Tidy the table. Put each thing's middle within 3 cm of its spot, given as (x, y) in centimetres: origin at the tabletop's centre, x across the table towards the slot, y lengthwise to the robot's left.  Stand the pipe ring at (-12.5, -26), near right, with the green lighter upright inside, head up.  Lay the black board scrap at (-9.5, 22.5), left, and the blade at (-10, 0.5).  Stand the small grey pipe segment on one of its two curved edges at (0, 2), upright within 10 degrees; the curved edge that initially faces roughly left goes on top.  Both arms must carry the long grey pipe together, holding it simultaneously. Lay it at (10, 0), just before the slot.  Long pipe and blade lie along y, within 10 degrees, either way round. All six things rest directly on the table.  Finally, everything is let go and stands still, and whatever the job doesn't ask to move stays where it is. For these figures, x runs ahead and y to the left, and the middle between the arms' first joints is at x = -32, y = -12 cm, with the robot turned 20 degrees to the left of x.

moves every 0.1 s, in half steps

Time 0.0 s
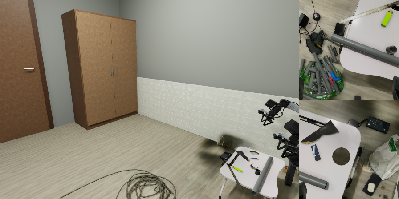C515 R768659615456588519540500592098 L712657489455587518540502591098

R490516480498506496500 L486518512498510496500
R478534462496512493500 L472536525496522493500
R472550445496518491500 L458556537494532487500
R472554445493526490500 L453564544494538487500
R475548450496534493500 L453560548493542490500
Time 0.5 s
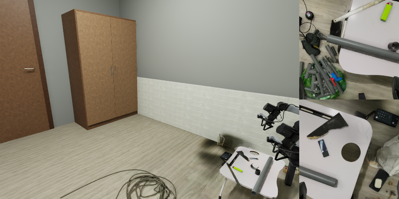C515 R763667604462591516541501591098 L706666493464591520551502586098

R474546453496536493500 L455556549494542492500
R472550454496536493495 L454552550492544493495
R470556454496538491495 L454554550492544493495
R470560454495538489493 L454552550492544493491
R469560453495538489500 L453546548494544496493
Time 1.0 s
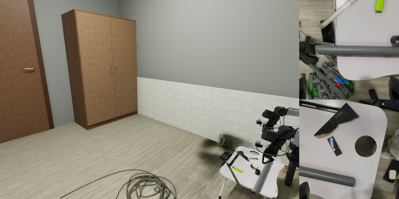C515 R756676592470594518553501585091 L697679501477595521571502571089

R471558452495536489493 L453540548494544496490
R470558450495536489495 L454542550492544497494
R472558449495534489493 L454546550491544496491
R474560448495534489500 L457548548491544496493
R474558448496534491493 L457550544488542495490
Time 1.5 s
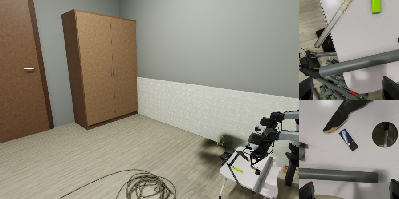C515 R749687579479596516565502576081 L687691510486597519586502550074

R474558448494534492500 L456550542488542495493
R473558446494532492493 L458552541487542496490
R470556446494532492500 L462554539484542495494
R470554441493530490494 L465556538482542496491
R467550438491530491500 L467556537481542494494
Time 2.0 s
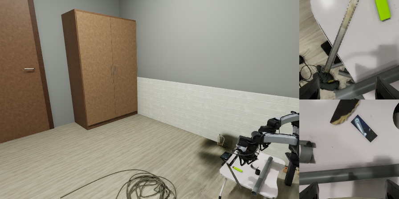C515 R743700568488598514576500565071 L676702519490598515596505528060

R466546437490530494494 L471560532481542494490
R469544437490528494500 L474560529480542492493
R482530455493522495500 L491544513485530492500
R485528461493520495500 L496542511486528494495
R488524468495518494500 L501538506486526494495
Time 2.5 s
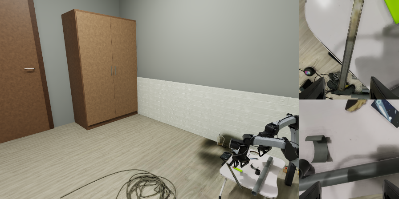C515 R737707558491599510584502555066 L669711524492599509599507508049

R486526467495518494500 L495538512487526496500
R491522473497514495500 L498536510488520495500
R501514484499510494500 L509538504489516492500
R504504491500506496500 L513532500491514491500
R504502496 L511530499491512491500
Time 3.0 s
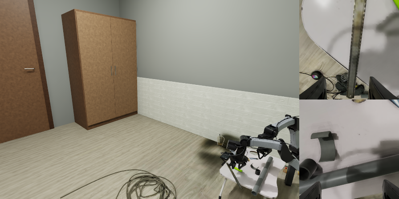C515 R735710554492599507587503550066 L666716526492600506600508497048

R505502497 L509532500491510491500
R506502499 L510534502491510491500
R506502499502502495500 L512530501491510491500
R509504500502502495500 L512526501494510492500
R510504502504500494500 L512522501495508494500
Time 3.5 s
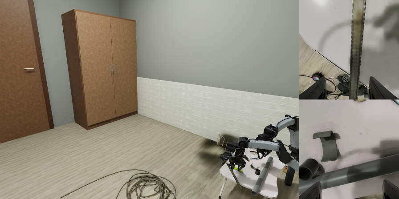C515 R735710553492599507587503549066 L666721527493600504599507493048

R510504502 L513518500495506494500
R506502504 L513516500495504494500
R504500503 L515514499496504491500
L515514499496502491500
L515514499496502491500
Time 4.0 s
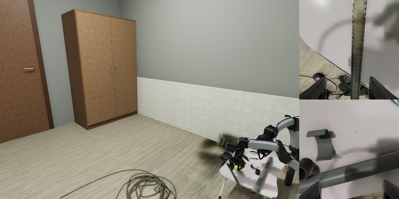C515 R736711553495600508587500549066 L665722527494600503599507491048

L515512499496502493500
L513506498497502495500
L508500498
L505500497
L503500496
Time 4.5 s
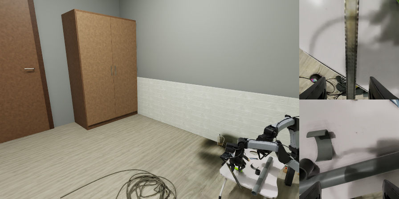C515 R736711553495600508587500549066 L667723527496600502599504490048

hold
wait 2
L500520500499500498500
L502540499497500495500
L502540499
L498548501
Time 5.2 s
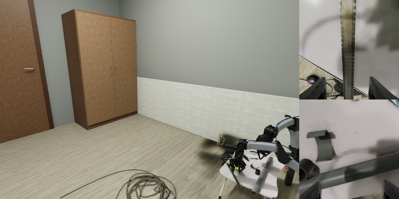C515 R736711553495599509587500549066 L668726526499600500600501490048

L498548501498500496500
L495544503
L493540504
L495536503
L495532503
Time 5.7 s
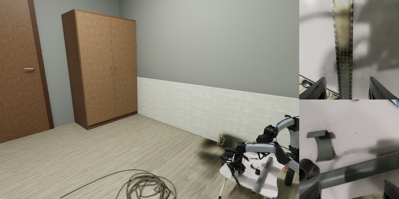C515 R736711553495599509587500549066 L669733526501600499600499490048

L493526504
L491524504
L493526504
L495528503
L496524502
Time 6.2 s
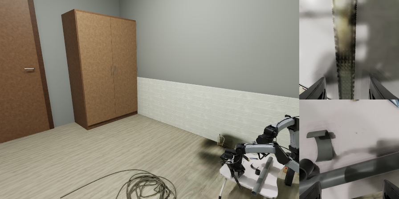C515 R736711553495599509587500549066 L668736526501600500600499490048

L496518502
L495512503
L496512502
L495512503
L496512502
L496512502
L496512502
L498512501
L500512500
L500512500
L500512500
L500512500
L500512500500500500460
L500512500500500500460
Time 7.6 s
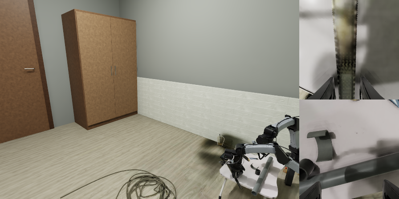C515 R736711553495599509587500549066 L668736526500600500600500490023

L500506500499500498471
L502506499499500498482
L502506499499500498482
L498506501500500500482
L498506501
L498506501
L498506501
L498506501
L498506501
L498506501
L500506500
L500506500
L500504500
L502506499
L502506499
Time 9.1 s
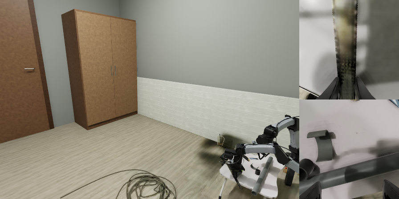C515 R736711553495599509587500549066 L668736526500600500599500490018

L502506499
L502504499
L504480498
L504454498
L502430499501500502490
L505404497502502504490
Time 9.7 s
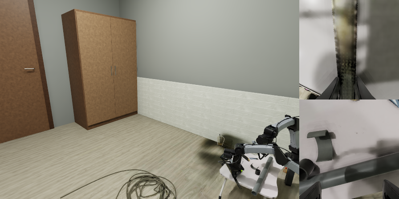C515 R736711553495599509587500549066 L667735527500600500599500490018

L530392498501508502490
L551392499500516500490
L576406500499522498490
L586404506502526504490
L581408513507528510490
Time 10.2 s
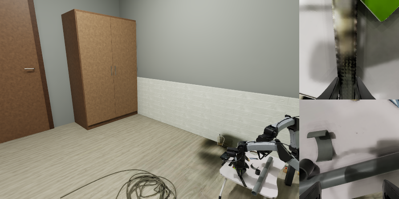C515 R736711553495599509587500549066 L679731526508600495598491480018

L570416519510528515490
L561432519511528517490
L558446518511526517490
L535446516511518517490
L521454514513516516490
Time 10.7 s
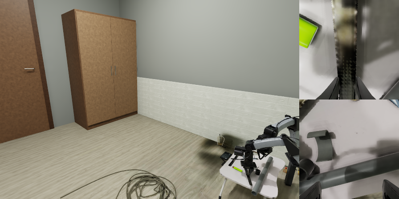C515 R736711553495599509587500549066 L694732528507600495594491466018

L512460514513516516490
L516466510512516514490
L513456512511512512490
L500454513512508514490
L494452510510506515490
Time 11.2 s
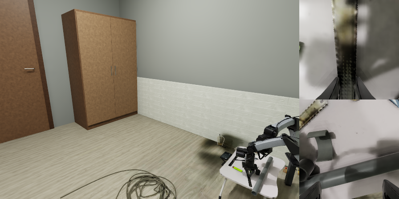C515 R736711553495599509587500549066 L697736529505600497591494460018

L494458505508504512490
L496462504507504510490
L496468504507502510490
L496474504507502510490
L496480504507502510490
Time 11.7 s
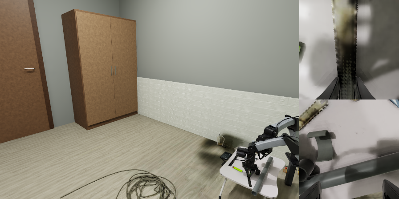C515 R736711553495599509587500549066 L696736529504600497591496459018

L496480504506502508490
L497480504505502506490
L499478503503502505490
L499480503503502505490
L499478503504502504490
L499480503504502504490
L499480503503502505490
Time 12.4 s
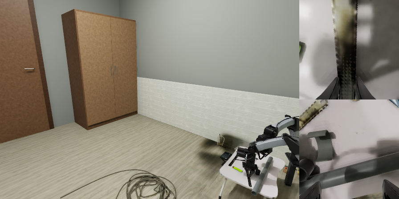C515 R736711553495599509587500549066 L696736529503600498591497459018

L497480504504502504490
L497480504
L499480503
L499480503
L501482502
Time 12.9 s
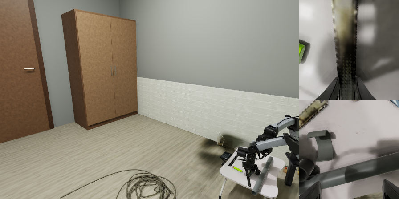C515 R736711553495599509587500549066 L696735530501600499591499458018

L501484502
L503488501
L504494500
L504498498
hold
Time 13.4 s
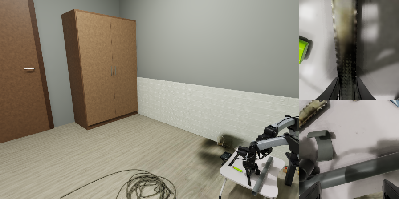C515 R736711553495599509587500549066 L696734530501600500591499457018

hold
hold
hold
L496498502
L496498502
L496500502
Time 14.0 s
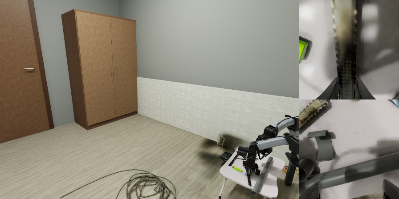C515 R736711553495599509587500549066 L696734530501600500591499457018

hold
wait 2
L498498501500500500514
L498494501500500500509
L500492500498500501510
L504494498
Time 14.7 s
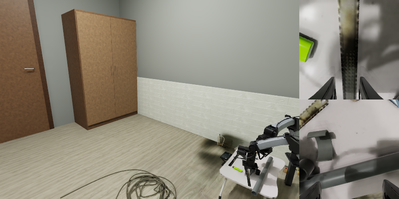C515 R736711553495599509587500549066 L695733530500600500591500457028

L504470496497498499512
L504446496497498499511
L498428483500486500507
L496422466500474500500
L496434444498464496500
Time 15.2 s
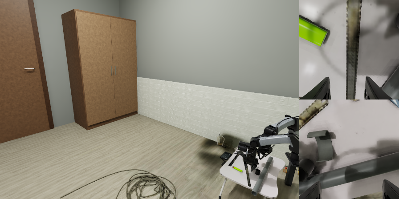C515 R736711553495599509587500549066 L694722530498600502592502462039

L492448426497458495500
R483500484500498500500 L487462417496456496500
R468500467500496500500 L487466417497456495500
R454504454500492500500 L487466421497458495500
R457524450501492493500 L486466422498458496500
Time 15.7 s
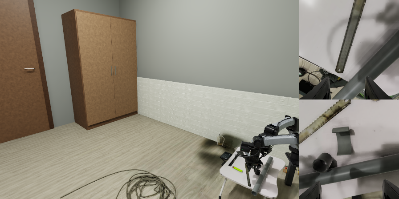C515 R729707548488599506585507552066 L690713515500600501599501488039

R465538453504492487500 L484466423499458498505
R468538458504494487500 L487468426499458498505
R483534471504496487500 L491476446499470498500
R490536476504496487500 L493478454499474498500
R492538479504496487500 L495482460498476496500
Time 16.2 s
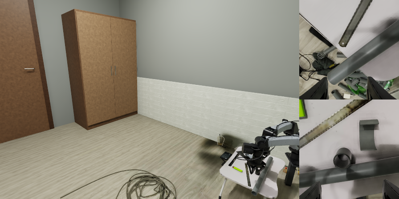C515 R721709539489599506583506556066 L687708503499600501600501508044

R487542479504496489500 L495484460498476496500
R494542483504498489500 L495488464499480498500
R502546490505498488500 L500496478498486496500
R502546495504498489500 L503500487498492496500
R503548496504498489500 L504500494
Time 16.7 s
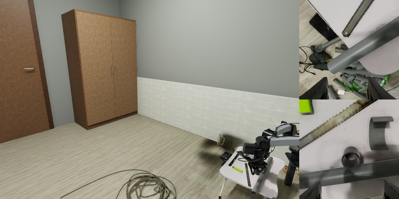C515 R718711536490599506582505557066 L686705499500600501599500517044

R501550497504498489500 L502502495
R500552496503498492500 L502504495
R497552495503498492500 L502504495
R497548495503498492500 L502504495
R503546496503498492500 L500504496
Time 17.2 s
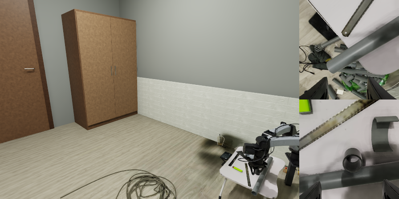C515 R718714536490599507582504558066 L686705499500600501598500518044

R504542498503498492500 L500504496
R504536498503498492500 L500504496
R506536499503498492500 L501504497
R506536499503498492500
R506532499503498492500
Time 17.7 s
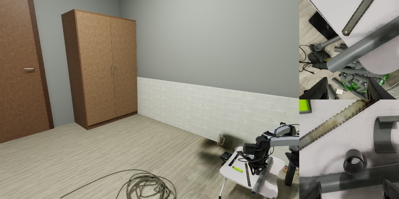C515 R717716535491599507582503558066 L686705498500600501598500519044

R507526501501498493500
R507516501
R504506500
hold
hold
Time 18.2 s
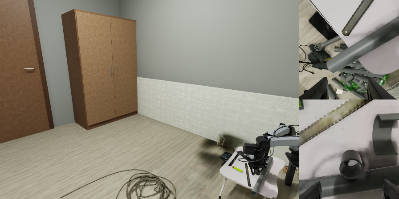C515 R718719535494600507581501559066 L686705498500600501598500519044

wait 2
R501520502
R501538502
R501538502503502501500
R495530498
R489526496501502506500
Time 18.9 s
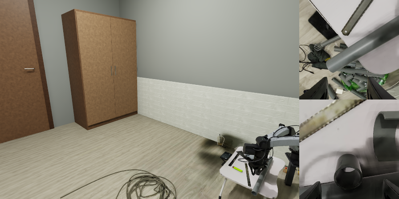C515 R719725536495600508581500559066 L686706498500600500598500519044

R492530497
R496524500
R494522501
R494518501
R496520502
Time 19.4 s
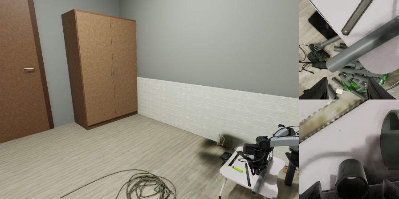C515 R719729535494600507581501559066 L686706498500600500598500519044

R496522502
R499518503
R496514502
R497512504
R499508503
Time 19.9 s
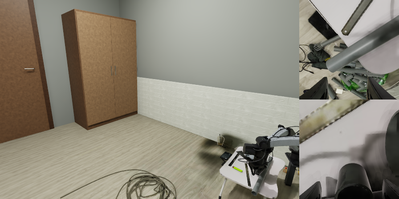C515 R718732535494600507581501559066 L686706498500600500598500519044

R500508504
R500506504
R500504504
R500504504503502501460
R500504504503502501460
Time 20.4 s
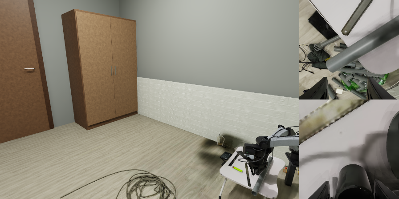C515 R718732535493600507581501559040 L686706498500600500598500519044

R500502504503502501460
R500502504503502501468
R500502504502502499468
R499502503502502499468
hold
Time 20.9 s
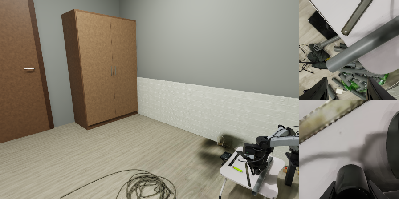C515 R718732535493599507581501559032 L686706498500600500598500519044

hold
hold
hold
R501474502
R501446502500498500490
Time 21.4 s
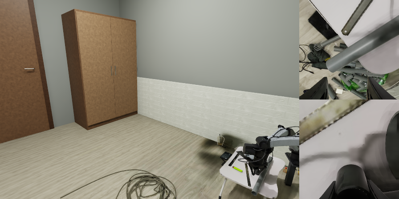C515 R718732535494599508581500558032 L686706498500600500598500519044

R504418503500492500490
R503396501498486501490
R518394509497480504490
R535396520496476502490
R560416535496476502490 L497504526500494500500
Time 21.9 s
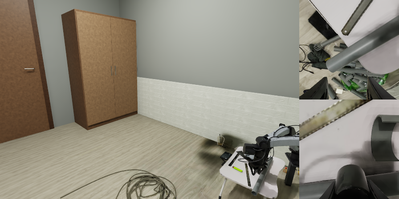C515 R721722537495599510577497564032 L686706498500600500598499519044

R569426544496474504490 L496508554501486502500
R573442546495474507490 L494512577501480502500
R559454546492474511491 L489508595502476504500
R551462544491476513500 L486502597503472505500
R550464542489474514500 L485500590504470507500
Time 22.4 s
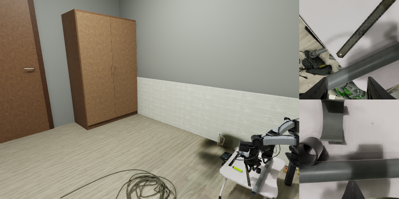C515 R737718546499599511569493572000 L686710511502600500596499526044

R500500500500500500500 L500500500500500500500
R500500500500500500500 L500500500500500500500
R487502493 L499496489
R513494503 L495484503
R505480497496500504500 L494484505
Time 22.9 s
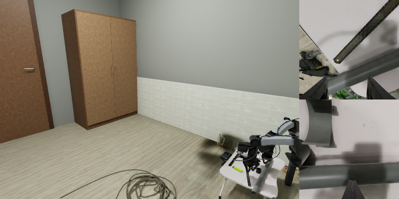C515 R739721549501599513567490573000 L686712514503600499596497529044

R503478496496500504500 L494484505
R503478496496500504500 L494484505
R485468488493502508500 L494484505
R466458477492504511500 L494484505
R448450468489508514525 L496486504
R437452460489510514525 L499490503
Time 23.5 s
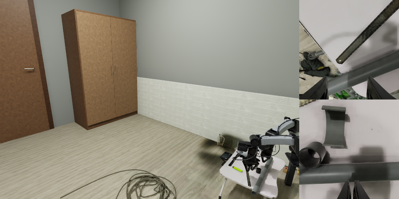C515 R734715547494599510570497572015 L685711514501600500596499529044

R461478468492506506518 L503494501
R474496471493506499527 L503494501
R480500474494506496526 L503494501
R470494472492506502514 L503494501
R473492473492504502500 L503494501
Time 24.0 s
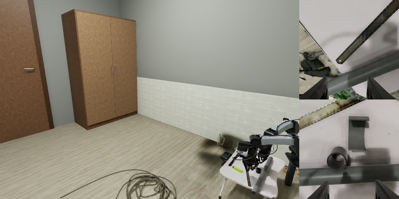C515 R727713543491599509573500569049 L685711514501600500596499529044

R482500478492502502516 L503494501
R487508478494502501516 L502494499
R490516480493502499509 L502494499
R487520479494502501500 L502496499
R483520479492500502500
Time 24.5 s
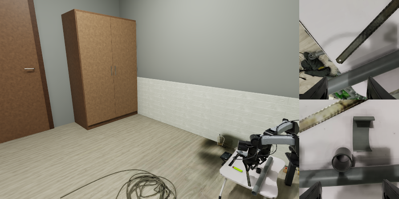C515 R725714542491599508574501567065 L685710514501600500596499529044

R483518479493500504500
R486514480493500504500
R489512483494500501500
R494512483
R495512485
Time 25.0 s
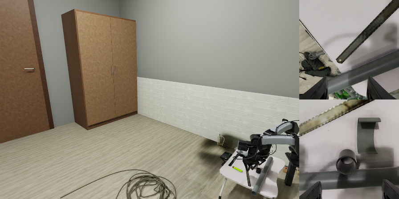C515 R724715542490599508574502567065 L685710514501600500596499529044

R495508485
R495506485
R493504486
R492500488
R494496492
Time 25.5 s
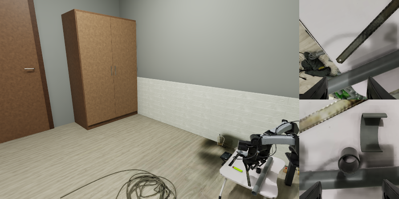C515 R724717540491599506574503567065 L685710514501600500596499529044

R496496497
hold
hold
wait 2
R499524503
R497544504502500499500
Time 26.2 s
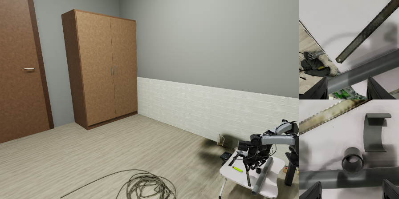C515 R723717539490599505574505567065 L686710514501600500596499529044

R500560504
R503564505504500496500
R504562507506500495500
R503552505504500496500
R505538506504500496500
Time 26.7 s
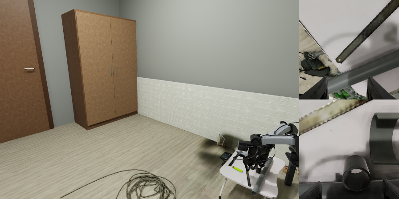C515 R722725539491599505574504567065 L686710514501600500596499529044

R508534507
R509532509
R511536508504500496500
R512538510504500496500
R512534510504500496500
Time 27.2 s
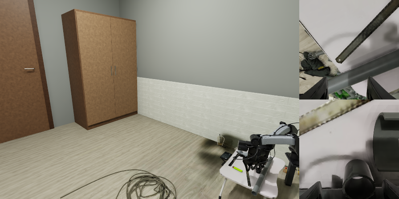C515 R722729539490599505574504567065 L686710514501600500596499529044

R511530508504500496500
R509528509504500496500
R509526509504500496500
R512524510506500495500
R514520511506500495500
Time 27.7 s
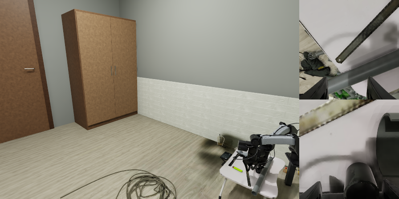C515 R721730539490599505574504567065 L686710514501600500596499529044

R514520511506500495500
R514518511506500495460
R514518511506500495460
R512516510504500496460
R511514508504500496468
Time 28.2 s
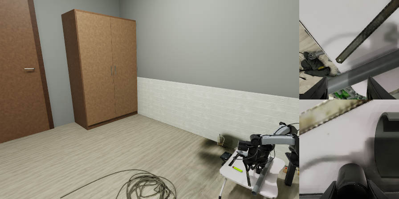C515 R722731539490599506574504567032 L686710514501600500596499529044

R511514508503500496468
R511514508503500496468
R511514508
R511514508502500495490
R511514508504500494490
R511514508502500495490
R511514508502500495490
R510514506502500495490
R511514508502500495490
R511514508504500494490
R511514508504500494490
R511514508502500495490
R511514508502500495490
R511514508504500494490
R511514508502500495490
R511486508502500495490 L480500519511490504500
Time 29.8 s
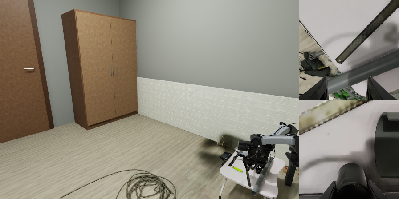C515 R722731539490599506574504567032 L686710514501600500596499529044

R511458508502498495490 L463500539520480508500
R510430511504494494490 L446500556530472512500
R505404511503488496490 L431500568537466515500
R494386514501484502490 L429504572538466517500
R496382524499480503490 L427506573539464519500
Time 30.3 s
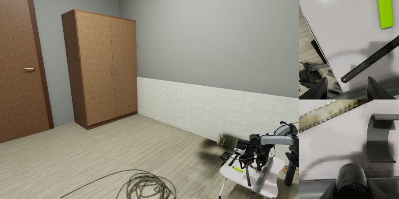C515 R723724539493599507572500569032 L679710522493599513590501543044

R494390546499480503490 L443504556530474514500
R490398565499480503490 L462504539520484508500
R509416580498480505490 L479508524513492503500
R531432580496478506490 L488510515507496501500
R557444568496476506490 L489510514
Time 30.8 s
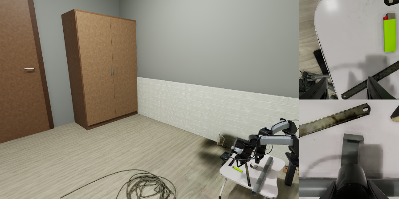C515 R726714552496600509564496576032 L673709527485596522585502553044

R558450554494474510490 L492510511
R555458542493474513490 L496510509
R556462539494476514490 L496508506
R556464537492478515490 L497502504
R556464535492478515490
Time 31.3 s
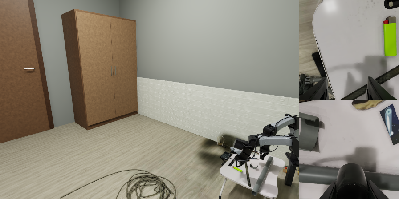C515 R742713562497600508554495584032 L672711528485596523585500553044

R557466534492478515490
R556468532491478513490
R560470530493476513490
R562472529493476513490
R564476528493476513490
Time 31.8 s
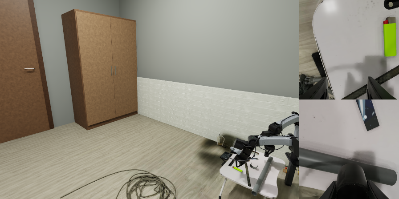C515 R758712569494600507545496589032 L672711528485596523585500553044

R565478528492476511490
R565480528492478511490
R567484527494476510490
R569490526494476510490
R572494527495476507490
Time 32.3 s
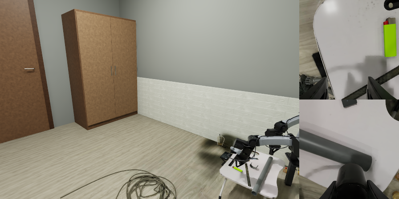C515 R773712576492599505535498594032 L672711528485596523585500553044

R572502527494476505490
R573508526496474504490
R570518523496474504490
R565526519494474505490
R540516509494478505490
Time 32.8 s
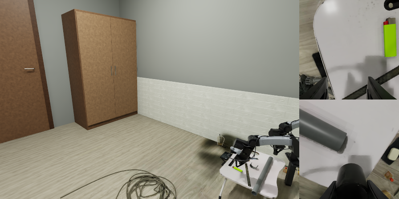C515 R789717583492600505526497596032 L672711528485596523585500553044

R524522504495478507490
R509524500496478509490
R510532502496482509490
R498518501495486512490
R487512500496488513490
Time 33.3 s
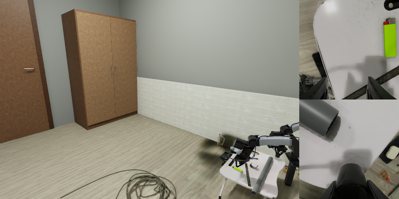C515 R795724585495600504518497598032 L672711528485596523585500553044

R479510499496490515490
R480512496496492513490
R482510496496494513490
R480508496496496513490
R480508496495496512490
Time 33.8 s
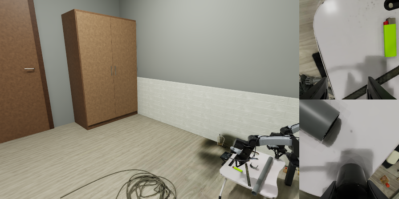C515 R794728585493600504515498599032 L672711528485596523585500553044

R483508497495498512490
R483504497495498512490
R484500495496498511490
R482494496496496511490
R482492496496496511490
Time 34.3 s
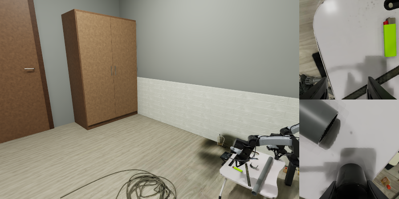C515 R794730585493600503515498599032 L672711528485596523585500553044

R485492496496498509490
R487492496496498509490
R488494495495498507490
R491494496496498506490
R493494499
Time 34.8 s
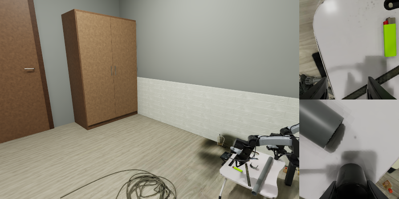C515 R793730584490599501514500599032 L672711528485596523585500553044

R496494500
R496496502
hold
hold
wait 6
R498498501500500500519 L513502525507496505500
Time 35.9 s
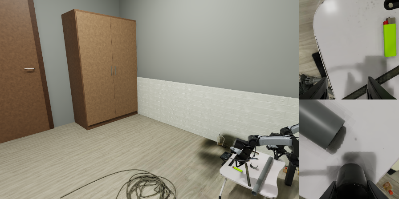C515 R792730584488599501513501599032 L672711529485596523585500553044

R500500500500500500519 L524506548513494509500
R500500500500500500518 L536508571521490514500
L534492586529488521500
R502474499 L521482590534484528500
R502446499 L511480589539482532500
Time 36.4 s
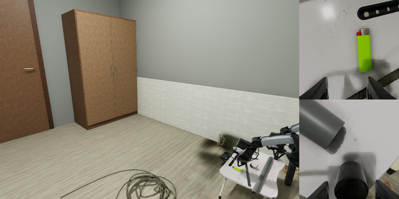C515 R792728585488599501514501599050 L682717541481593530583500556044

R490426503501510497500 L500500572535482529500
R484426504500520496500 L492520555531484527500
R470452506497534490500 L480508535524486521500
R457474508495542487500 L475488522519490520500
R441492512495546487500 L472472516515492517500
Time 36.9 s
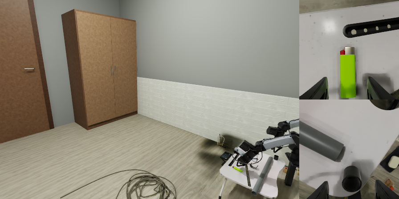C515 R784715586486599502525502597050 L685723548472588538580499560044

R429496515497550490500 L480474510511494512500
R421496517500550496506 L490480503506496508500
R415496518502552499506 L494484501505498506500
R415498518502552499506 L497484499505498506500
R417500517502552499500 L497486499504498504500
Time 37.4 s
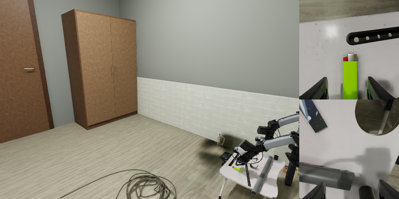C515 R766715590493600501554503584057 L683722550467585541579501562044

R417500517501552497500 L496488500
R419500516501550497500 L496494500
R419500516500550496506
R424502514499550494506
R428504514500552491506
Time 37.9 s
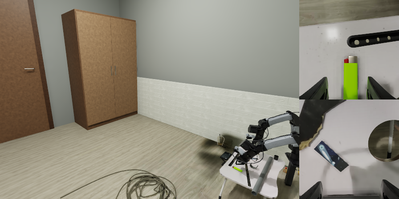C515 R746714594492600502576505565064 L682720550466584542578501562044

R432506512499552489500
R435508513497552490500
R438510511496550488500
R466510504498538487500
R474516502496534488505
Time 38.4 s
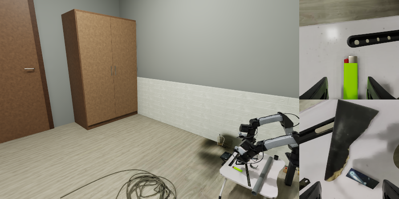C515 R730714598493600501590506543067 L682720550466584542578501562044

R482518500496532488505
R476520501496532488500
R482520500497526490500
R495526498496522488500
R504530496497518490500
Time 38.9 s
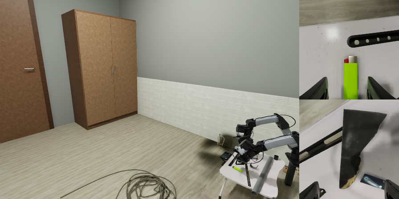C515 R724715599494600501595505529071 L682720550466584542578501562044

R504532496497514490500
R502534495500512491500
R500534496498512492500
R496532497499512494500
R495528498500512496500
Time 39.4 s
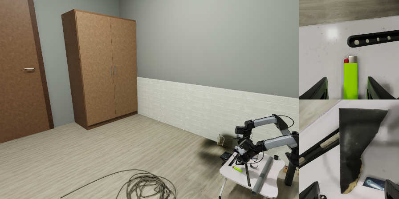C515 R723719599497600500597503524071 L682720550466584542578501562044

R495524498500508496500
R498520496500506496500
R501516497500504496500
R502514495500504496500
R503514496
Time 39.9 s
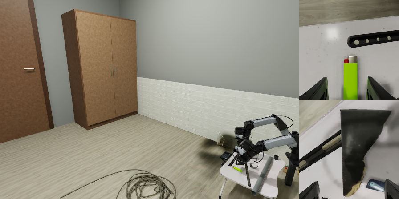C515 R722720599497600500598503522071 L682720550466584542578501562044

R503514496
R504512498
R504508498
R502504499
hold
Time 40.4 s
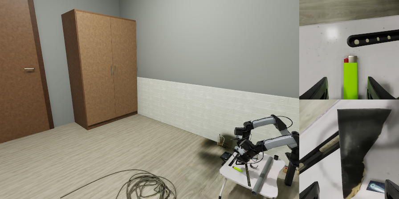C515 R723722599499600499598502520071 L682720550466584542578501562044

hold
R504522500
R504542500
R506544499
R509550500501500497500
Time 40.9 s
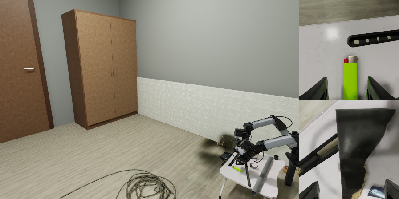C515 R723726599498600499598502520071 L682720550466584542578501562044

R504546500
R504544500
R504540500
R506536499
R506532499
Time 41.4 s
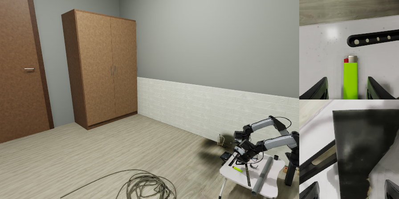C515 R723731599498600499598502519071 L682720550466584542578501562044

R506530499
R509530500
R511530499
R511530499
R511524499
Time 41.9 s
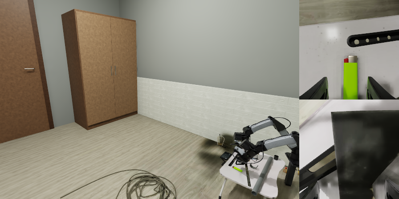C515 R722735599497600499598503519071 L682720550466584542578501562044

R511518499
R511514499
R513512498
R513512498
R513512498
R513512498
R513512498
R513512498
R513512498
R513512498
R513512498
R513512498
R513512498502500495460
R513512498502500495460
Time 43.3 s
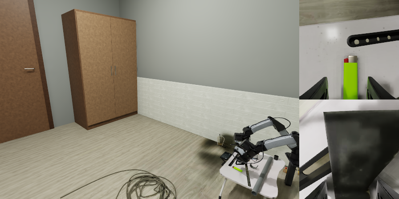C515 R724736599500600500598500519048 L682720550466584542578501562044

R505510497501500497460
R501510497500500500460
R501510497500500500460
R501510497500500500460
R501510497
R501510497
R501510497
R501510497
R501510497
R501510497
R501510497
R501510497
R501510497
R501510497
R501510497
R501510497
R501510497
R501482497
R501454497
R513430494500508500490
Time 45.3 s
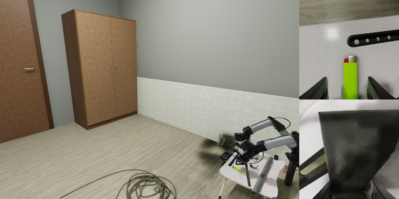C515 R724735599501600500598499519042 L682720550466584542578501562044

R524406490499518503490
R546404484500526504490
R563406479501530506490
R584430471500532504490
R590454470499534503490
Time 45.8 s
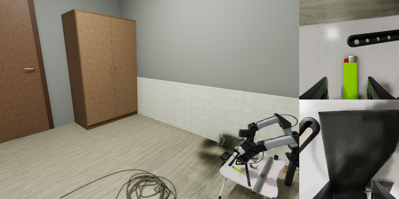C515 R733725597501600500600499505042 L682720550466584542578501562044

R587470472499536503490
R577474475501536506490
R568478475502536508490
R566484476503534510490
R541484484501526511490
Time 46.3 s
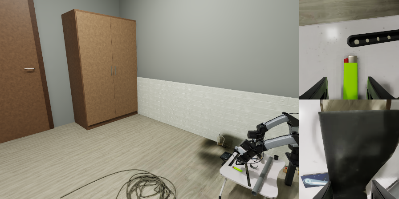C515 R754725591504600499598496483042 L682720550466584542578501562044

R531496487501524511490
R520504490501522511490
R526512489502522508490
R513502491502516508490
R497500495501510511490
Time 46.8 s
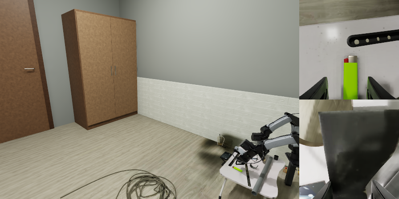C515 R761730589504600499596496471042 L682720550466584542578501562044

R488500499501506511490
R489504501500504509490
R491504500501502506490
R493506499
R495510498
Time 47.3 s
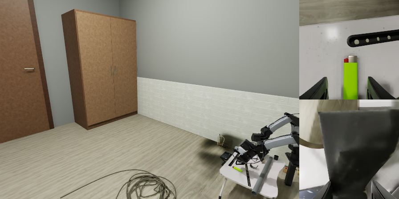C515 R760732589500600500595500469042 L682720550466584542578501562044

R499514498
R501512497
R499504498
hold
R497496499
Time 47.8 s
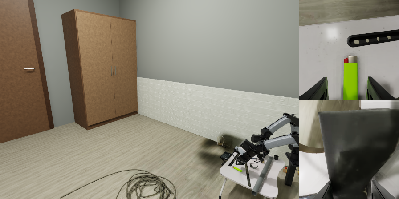C515 R760734589500600500595500469042 L682720550466584542578501562044

R499496498
R501496497
R501496497
R501496497
R502496499
R502496499
R502496499
R502496499
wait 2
R498496501
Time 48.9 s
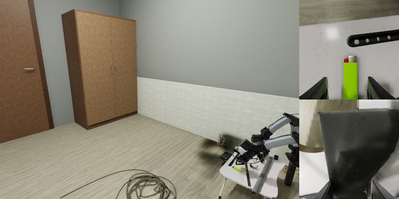C515 R760734589501600500595499469042 L682720550466584542578501562044

R497496499
R496496500
R496494500499502503514 L503528501
R496490502499502503509 L505556502499502498500
R496488502499502503511 L506574499
R496486500 L509588496496502493500
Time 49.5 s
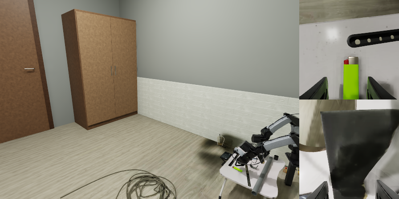C515 R760734589501600500595499469052 L682725550466584542578501562044

R496466500499500503512 L507578496497502495500
R494446501499500503511 L503562501
R496428511499492503505 L503544501
R501424520500482500500 L504538500
R512432532498474496500 L506530499
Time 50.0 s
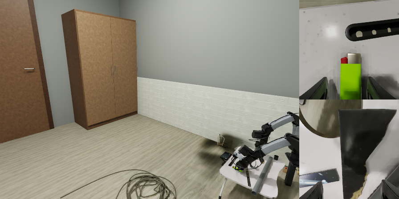C515 R758723590498600501596502472063 L682733550467585541578500562044

R516440541498468492500 L506524499
R519462533498474492500 L508522498
R514464529499474494500 L510522497
R515468526500474496500 L511524495
R509464531499476498500 L511524495
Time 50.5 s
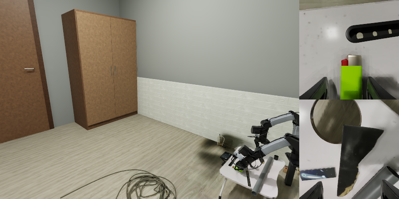C515 R761715596501600500599499485063 L682734550466584542579501562044

R505470529500480500500 L511522495
R505474524500482500495 L508514498
R505478520500484500495 L504506500
R502478521500486500500 L504506498
R500478522501486502500 L504506498
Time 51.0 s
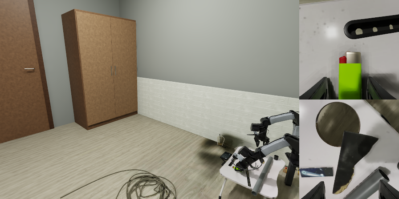C515 R762711599502600500600498493058 L683735550467585542579501561044

R500478522501488502500 L504506500
R502482521500488500500 L506506499
R501482520500488500500 L505506497
R499488516501492502500 L503506496
R499494512501494502500 L503506496
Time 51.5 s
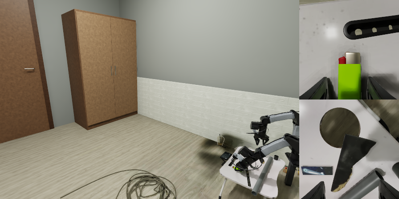C515 R762708601502600499600498498058 L683735550467584542579500561044

R498496510 L504506498
R498496510 L505506497
R498496510 L504506498
R498496510 L503506496
R497496508 L503504496
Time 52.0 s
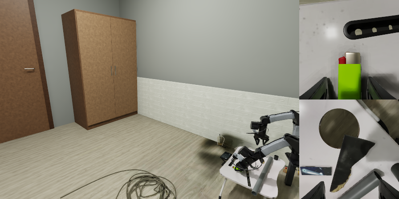C515 R762708602502600499600498499058 L683735550467584542579500561044

R496496506 L503504496
R496498504 L504504498
R496498502 L504504498
L504504498
L504504498
L504504498
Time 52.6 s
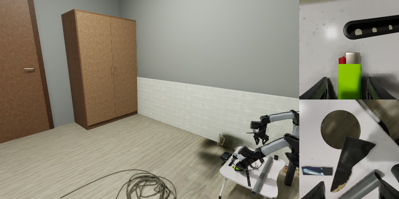C515 R762708602501600500600499500058 L683735550467584542579500561044

L504504498499500498460
L503504496499500498460
L503504496497498499475
L504502498499498498477
L502502499499498498477
L501502497499498498477
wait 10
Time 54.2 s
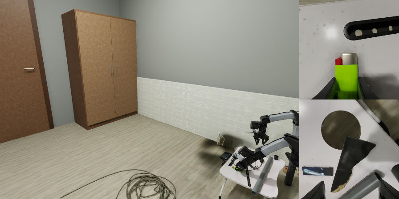C515 R762708602501600500600499500058 L682735550467584542579500561023

hold
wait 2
R506500495501484497500 L501474497
R510500488501468497500 L503448496
R514498484501454497500 L504420498
R520500477501446497500 L503394501500496504490
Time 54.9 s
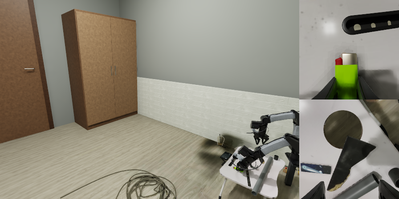C515 R762707602500600501599500512058 L685735549472588539578498562023

R525504474499442494500 L504370507504494509490
R530510471500440491500 L501348520508492516490
R526512480497456490500 L486356530514494524490
R529512478497456490500 L495354538518494527490
R529512478499452489500 L509362540518494527490
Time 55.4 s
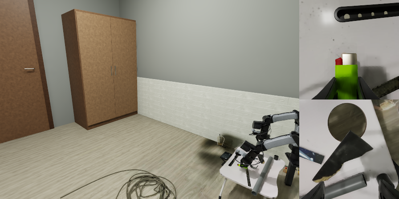C515 R763706599499600503592500539058 L691725547476591533576497565023

R533510472499446489500 L528372546517492525490
R532510470500442491500 L541378551520490526490
R535510471499440489500 L549398549519488524490
R536510473499440489500 L554416545518486522490
R534512474499440489500 L551426544518486522490
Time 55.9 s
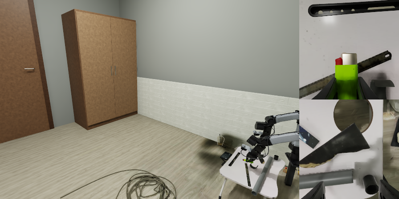C515 R766705595499600505575498566058 L706718554473591531574499567023

R533512472499440489500 L552428545520486521490
R533512472499438489500 L550424546521484523490
R533512472499438489500 L548422550523484524490
R534512474502440490500 L548428550525484523490
R534512474502440490500 L547436548524482521490
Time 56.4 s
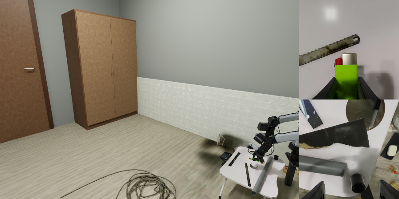C515 R769705591498600507548495588058 L723719559471592527571502570023

R534512474502440490500 L542454548526482521490
R532512475499440489500 L539466550526482521490
R529512481499456489500 L523486546528482520490
R522514487497472490500 L508498547530482519490
R520516490497484490500 L488486547530484519490
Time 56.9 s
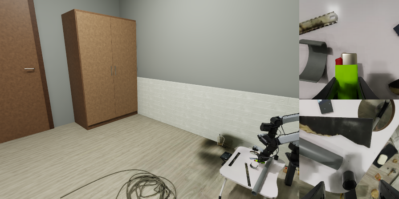C515 R771704589496600508524493597058 L735726560467592523566505575023

R520516490497490490500 L479494547527486518490
R520516490497492490500 L477492547529490517490
R518516491497494490500 L479496547529492517490
R516512492496494493500 L480488544526494516490
R509508496 L479480547526496516490
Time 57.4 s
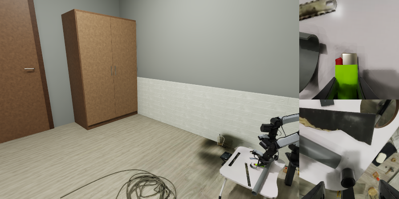C515 R773706588500600508520493598058 L735734560465591522562505578023

R504504496 L478474549526498516490
R501502497 L478476545526498516490
L481482539522500513490
L486486534520500512490
L488490530517500512490
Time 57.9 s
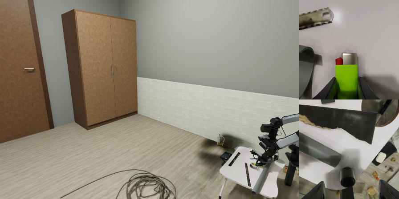C515 R774706588500600507519493598058 L733735563462589526561503579023

L490496525515500508490
L493498521513500507490
L496496518512502505490
L498496514509502504490
L499496512508502503490
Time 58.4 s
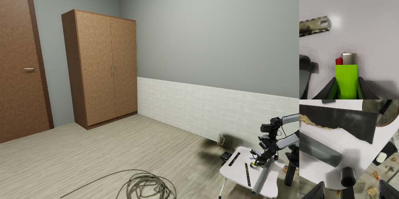C515 R774706588500600507519493598058 L732735565459586529560502580023

L499494512508502503490
L501494511506502504490
L500496509505502502490
L502494508
L501494506
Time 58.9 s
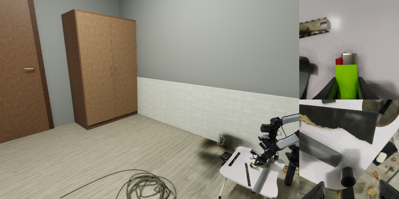C515 R774706588500600507519493598058 L732735566458585530560501580023

L501494506
L503494505
L503494505
L500494504
L500494504
L500494504
L500494504
L500494504
L500496504
L500494504
L500496504503502501516
L499496503503502501516
L499496503501500502515
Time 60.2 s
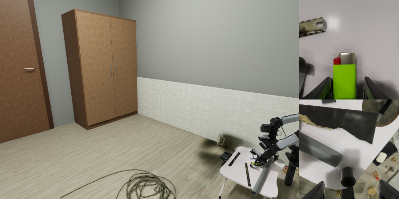C515 R774706588500600507519493598058 L732735566459585532561500579037

L497496499
L496496500
L496496500
L496496500
L496496500
L496496500
L497468499
L496440497
L499414494500494500500
L497390499504490500500
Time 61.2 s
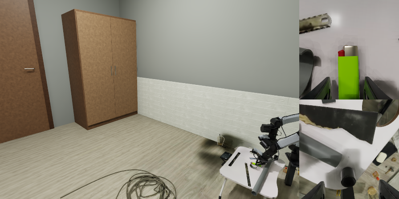C515 R774706588500600507519493598058 L733731564460587529561502579038

L494396483504476496500
L494414456500464491500
L483444430495454487500
L471460416494448483500
L457466414496444484500
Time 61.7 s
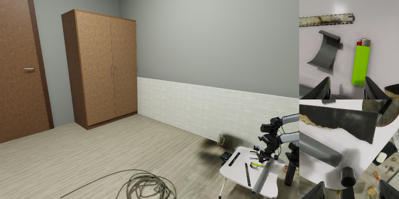C515 R774706588500600507519493598058 L733720556462591518544500590038

L447466417499442485500
L449466425503444483506
L452468430505446484506
R484502477502486499500 L454470431507446483506
R467506456502472499500 L455470433509446482500
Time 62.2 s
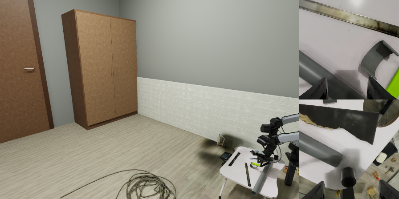C515 R773707586501600507516493598058 L723719541468595503511500599045

R451508438502460499500 L455468433511446481500
R440504434502456504500 L456468435512448483500
R431496434500454509500 L458470434512448485505
R431496434500454509500 L460472433514450484505
R431496434500452509500 L459472436514450484505
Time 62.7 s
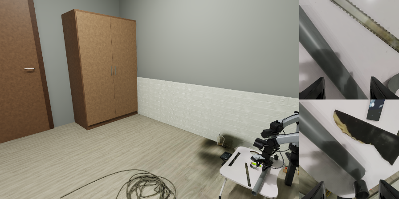C515 R764710572501600507487493599058 L715717526480598498477498597051

R430498432501452506500 L457470437515450486500
R432498431501450506500 L458472438517450485500
R431498429501450506500 L459480436517450485500
R434502430501448506500 L460490435517450485505
R436502431501450506500 L461500439517450485505
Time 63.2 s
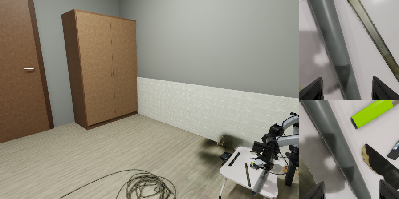C515 R753712558498600507457493590058 L706715512488599501447493584056

R452500453501462506500 L474504462512464487500
R457502459501466506500 L481518476511472490500
R461504463501468506500 L487524487510478493500
R458506461501468506500 L486530489510478493500
R465504466500474504500 L487530487508482494500
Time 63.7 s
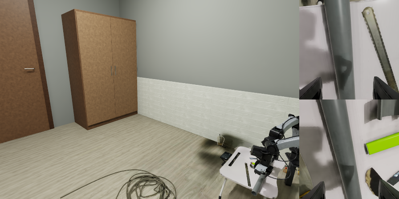C515 R747715550496600506440493580058 L703718507493600505434492575057

R470506477500478504500 L491522491504486496500
R476508483500482504500 L496512496504492498500
R478512484500484504500 L495506498504494500500
R482512482500486504500 L496506496502494499500
R485514483500488504500 L496504496
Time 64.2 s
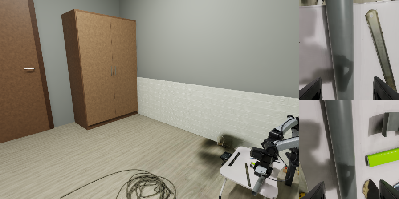C515 R744717548495600505434492574058 L702720507493600506432491573057

R487514487500488504500 L497504495
R487518488501488502500 L497504495
R494518492502490499500 L498504496
R496514493502492499500 L499504498
R499508494502494499500
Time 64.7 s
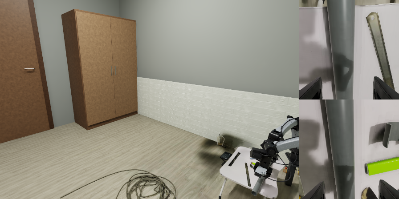C515 R742719547493600505431492572058 L702720507494600506430491571057

R500504496
R503506496
R503504496
R501504497
R502504499
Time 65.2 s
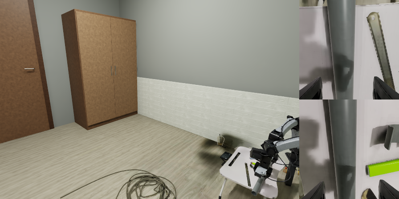C515 R743720546493600505430492571058 L702720507494600506430491571057

hold
hold
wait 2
R501522497 L501520497
R502540495 L502538495502502499500
R502540495 L502540495
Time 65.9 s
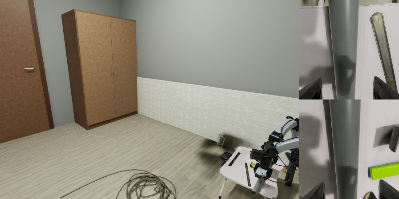C515 R743723546494600506429492570058 L703723506495600506429492570057

R497538495501502502500 L499540498
R491530496 L493532504502504504500
R491528496500504504500 L493530504503504505500
R494522496 L493524504502504504500
R494518496 L493520504
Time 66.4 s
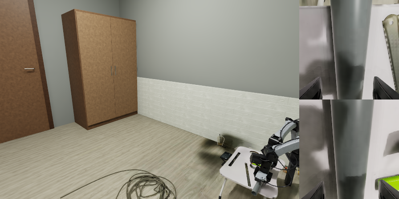C515 R743730546494600507428491569058 L703730505495600506429492570057

R495516498499506503500 L493516504
R496518500499506503500 L496518502
R497520499 L498520501
R497516499 L498518501
R497512499 L498514501
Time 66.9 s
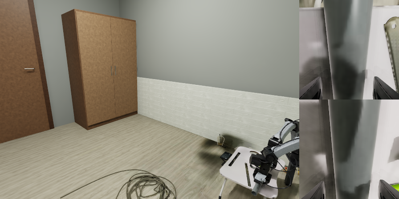C515 R743733546494600507429491569058 L702733506494600507429491570057

R497508499 L498512501
R497506499 L501508502
R497504499 L501506502
L503504501
hold
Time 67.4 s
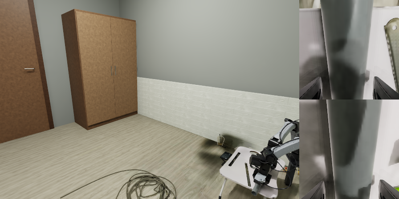C515 R743734545493600506429491569058 L702734506494600507430491570057

hold
hold
hold
hold
hold
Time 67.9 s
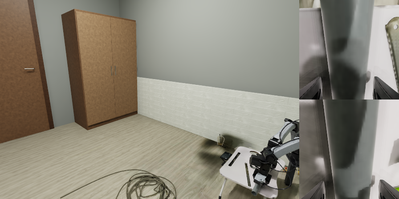C515 R743734545493600506430491571058 L702734506494600507430491571057

R500500500499500498460 L500500500500502500460
R500500500500500500460 L500500500500500500460
R500500500500500500460 L500500500500500500460
R500500500499500498467 L500500500500500500467
R500500500500500500467 L500500500500500500467
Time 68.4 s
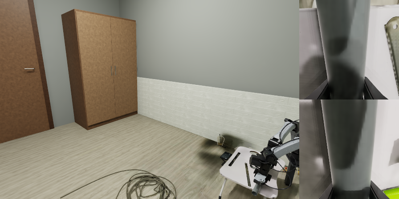C515 R743734545493600506430491571033 L702734506494600507431491571033

R500500500500500500467 L500500500500500500467
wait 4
R500474500 L500474500
R501450502 L500448500
R499424507 L498424505
R494404514 L495400512
R485398532 L488394529
R481400547 L484396539
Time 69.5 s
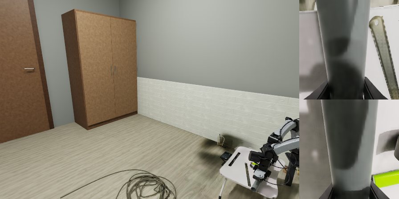C515 R741725546494600506431492572033 L700725507495600506432492572033

R477418565502494504490 L480416557
R476436577501494502490 L478436567
R477458583 L477462574
R477470583501494497490 L478476576501496497490
R472474583501494497490 L476480573501494497490
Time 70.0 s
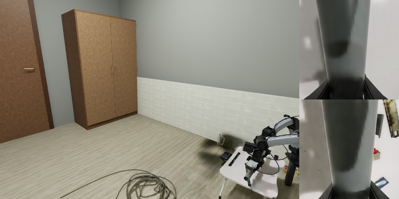C515 R735717560493600507431490572033 L694717521493600507432490572033

R466480580502492499490 L472482570501492497490
R461482578500492500490 L470484569499492498490
R464484579500492500490 L471484566499492498490
R464484579500492500490 L472484565499492498490
R464484576500492500490 L472484564499492498490
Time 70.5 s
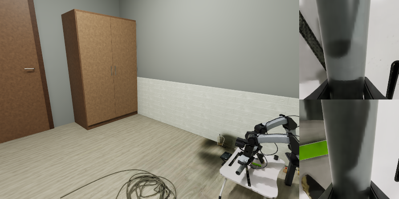C515 R727716576493599507431490572033 L686717537493599508431490572033

R464492576498492501490 L473490563497492499490
R466500575498492501490 L475498562497492499490
R472518568497492499490 L480516553496492497490
R473530558497492499490 L480528546497492499490
R480522537498492501490 L488520526497494499490
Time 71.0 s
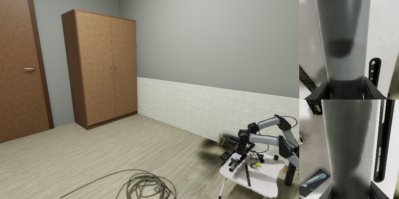C515 R722721589494600507430491571033 L681722549495600507431491571033

R483526524499494503490 L492522515
R487524518500494504490 L494520510
R484528517501494506490 L492522511
R488528517500496504490 L494526510
R492528515 L496528506
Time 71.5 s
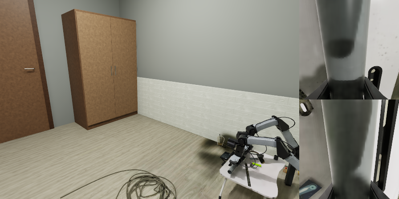C515 R720727590494600506430491570033 L679727550494600507430491571033

R496524513 L498524505
R497520513 L500520504
R497518513 L500518504
R495516512 L497516504
R495516512 L497516504
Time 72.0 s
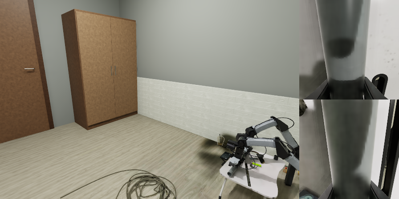C515 R720731591494600506429491570033 L680732551494600507430491571033

R495514512 L497514504
R496510511 L500510504
R496506511 L500506504
R496502511 L500502504
R496500511
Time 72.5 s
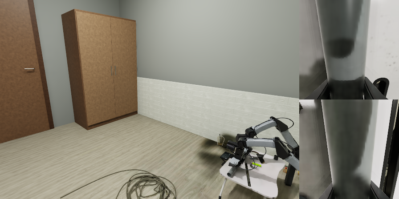C515 R720733591493600506429491570033 L679733551494600507430491571033

R498500510
R498500510 L502500504
R498500510
R499500507
hold
hold
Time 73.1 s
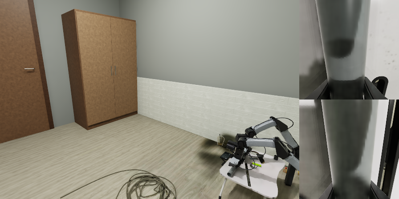C515 R719733592493600506429491570033 L680733552493600507429490570033

hold
hold
R499496498500498500533 L502498499500500500533
R499496498500498500533 L502498499500500500533
R499494498500500500529 L502496499500500500529
R502494499 L502496499
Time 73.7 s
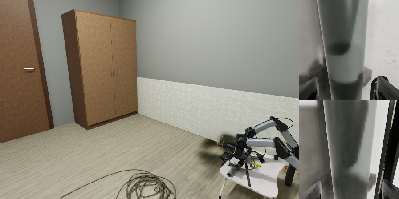C515 R719733592493600506428490568065 L680733552493600507429491570065

R502470499 L502470499
R502444499 L502444499
R506422504500506500500 L505424502502510499500
R507402510501510502500 L510416506502520499500
R525402523501516502500 L532436506500534496500
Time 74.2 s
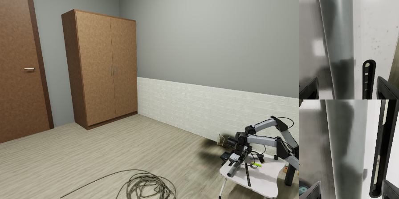C515 R720729593494600506428492569065 L679724552493599508431489572065

R540406536501520502500 L553460507498542492500
R552416545501524502494 L567480509497548490500
R559430551501526502494 L572470518501554493500
R565444550500526500492 L567454527506556499495
R569454548499524498500 L560444530510556502495
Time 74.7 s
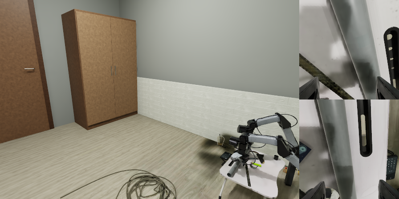C515 R728716604494600507437491577056 L691723554504600505455497589062

R565456548500524500494 L558448527510554502494
R564456546500524500500 L558456527507554501500
R563454545501524502494 L563462522506554499494
R563454545501522502500 L564464524506554499500
R562456543501522502500 L564462521505554497494
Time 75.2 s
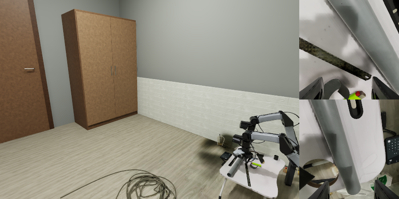C515 R739712615495600508448491585048 L703721558510599504485497599053

R559458542500520500500 L563460522506554499500
R541466524500514500500 L563460522504554500495
R526474507500508500500 L565460519504554498500
R514480493 L565462519504554498495
R512480489 L564462517504554498500
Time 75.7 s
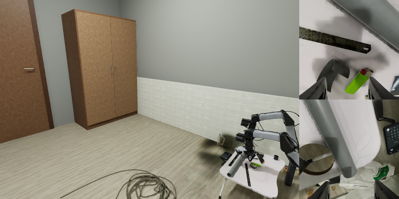C515 R744709621495600508455491589048 L715720562515599499517498599046

R510480488 L563464518504552498494
R510480488 L564466517504552498500
R507482492 L544468512504538500500
R505488493 L538472510504536500500
R502498495 L533476508504532500500
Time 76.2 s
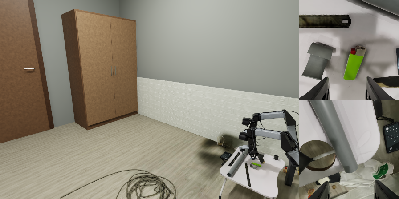C515 R746706620495599509455490589048 L725720566517598494543498590041

R500502496 L535480507503532501500
R498504496 L525480505503524501500
L522488504503520501500
L512492501504516503500
L509498500504514503500
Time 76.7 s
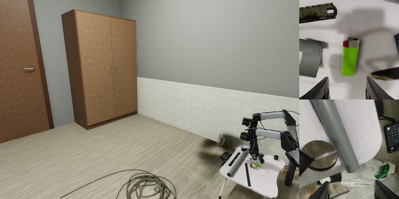C515 R746706620495600508456490589048 L729721566518598491553498585041

L506498504504514503500
L504496512507514505500
L505498513507514505500
L504498512505512506500
L500494509505510506500
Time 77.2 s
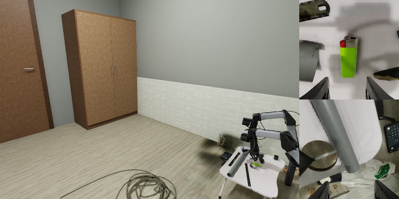C515 R746706620495600508456490589048 L731723566519598490558497581041

L497490508505506506500
L496490506505504506500
L496490506504504504500
L496488506504504504500
L496486506504504504500
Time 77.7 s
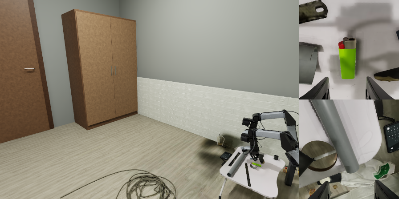C515 R746706620495599509456490589048 L731724566518598490560497580041

L496486506504502504500
L496486506504500504500
L497486504
L499488503
L500494500
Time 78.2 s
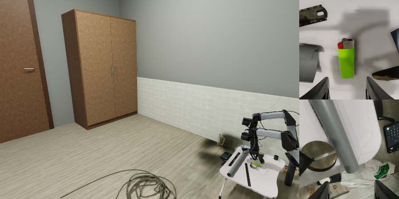C515 R746706620495599509456490589048 L730722567516598492561497580041

hold
L501506497
L501506497
L502506499
L501504497
L501504497
L500504500
hold
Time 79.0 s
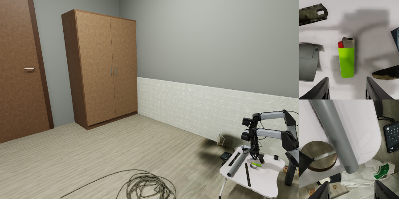C515 R746706620495599509456490589048 L731722567516598492560497580041

hold
L498524501496500497500
L497544499494498496500
L498546501494498496500
L497558499490498494500
L498564496487498493500
L498564496487498493500
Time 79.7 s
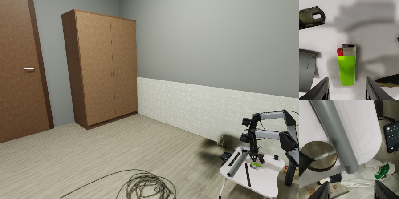C515 R746707620495600509456490589048 L731728567518598489560498580041

L497546499491498496500
L495534503
L496528504
L496532504
L496538502
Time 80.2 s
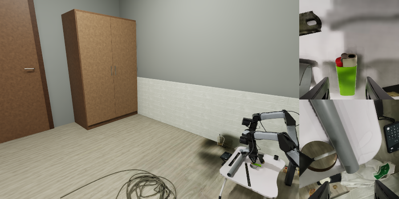C515 R746707620495600509456490589048 L730731567518598489560498580041

L498538496
L499540494
L501542493494500496500
L501540493494500496500
L502538490494500496500
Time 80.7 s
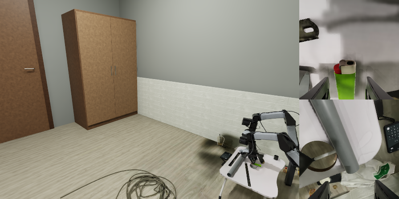C515 R746707620495600509456490589048 L730733568517598490560498580041

L502534490494500496500
L502532490494500496500
L501528493494500496500
L501526493494500496500
L501524493494500496500
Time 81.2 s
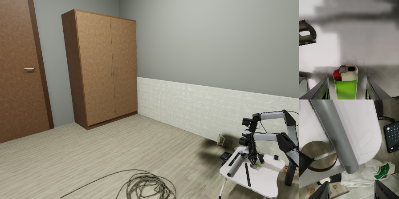C515 R746707620495600509456490589048 L730735567518598488560499580041

L502516495
L501508497
L501508497
L501508497
L501508497
L501508497
L501508497
L501506497
L501506497
L501506497
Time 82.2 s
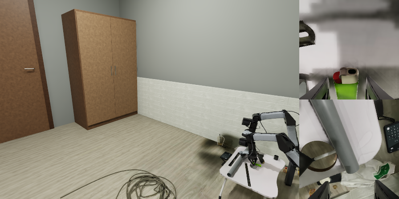C515 R746707620495600509456490589048 L730736567519597487560499580041

L501506497
L501506497500500500460
L501506497500500500460
L502506499500500500477
L502506499500500500477
L502506499500500500477
L500506500
L500506500
L500506500
L500506500
L500506500
L500506500
L502506499
L500506500
L500506500
L500506500
L500506500
L500506500
L500506500
L502478499
L501450497
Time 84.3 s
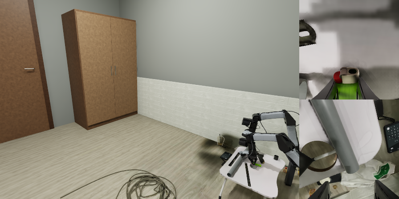C515 R746707620495600509456490589048 L730736567519597487560500580023

L508436498507508510490
L513422500517514521490
L526414503527522531490
L532406515537526537490
L528402538551528544490
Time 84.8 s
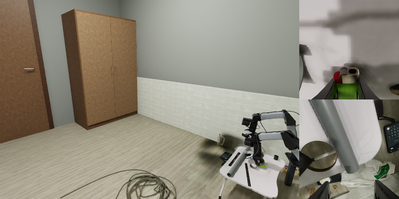C515 R746707620495600509456490589048 L738733561510599487567503574023

L522404549558528545490
L520412548560528544490
L519416551560528544490
L521420555561526541490
L523418555563526540490
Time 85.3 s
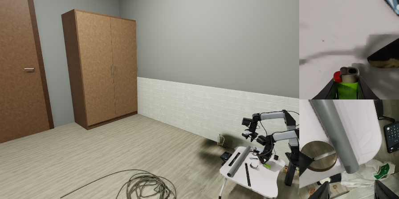C515 R746707620495600509456490589048 L747729561490599509579502561023

L524414557566526538490
L527412558567526536490
L528408560569526535490
L530406563573526533490
L531404563573526530490
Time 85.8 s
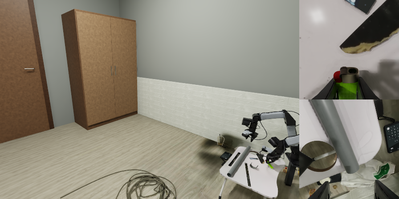C515 R746707620495600509456490589048 L756728561479591535589502546023

L535404561573526528490
L539404561573528526490
L543404559574528523490
L547404557574528519490
L548404554573528517490
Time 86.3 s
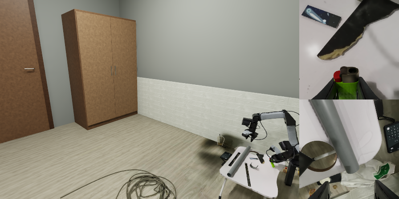C515 R746707620495600509456490589048 L764725563477576561595502532023

L535408552560520512490
L535406547558520509490
L536406545557520507490
L539406541557520507490
L531406543552516505490
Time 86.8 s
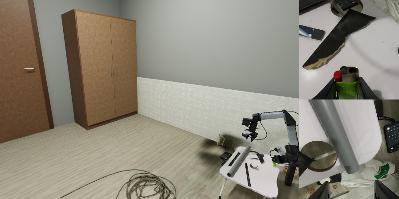C515 R746707620495600509456490589048 L770723565482561577598502521023

L528406542549514504490
L523408542548514503490
L528416538546514502490
L529418535544516503490
L530416534546516502490
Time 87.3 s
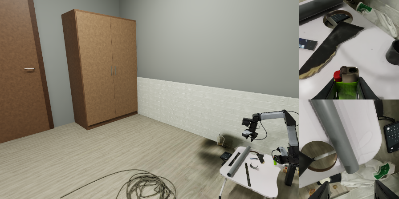C515 R746707620495600509456490589048 L773722566485552584599502517023

L528414533544514503490
L523416533538512501490
L516416532536508500490
L513418531531506500490
L512426528529506499490
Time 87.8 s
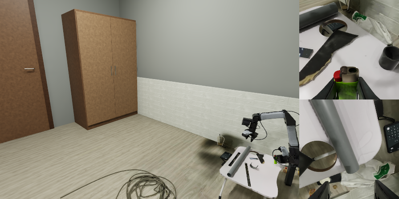C515 R746707620495600509456490589048 L775720567488545588599502513023

L513430525527506500490
L511430526527506500490
L509436522524504499490
L506446517520504499490
L505458513513502500490
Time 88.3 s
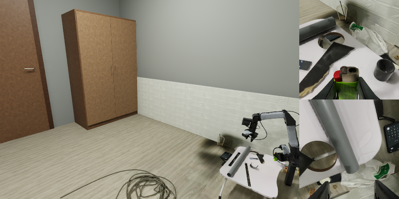C515 R746707620495600509456490589048 L776713570490537592599500511023

L503476510507502501490
L501492506
hold
L497504499
L497504499
L497504499
L497504499
L497506499
L499506498
L499506498
L499506498
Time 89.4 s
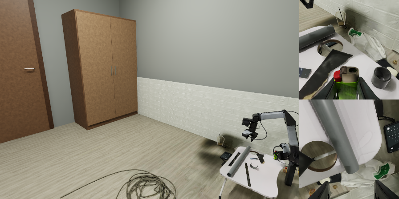C515 R746707620495600509456490589048 L777711571491534593600500510023

L499504498
hold
hold
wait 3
L517496516504504500490
L534490532509508500490
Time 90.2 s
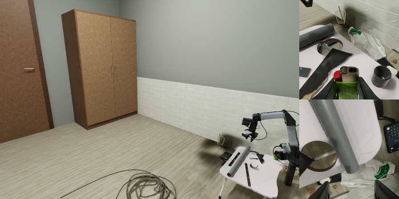C515 R746707620495600509456490589048 L778711572491535593600500509023

L551488548511512499490
L557486552513512500490
L539486537513508500490
L531490531513506500490
L526494529513504498490
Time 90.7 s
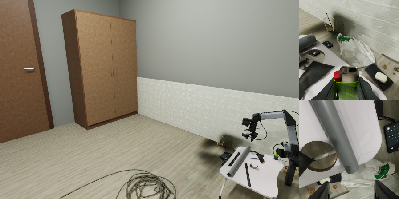C515 R746707620495600509456490589048 L787710579499530595600500501023

L530496532511504499490
L525494528511504499490
L516498519511502499490
L509506513509500500490
L509514509507502501490
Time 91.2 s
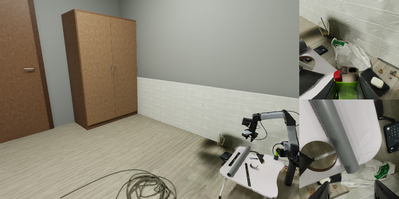C515 R746707620495600509456490589048 L791711583502527596600500498023

L509512509507502501490
L509508509509502500490
L510506511509502500490
L511506508507502501490
L508502507506502499490
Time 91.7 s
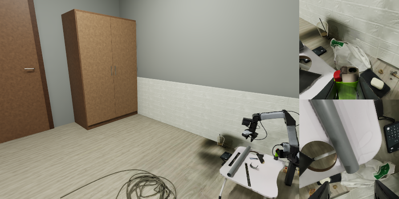C515 R746707620495600509456490589048 L792714585503525597600500497023

L506500504
L505500502
L504502500
L504502500
L504504500
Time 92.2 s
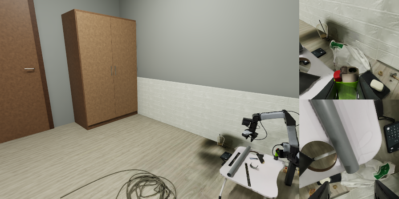C515 R746707620495600509456490589048 L792714585503523597600500497023

hold
hold
hold
hold
hold
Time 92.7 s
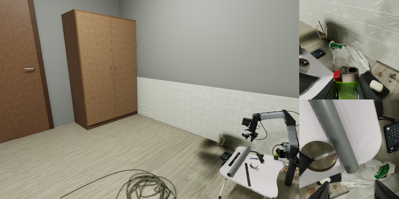C515 R746707620495600509456490589048 L793714585504523597600500496023

hold
L499508498
L499514498
L499520498
L499524498
L499526498
L499526498
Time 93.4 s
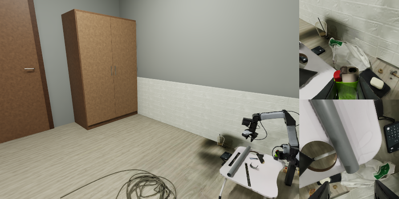C515 R746707620495600509456490589048 L793719585504524597600500496023

L499524498
L499518498
L499514498
L500506500
L500506500
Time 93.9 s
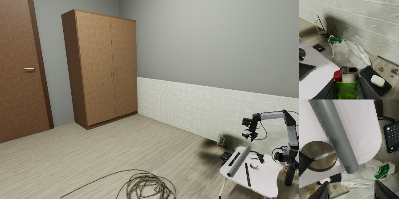C515 R746707620495600509456490589048 L793723585504523597600500496023

L499512498
L499518498
L499520498
L499520498
L498520496495500503490
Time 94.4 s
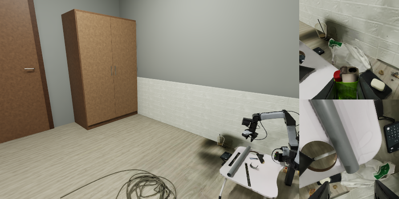C515 R746707620495600509456490589048 L793723586504520598600499496023

L497520495492500502490
L497520495492500502490
L497520495492500502490
L497520495492500502490
L497520495492500502490
L497518495492500502490
L497518495492500502490
L498518496492500502490
L498518496492500502490
L500518496492500502490
L500518496492500502490
L500516496494500501490
L498514496
L498514496
L498512496
L500512496
L500512496
L500512496
L498512496
L500512496
L500512496
L500512496
L498512496496500500523
L498510496496500500523
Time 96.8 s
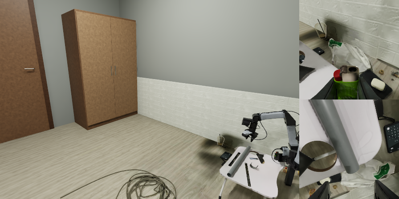C515 R746707620495600509456490589048 L793727585504525597600500496034

L500510496496500502520
L503454514519500497500
L505424527530500496500
L505426527530500496500
L505426527530500496500
L504428525530500496500
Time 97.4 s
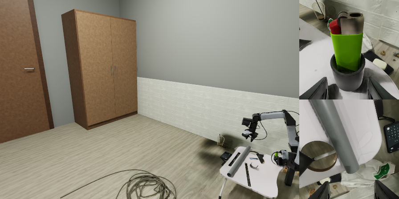C515 R746707620495600509456490589048 L792733583503534594600501496044

L502404521528500497500
L503388514523500497500
L501378506514498497500
L500396496502496499500
L487430479485488501500
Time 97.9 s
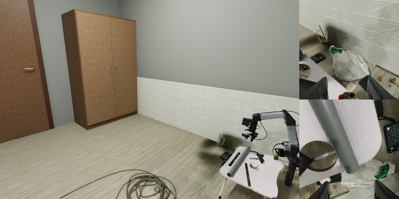C515 R746707620495600509456490589048 L793708585503519598600500497044

L479454468471480501500
L463468463464474500500
L449474461461470497500
L430490459458468497500
L419506455456468497500
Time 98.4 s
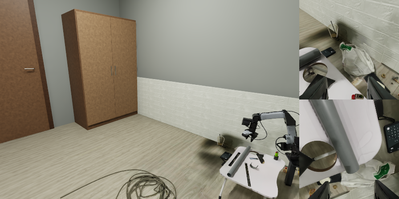C515 R746707620495600509456490589048 L787693580492532595600499508044

L405518454457466495500
L402522456459466494500
R486502476498494501500 L404518456462468492506
R471504452497488504500 L406514460465470493506
R460506430496484504500 L410510455469470491505
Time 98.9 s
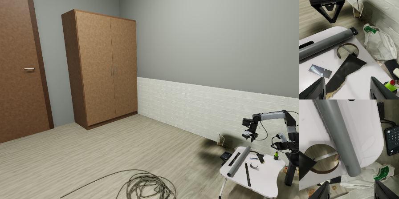C515 R744707616494599508452490587048 L768693572475551582596501529050

R453508421494484505500 L416508453470472488500
R452510421494486505500 L422506447470474486500
R451512424492488506500 L426504446472474485500
R448510423493488508500 L431504438474474484505
R444504425492488511500 L435506434474474484505
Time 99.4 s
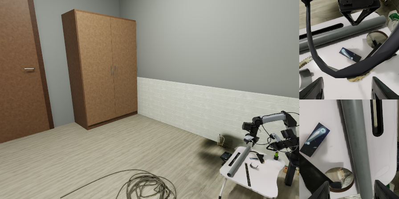C515 R736710599493600504440493580048 L751692562465566567589501545054

R440498425493488513500 L440504429474474484505
R437496424491488513500 L443502428476474483500
R437498424491488513500 L446500424478474482500
R438498421490488512500 L449502421477474480500
R440500421492486511500 L454502418477474480505
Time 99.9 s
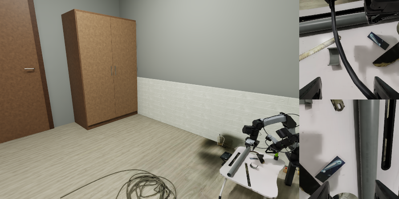C515 R727711584489599500431493572048 L739692548461578550580501560059

R439498419491486509500 L457502419478474479505
R440498421489486510500 L462502416478474478505
R442498420489486510500 L463502413479474477500
R446500420488486508500 L468502413479476477500
R445500418490486507500 L469506412479476477500
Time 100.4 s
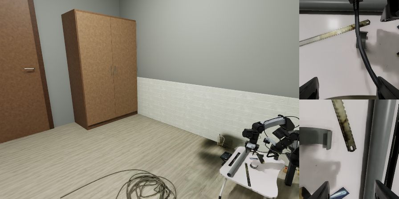C515 R717712568486599495423492563048 L729690532463586534567499575064

R444500416489486505500 L474508412478478475505
R450500418489486505500 L472508413478478475505
R454502418488486504500 L473510415479478472505
R457502419487486502500 L473512415478478471500
R456504417489486501500 L475510414480478470500
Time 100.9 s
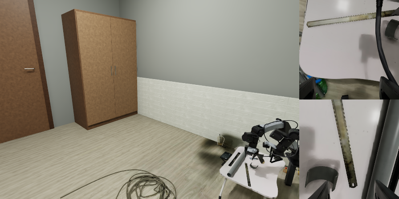C515 R707713552483598489416492554048 L721688515470593518552500586071

R459506418489484501500 L476510416483480471500
R476506443491490500500 L488510441488488477500
R482510451492490497500 L494510452489490479500
R484510459492490497500 L495510458491492478500
R476510456493490499500 L488508459492490479500
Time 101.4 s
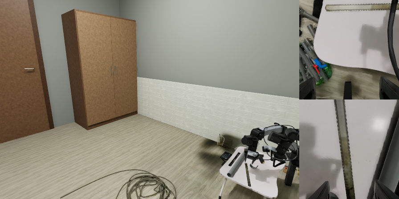C515 R701715541483597484413493549048 L717688503479597510542500591071

R485512461493490499500 L488508463494490483500
R493518468495492498500 L499510480494496487500
R498520479495492498500 L503510492495500489500
R494518483496494500500 L503510496496500491500
R492520484494494501500 L501510497498500492500
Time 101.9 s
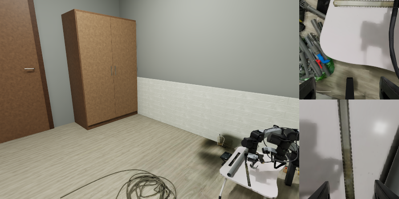C515 R700717538485597483411494546048 L716688500482598508540500592071

R492524484496494500500 L499510498499500494500
R491526482494494501500 L499508498499500494500
R493528481496494500500 L499508498
R493524481496494500500 L499504498
R495520485496494500500
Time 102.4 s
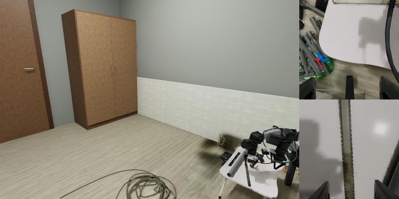C515 R699720536485597482410495544048 L716689500484598507540500592071

R494516487496496500500
R492510488495496503500
R493508490495496503500
R495508489
R496506491
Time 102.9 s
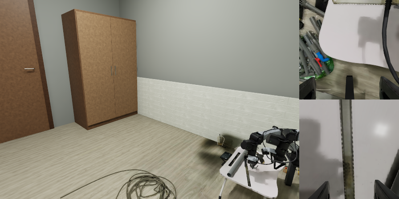C515 R699721536485597481410495543048 L716689499484599507540500592071

R496504493
R497504495
R499504498
R502504499
R503506501
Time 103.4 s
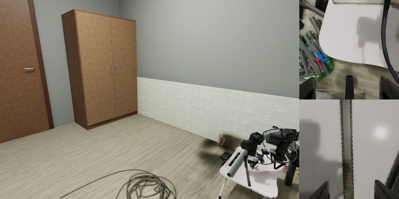C515 R698721535484597479410494542048 L716689499484599507540500592071

R503504501
hold
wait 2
R501522502502500495500
R502540504503500492500
R499538503503500492500
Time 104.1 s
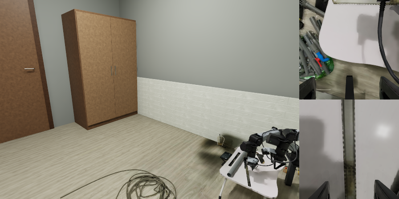C515 R699726535488597480409497542048 L716689499484599507540500592071

R497534504504500494500
R494518501503500496500
R494512501
R496504502
R499506503
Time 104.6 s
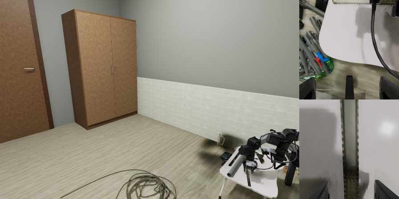C515 R698732535491598481409500542048 L716689499484599507540500592071

R499508503
R499514503
R500518504
R497508504
R495506503
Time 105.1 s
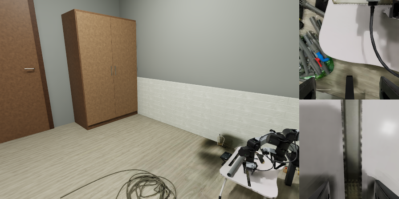C515 R699735535492598481409500542048 L716689499484599507540500592071

R495506503
R497506504
R499504503
R502504504
R502504504
R502504504
R502504504
R502504504
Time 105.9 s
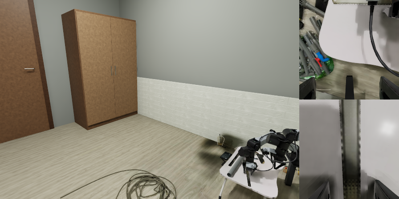C515 R698736535491598481409500542048 L716689499484599507540500592071

R502504504
R502504504
R502504504
R502504504
R502504504
R502504504
R502504504502500499460
R502504504502500499460
R500504504502500499470
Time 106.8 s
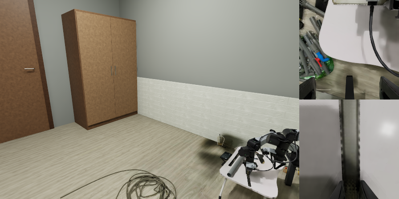C515 R698735534491598480409500542018 L716689499484599507540500592071

R501498506502500499482
R501498506502500499482
R501498506502500499482
R498498505
R498498505
R498498505
R498498505
R498498505
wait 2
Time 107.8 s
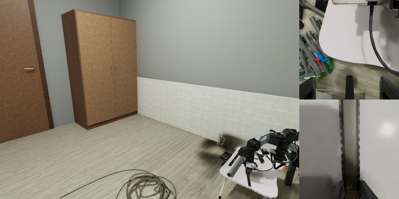C515 R698735534491598480409500541018 L716689499484599507540500592071

hold
hold
R501472502502502504490 L524492490
R500444500499502507490 L548484480
R500416500499502512490 L569478472
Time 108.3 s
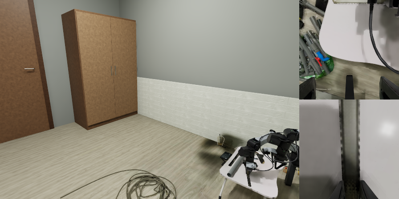C515 R698735535491598480409500541018 L717688499484598507540500592071

R501388502496504515490 L585474464
R498362501494508519490 L564486472
R492346497490510525490 L543500483497500495500
R494346496491512522490 L522512491496500491500
R497352495491514518490 L515514495496500493500
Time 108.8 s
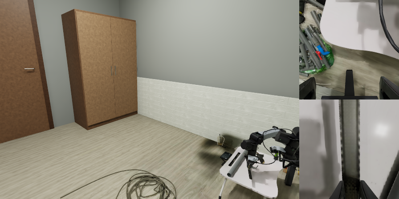C515 R699719536484597481410494543018 L726683495482598508540500592071

R520372499493516513490 L512512496497500495500
R546392502494516505490 L510512497
R580428507498516492490 L508510498
R584442502499516489490 L506506499
R587452499498516492490
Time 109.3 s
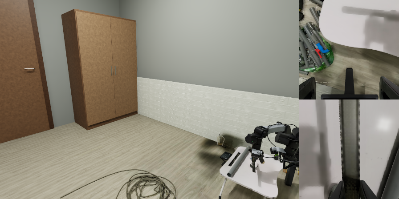C515 R709708538489598483413498550018 L727685495484599507540500592071

R589460498497516495490
R587460499496516502490
R577456497495518512490
R571456498493518517490
R567458495492518520490
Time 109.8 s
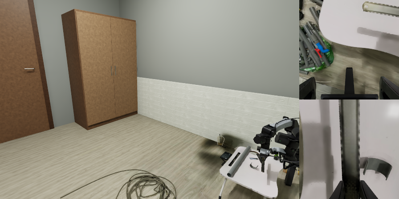C515 R730707540496599487418504556018 L727685495485599507540500592071

R563470495492516520490
R561484496493516517490
R539512494492516515490
R518536491492518515490
R496556488492518515490
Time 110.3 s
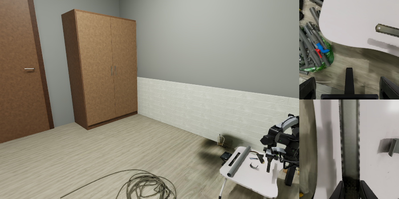C515 R743713542495599488422504562018 L727685495484598507540500592071

R484562486491516518490
R476534483492512520490
R476532483491512518490
R476532483492512515490
R484542486493512513490
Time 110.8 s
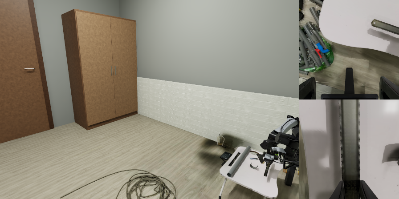C515 R742723542490599487426501567018 L727685495484598507540500592071

R487534488494508510490
R489528488496506509490
R487520487494504510490
R489520488494504510490
R495520489495504507490
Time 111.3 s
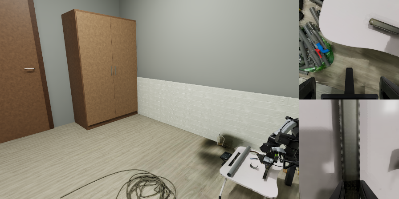C515 R742729542489599487427500568018 L727685495484598507540500592071

R495518489495504507490
R492516488495504507490
R495516489496504506490
R495514489496504504490
R497508490496504504490
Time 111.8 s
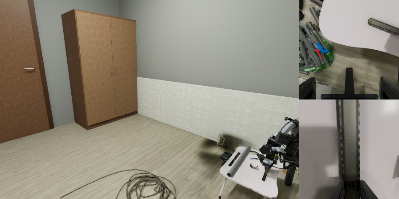C515 R741733541488599487427500569018 L727685495484598507540500592071

R497502490496504504490
R497498490494502505490
R498498492496502504490
R498498492496502504490
R500498491496502504490
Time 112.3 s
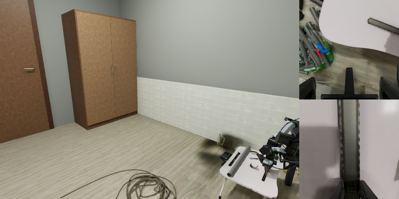C515 R741734541488598487428500569018 L727685495484598507540500592071

R498494492496502504490
R498492492
R500490496
R501490497
R499490498
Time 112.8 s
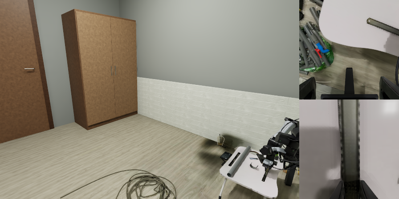C515 R741734541487598486428500570018 L727685495484598507540500592071

R499490498
R497492499
hold
hold
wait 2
R500498500500500500514
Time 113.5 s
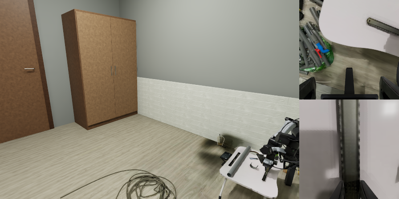C515 R741733540486598485428500570018 L727685495484598507540500592071

R500494500500500500509
R500492500500500500510
R498488501
R498462501500502500512
R498438501500504500511
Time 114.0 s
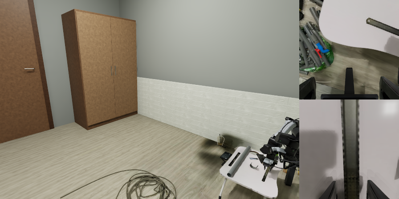C515 R742731540486598486428500570036 L727685495484598507540500592071

R508424516501518502506
R520426535501532502500
R540448558501544497500 L508508525499510498500
R554472576504550494500 L517516552499522498500
R563496589506554490500 L525524572498532496500
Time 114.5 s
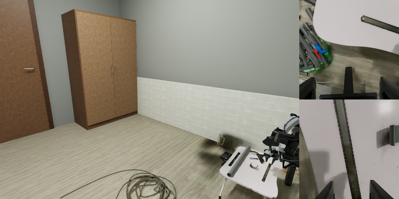C515 R747717546481597485442501582038 L730686499486599508547499588071

R561502590506556490500 L524528580498534496500
R557500586505554493500 L518528580496532497500
R552498586504554496500 L517530583496532497500
R552498586504554496500 L515530584497532499500
R554500585505554493500 L515530584497532499500
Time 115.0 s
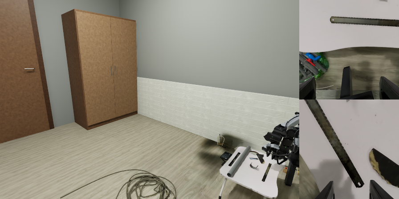C515 R758715561479597491471502596038 L737691515492599509567499574071

R556500584505554493500 L515528584497532499500
R557502583505554493500 L516528586497534499500
R560502584505554493500 L515524589498534501500
R560500584505554493500 L514518594502536504500
R560500584504552491500 L513514597504538503500
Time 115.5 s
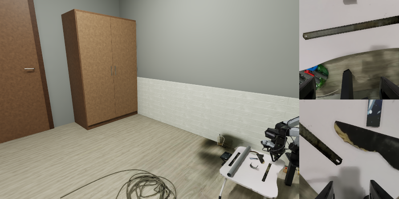C515 R768713576478598498504503600038 L742698530497600506582499557071

R562502583504552491500 L513516597504538503500
R565502579504550489500 L515518597501540502500
R566502579504550489500 L519520596501540502500
R565502577504548489500 L522520597501540502500
R567502576504548489500 L521520595501540502500
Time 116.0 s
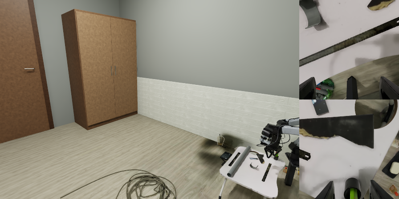C515 R778710591479598505537503593038 L747703547498600505594500535071

R567502576502546490500 L521520595501542502500
R566502574501546488500 L521522595500542500500
R566500574499544489500 L523524594498542501500
R565500571499542489500 L526526592497542499500
R562496570500540491500 L528526587496544500500
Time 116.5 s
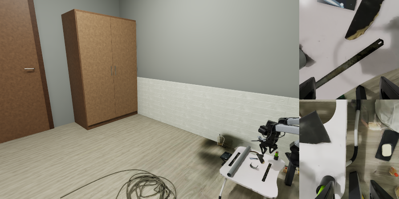C515 R790710606484598511567502574038 L751707566499600505599500511071

R557490570501540493500 L530528581493544499500
R554486571502538495500 L531530579493544499500
R549486571502536495500 L531532576491542500500
R532490551500522496500 L523526546493532499500
R515494530500508496500 L521530537491530500500
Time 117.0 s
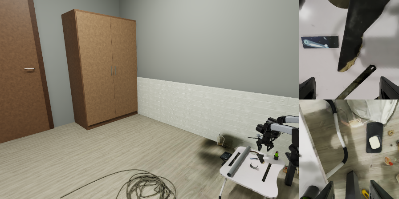C515 R800708618489598514584502554038 L757712581500600504599501488071

R504496516 L516530528491528500500
R502498513 L515530539493526499500
R502498513 L515530530493522499500
R501498511 L513534516491518500500
R503498510 L510534506491516500500
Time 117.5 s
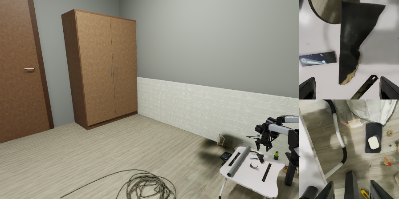C515 R800708618490598514584501555038 L759716587500600503597500477071

R504498507 L507532505494514501500
R503498505 L506532508496512500500
L505532511496512500500
L506536513496512500500
L505538513496512500500
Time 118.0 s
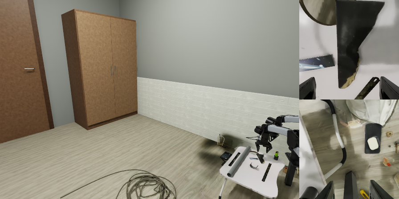C515 R800708619490598514584501555038 L759719587501600500596499472071

L505532515498510501500
L505522513501508502500
L505514513501506502500
L503514510500506500500
L504514507498506501500
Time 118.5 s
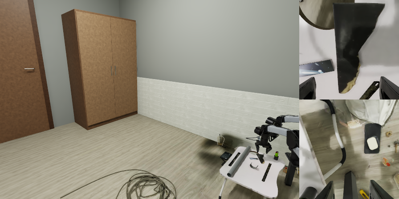C515 R800708619490598514584501555038 L759721588501600500596499471071

L504514507
L502514508
L503514505
L502510504
hold
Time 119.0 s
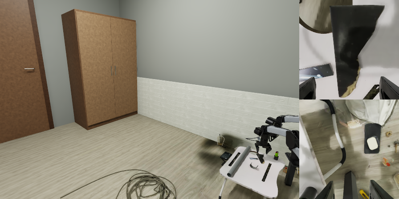C515 R800708619490598514584501555038 L760723589501600499595499469071

hold
hold
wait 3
L497520499
L497540499
L497540499
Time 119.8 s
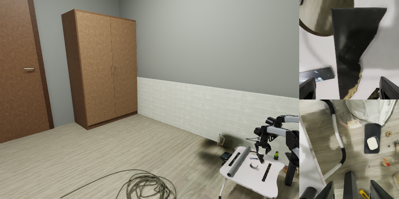C515 R800708619490598514584501555038 L760725589500600500595500468071

L496546497
L496542502
L496542500
L496540497
L496536497
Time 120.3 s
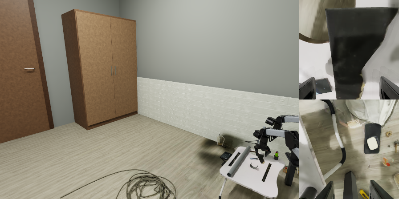C515 R800708619490598514584501555038 L760731589500600500595500468071

L496532497
L498530496
L497524495
L498526492
L498526492
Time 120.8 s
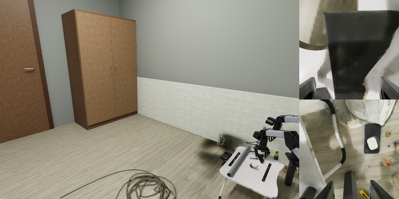C515 R800708619490598514584501555038 L760734590500600501595500468071

L498524492
L498518492
L498514492
L498512492
L497512490
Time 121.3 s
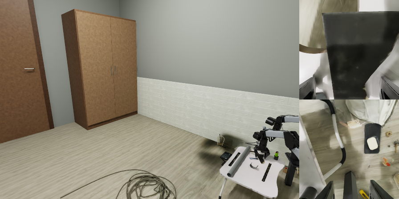C515 R800708619490598514584501555038 L760736590500600501595500468071

L499512489
L497510490
L498510492
L500508491
L500508491
L500508491
L500508491
L500508491
L500510491
L500508491
L500508491
L500508491497498499460
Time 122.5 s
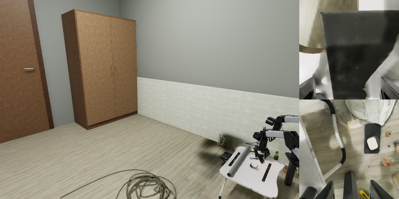C515 R800708619490598514584501555038 L760736590500600501595500468062

L500510491497498499460
L499502494498498501460
L497502495498498501460
L496502493498498501460
L496502493498498501460
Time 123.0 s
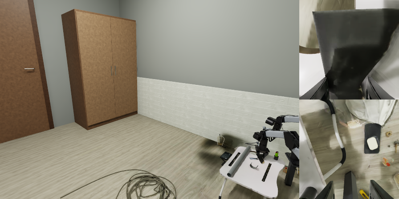C515 R800708619490598514584501555038 L760736590501600501595499468042

L499502494
L499502494
L497502495
L496502493
L499502494
L499502494
L499502494
L499502494
L499502494
L499502494
L499502494
L499502494
L499502494
L499474494
L499448494
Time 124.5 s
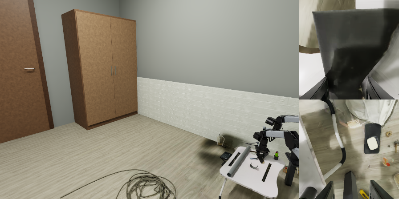C515 R800708619490598514584501555038 L760736589500600500595499468042

L497420490498492501490
L496394497502484499490
L487384488506476499490
L478380475506470499490
L465394453506468499490
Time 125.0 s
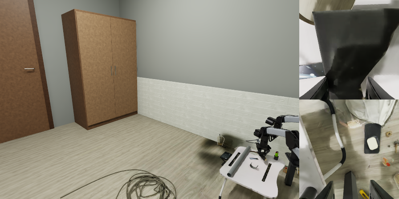C515 R800708619490598514584501555038 L759726585500600496597499477042

L453400443509466500490
L449418434511466499490
L448434437512466501490
L449450443514468502490
L446458451515468504490
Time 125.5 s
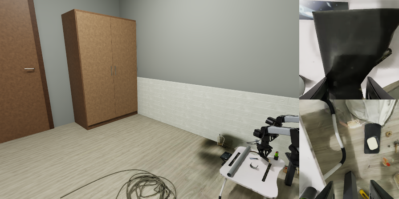C515 R800708619490598514584501555038 L750719570502600492600498496042

L445460454518468504490
L443458457518468504490
L442458455519470506490
L442458455519470506490
L443460453517470507490
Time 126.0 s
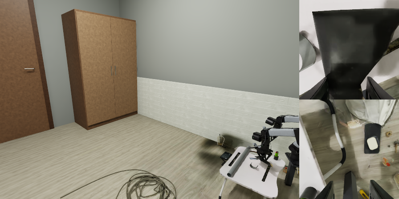C515 R800708619490598514584501555038 L740718554503600493598499518042

L441462454516470505490
L441462454517470507490
L442464451517470507490
L443464448515470508490
L441464449515472508490
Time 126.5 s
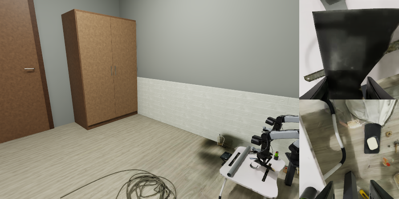C515 R800708619490598514584501555038 L730718539503600494593499538042

L439464450515472508490
L440466447513472507490
L440466447513472507490
L442466446511472508490
L443468444512474510490
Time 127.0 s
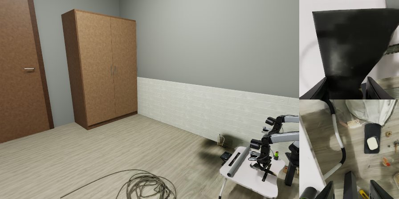C515 R800708619490598514584501555038 L720717525504600495583499556042

L443468444512474510490
L440468443512474510490
L438468444510474511490
L438476444510476511490
L438482444510476511490
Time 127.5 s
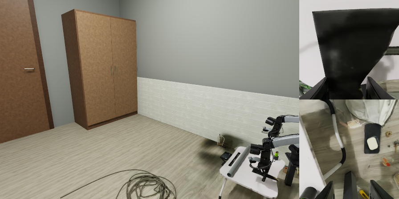C515 R800708619490598514584501555038 L710717511505600496570499572042

L443500448508476512490
L445518454507476510490
L461514475507486510490
L466524490506486508490
L469530500506486508490
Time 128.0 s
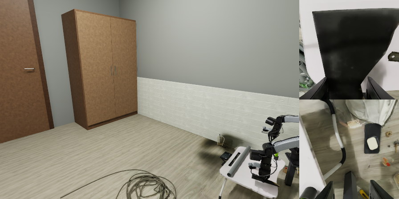C515 R800708619490598514584501555038 L705722502503600498560500580042

L470536499506484508490
L471526501506486508490
L471516505507490510490
L471510510507494510490
L473512509506494508490
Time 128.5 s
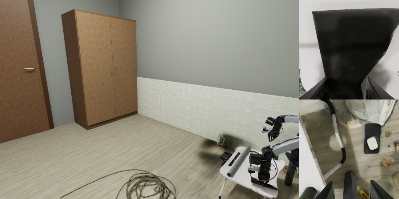C515 R800708619490598514584501555038 L704729501503600498555500583042

L477512507505496506490
L479510506505496506490
L479508506506496508490
L479508506505496506490
L479506506505496506490
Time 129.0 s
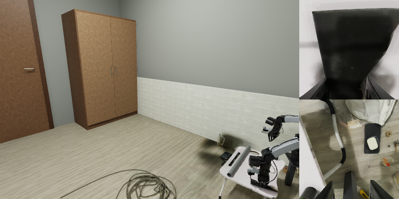C515 R800708619490598514584501555038 L704733501503600498555500584042

L479500506505496506490
L480494505505496506490
L479492508505498506490
L479490506505498506490
L480490505505498506490
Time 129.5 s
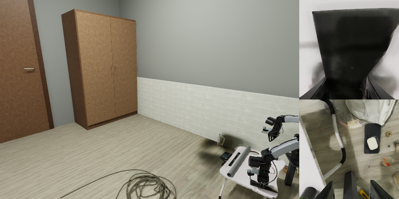C515 R800708619490598514584501555038 L704734501502600498554500584042

L483490506504498504490
L486490507504498504490
L487490509
L490492507
L494494505
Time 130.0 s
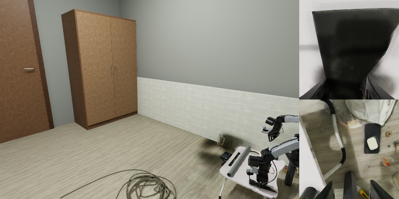C515 R800708619490598514584501555038 L702733501500600499553501584042

hold
hold
hold
hold
L500496500500500500514
L500494500500500500509
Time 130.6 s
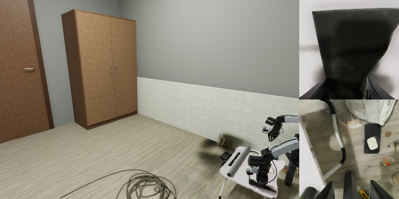C515 R800708619490598514584501555038 L701733502500600500553500585047

L502490499500500500511
L504490498
L506464499499498498512
L506436499498496496511
L513422516496482493506
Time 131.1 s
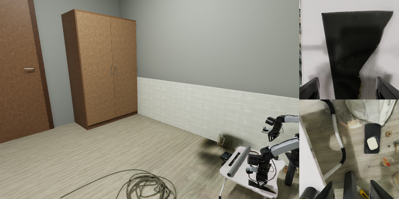C515 R800708619490598514584501555038 L700729502500600500552500586063

L522422531494468487500
L540438545493456481500
L553454556490452476500
L561476559489448470500
L563490558490446467500
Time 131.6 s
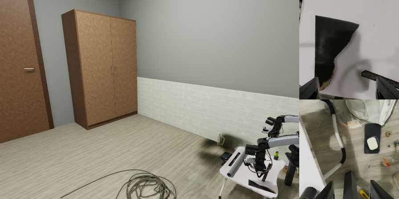C515 R800708619490598514584501555038 L701717514506600500529499596063

L562496556489444465507
L561492559492444466507
L556488562493444468507
L556488563494444470500
L556488563495446469500
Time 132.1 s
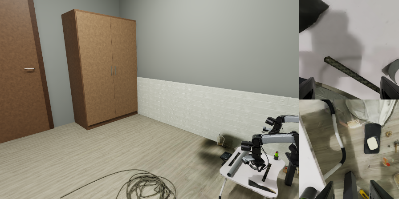C515 R800708619490598514584501555038 L707715527520598504497496600072

L556490563497446468500
L555490564497446468506
L556490566499446467506
L555492569499446467506
L555494569502448468500
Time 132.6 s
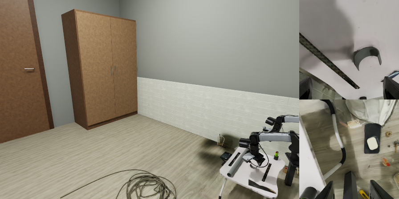C515 R800708619490598514584501555038 L714712541530594516465495594079

L544498547498462474500
L538504544500464478500
L529508544502466481500
L528510546503468483500
L529514535501478484500
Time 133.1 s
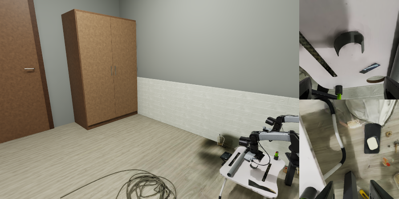C515 R800708619490598514584501555038 L717711550534590526445496583080

L528522524499482485500
L523528515498486487500
L521532510499488489500
L521530510499490489500
L521526510500492491500
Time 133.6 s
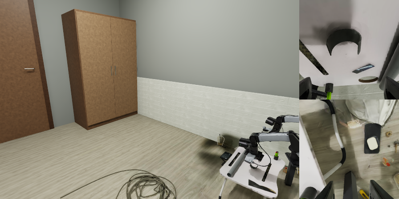C515 R800708619490598514584501555038 L719714553536588531437498578080

L519524511501492493500
L521524510501494493500
L521518507499496494500
L518510504
L519506502
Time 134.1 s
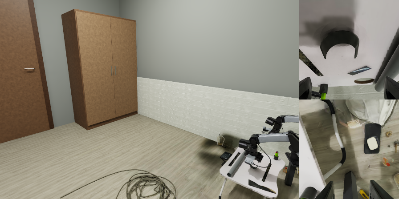C515 R800708619490598514584501555038 L719717555535587534434498575080

L520506499
L520506499497502495500
L521506498497502495500
L519504497
L514502497
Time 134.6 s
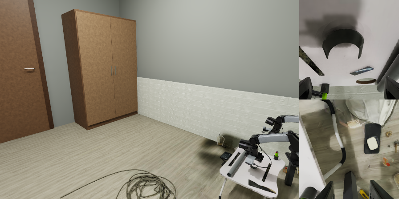C515 R800708619490598514584501555038 L721718555537587533434500575080

L505498497
L501496497
L501496497
L499496498
L499496498
L500496500
L499496498
L500496500
L500496500
L500496500
L507518501500496500500
L513534504500492500500
L513538504501492502500
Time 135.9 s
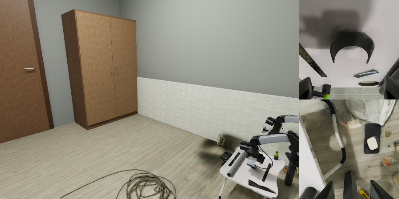C515 R800708619490598514584501555038 L724721553539587531433503574080

L505538513504490504500
L494530519506492508500
L489526519508490507500
L488520517508494507500
L490518516505496506500
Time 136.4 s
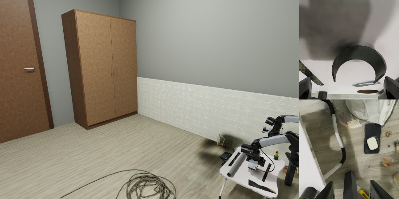C515 R800708619490598514584501555038 L725727553537587533429503571080

L489516514505498506500
L491518513504498504500
L494524510
L497522508
L497522508
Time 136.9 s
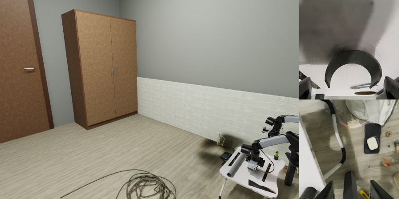C515 R800708619490598514584501555038 L724729554535587535429500570080

L496522506
L498520505
L498520505
L500520504
L500518504
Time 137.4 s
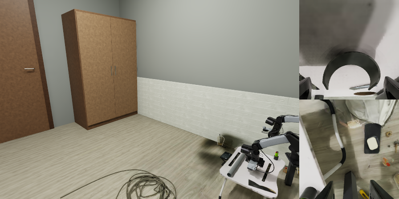C515 R800708619490598514584501555038 L724729555534587536429499570080

L500518504
L500518504
L502518504
L501516502
L502516499
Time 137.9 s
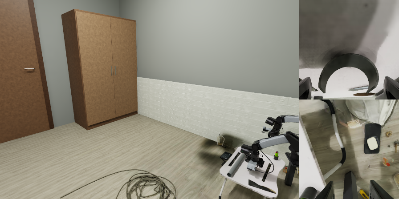C515 R800708619490598514584501555038 L724731555534587536429499570080

L502510499
L500504500
hold
hold
L500498500500500500460
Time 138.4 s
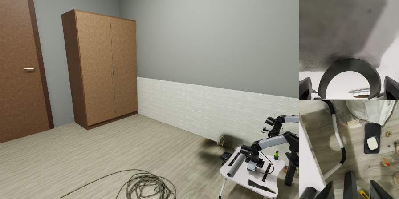C515 R800708619490598514584501555038 L724732555535587536429500570071

L500500500500500500460
L500498500500500500460
L500500500500500500460
L500500500500500500460
L500500500500500500460
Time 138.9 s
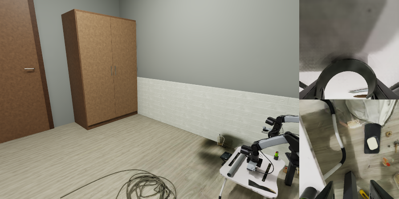C515 R800708619490598514584501555039 L724732555535587536429500570052

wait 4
L499476498497502504490
L501454497496502504490
L499450498486506516490
L495450498478510527490
L494454496471512537490
L489456492469512540490
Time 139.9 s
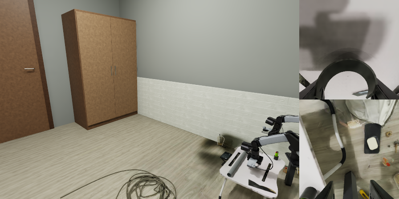C515 R800708619490598514584501555039 L725729556531591526433502574052

L484456486469510545490
L478454484470510547490
L477452485469510549490
L476450488470510551490
L475450490470510551490
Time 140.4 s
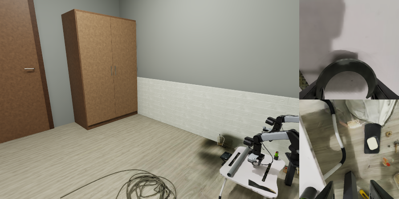C515 R800708619490598514584501555039 L727727557510599503441503580052

L477452489472510552490
L475458490472508552490
L475464490472508552490
L473470491473510554490
L471476492474510556490
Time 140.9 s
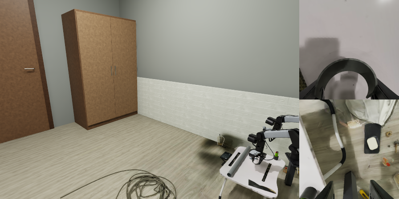C515 R800708619490598514584501555039 L727724558484598488447502585052

L470484490472510556490
L470492488472510555490
L470502486470510556490
L470506484470510556490
L470504486472510556490
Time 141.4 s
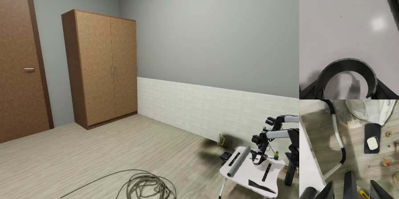C515 R800708619490598514584501555039 L727725558460589477454502589052

L468498489476510559490
L467494492479512560490
L468492494479512560490
L470490495479512560490
L471488496480514562490
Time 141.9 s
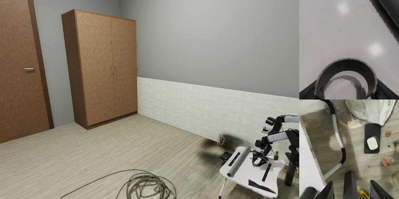C515 R800708619490598514584501555039 L726729557433568470461502592052

L474492497485510550490
L475492499490508538490
L476492501495504530490
L479494499496504522490
L483498497495504521490
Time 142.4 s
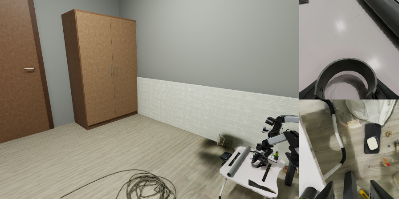C515 R800708619490598514584501555039 L725732556424557470464501593052

L486502498494504519490
L487498497495504516490
L488494499496504513490
L488486499496504513490
L488486499495504512490
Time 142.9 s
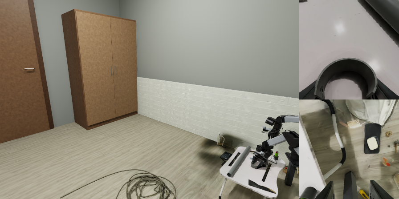C515 R800708619490598514584501555039 L724734556422555470464500593052

L488486499495504512490
L488486499495504512490
L490488498494502510490
L494490496495502507490
L496494497
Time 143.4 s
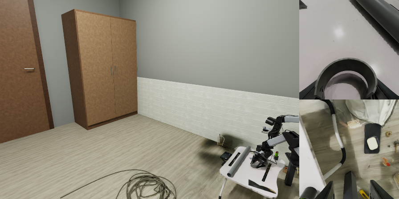C515 R800708619490598514584501555039 L723732556419551470465500594052

L498496496
hold
hold
hold
hold
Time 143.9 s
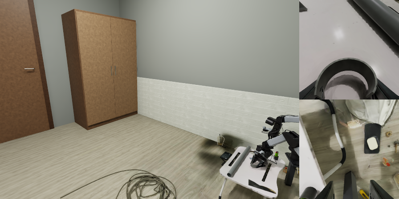C515 R800708619490598514584501555039 L723732556419550470465500594052

hold
hold
hold
L500500500502500499532
L500500500502500499532
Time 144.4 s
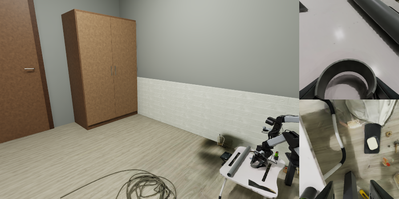C515 R800708619490598514584501555039 L723732556419550470466501594068

L500500500502500499528
hold
L500498504
L500498504
L500498504
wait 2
L499474503
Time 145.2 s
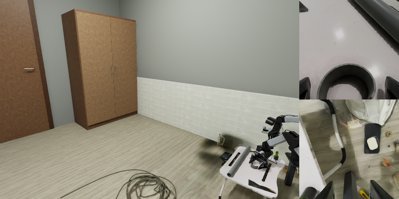C515 R800708619490598514584501555039 L723732556419550470466501594083

L501450502
L511426499
L520406499
L525398496
L526400489
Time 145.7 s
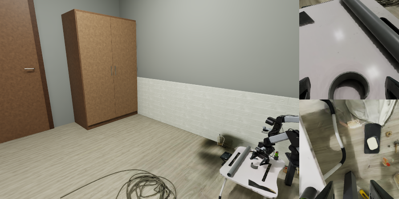C515 R800708619490598514584501555039 L725721556418550471467500594083

L523406479
L521410474
L515432481
L510456488
L506474495
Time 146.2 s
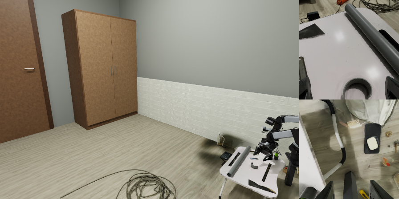C515 R800708619490598514584501555039 L727710553418549470466501594083

L505484497
L505484497
L504484500
L504484500
L503486501
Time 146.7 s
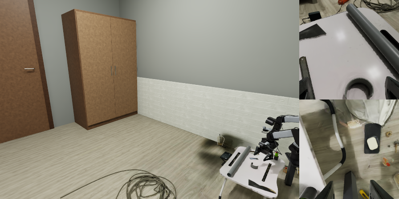C515 R800708619490598514584501555039 L728709553419550470466501594083

L503490501
L501496502
hold
hold
hold
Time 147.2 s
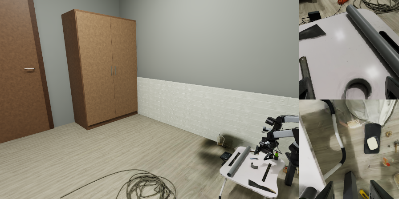C515 R800708619490598514584501555039 L728708553419550470465500594083

hold
hold
hold
hold
hold
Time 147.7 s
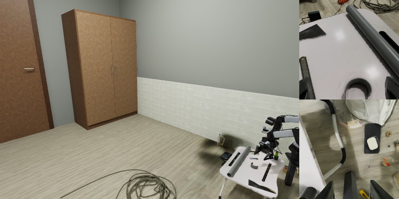C515 R800708619490598514584501555039 L728708553419550470465500594083

hold
hold
hold
hold
hold
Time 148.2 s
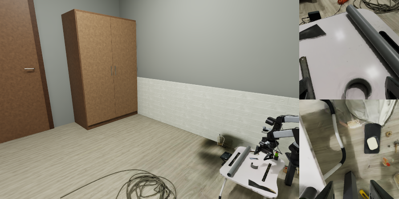C515 R800708619490598514584501555039 L728708553419550470465500594083

done
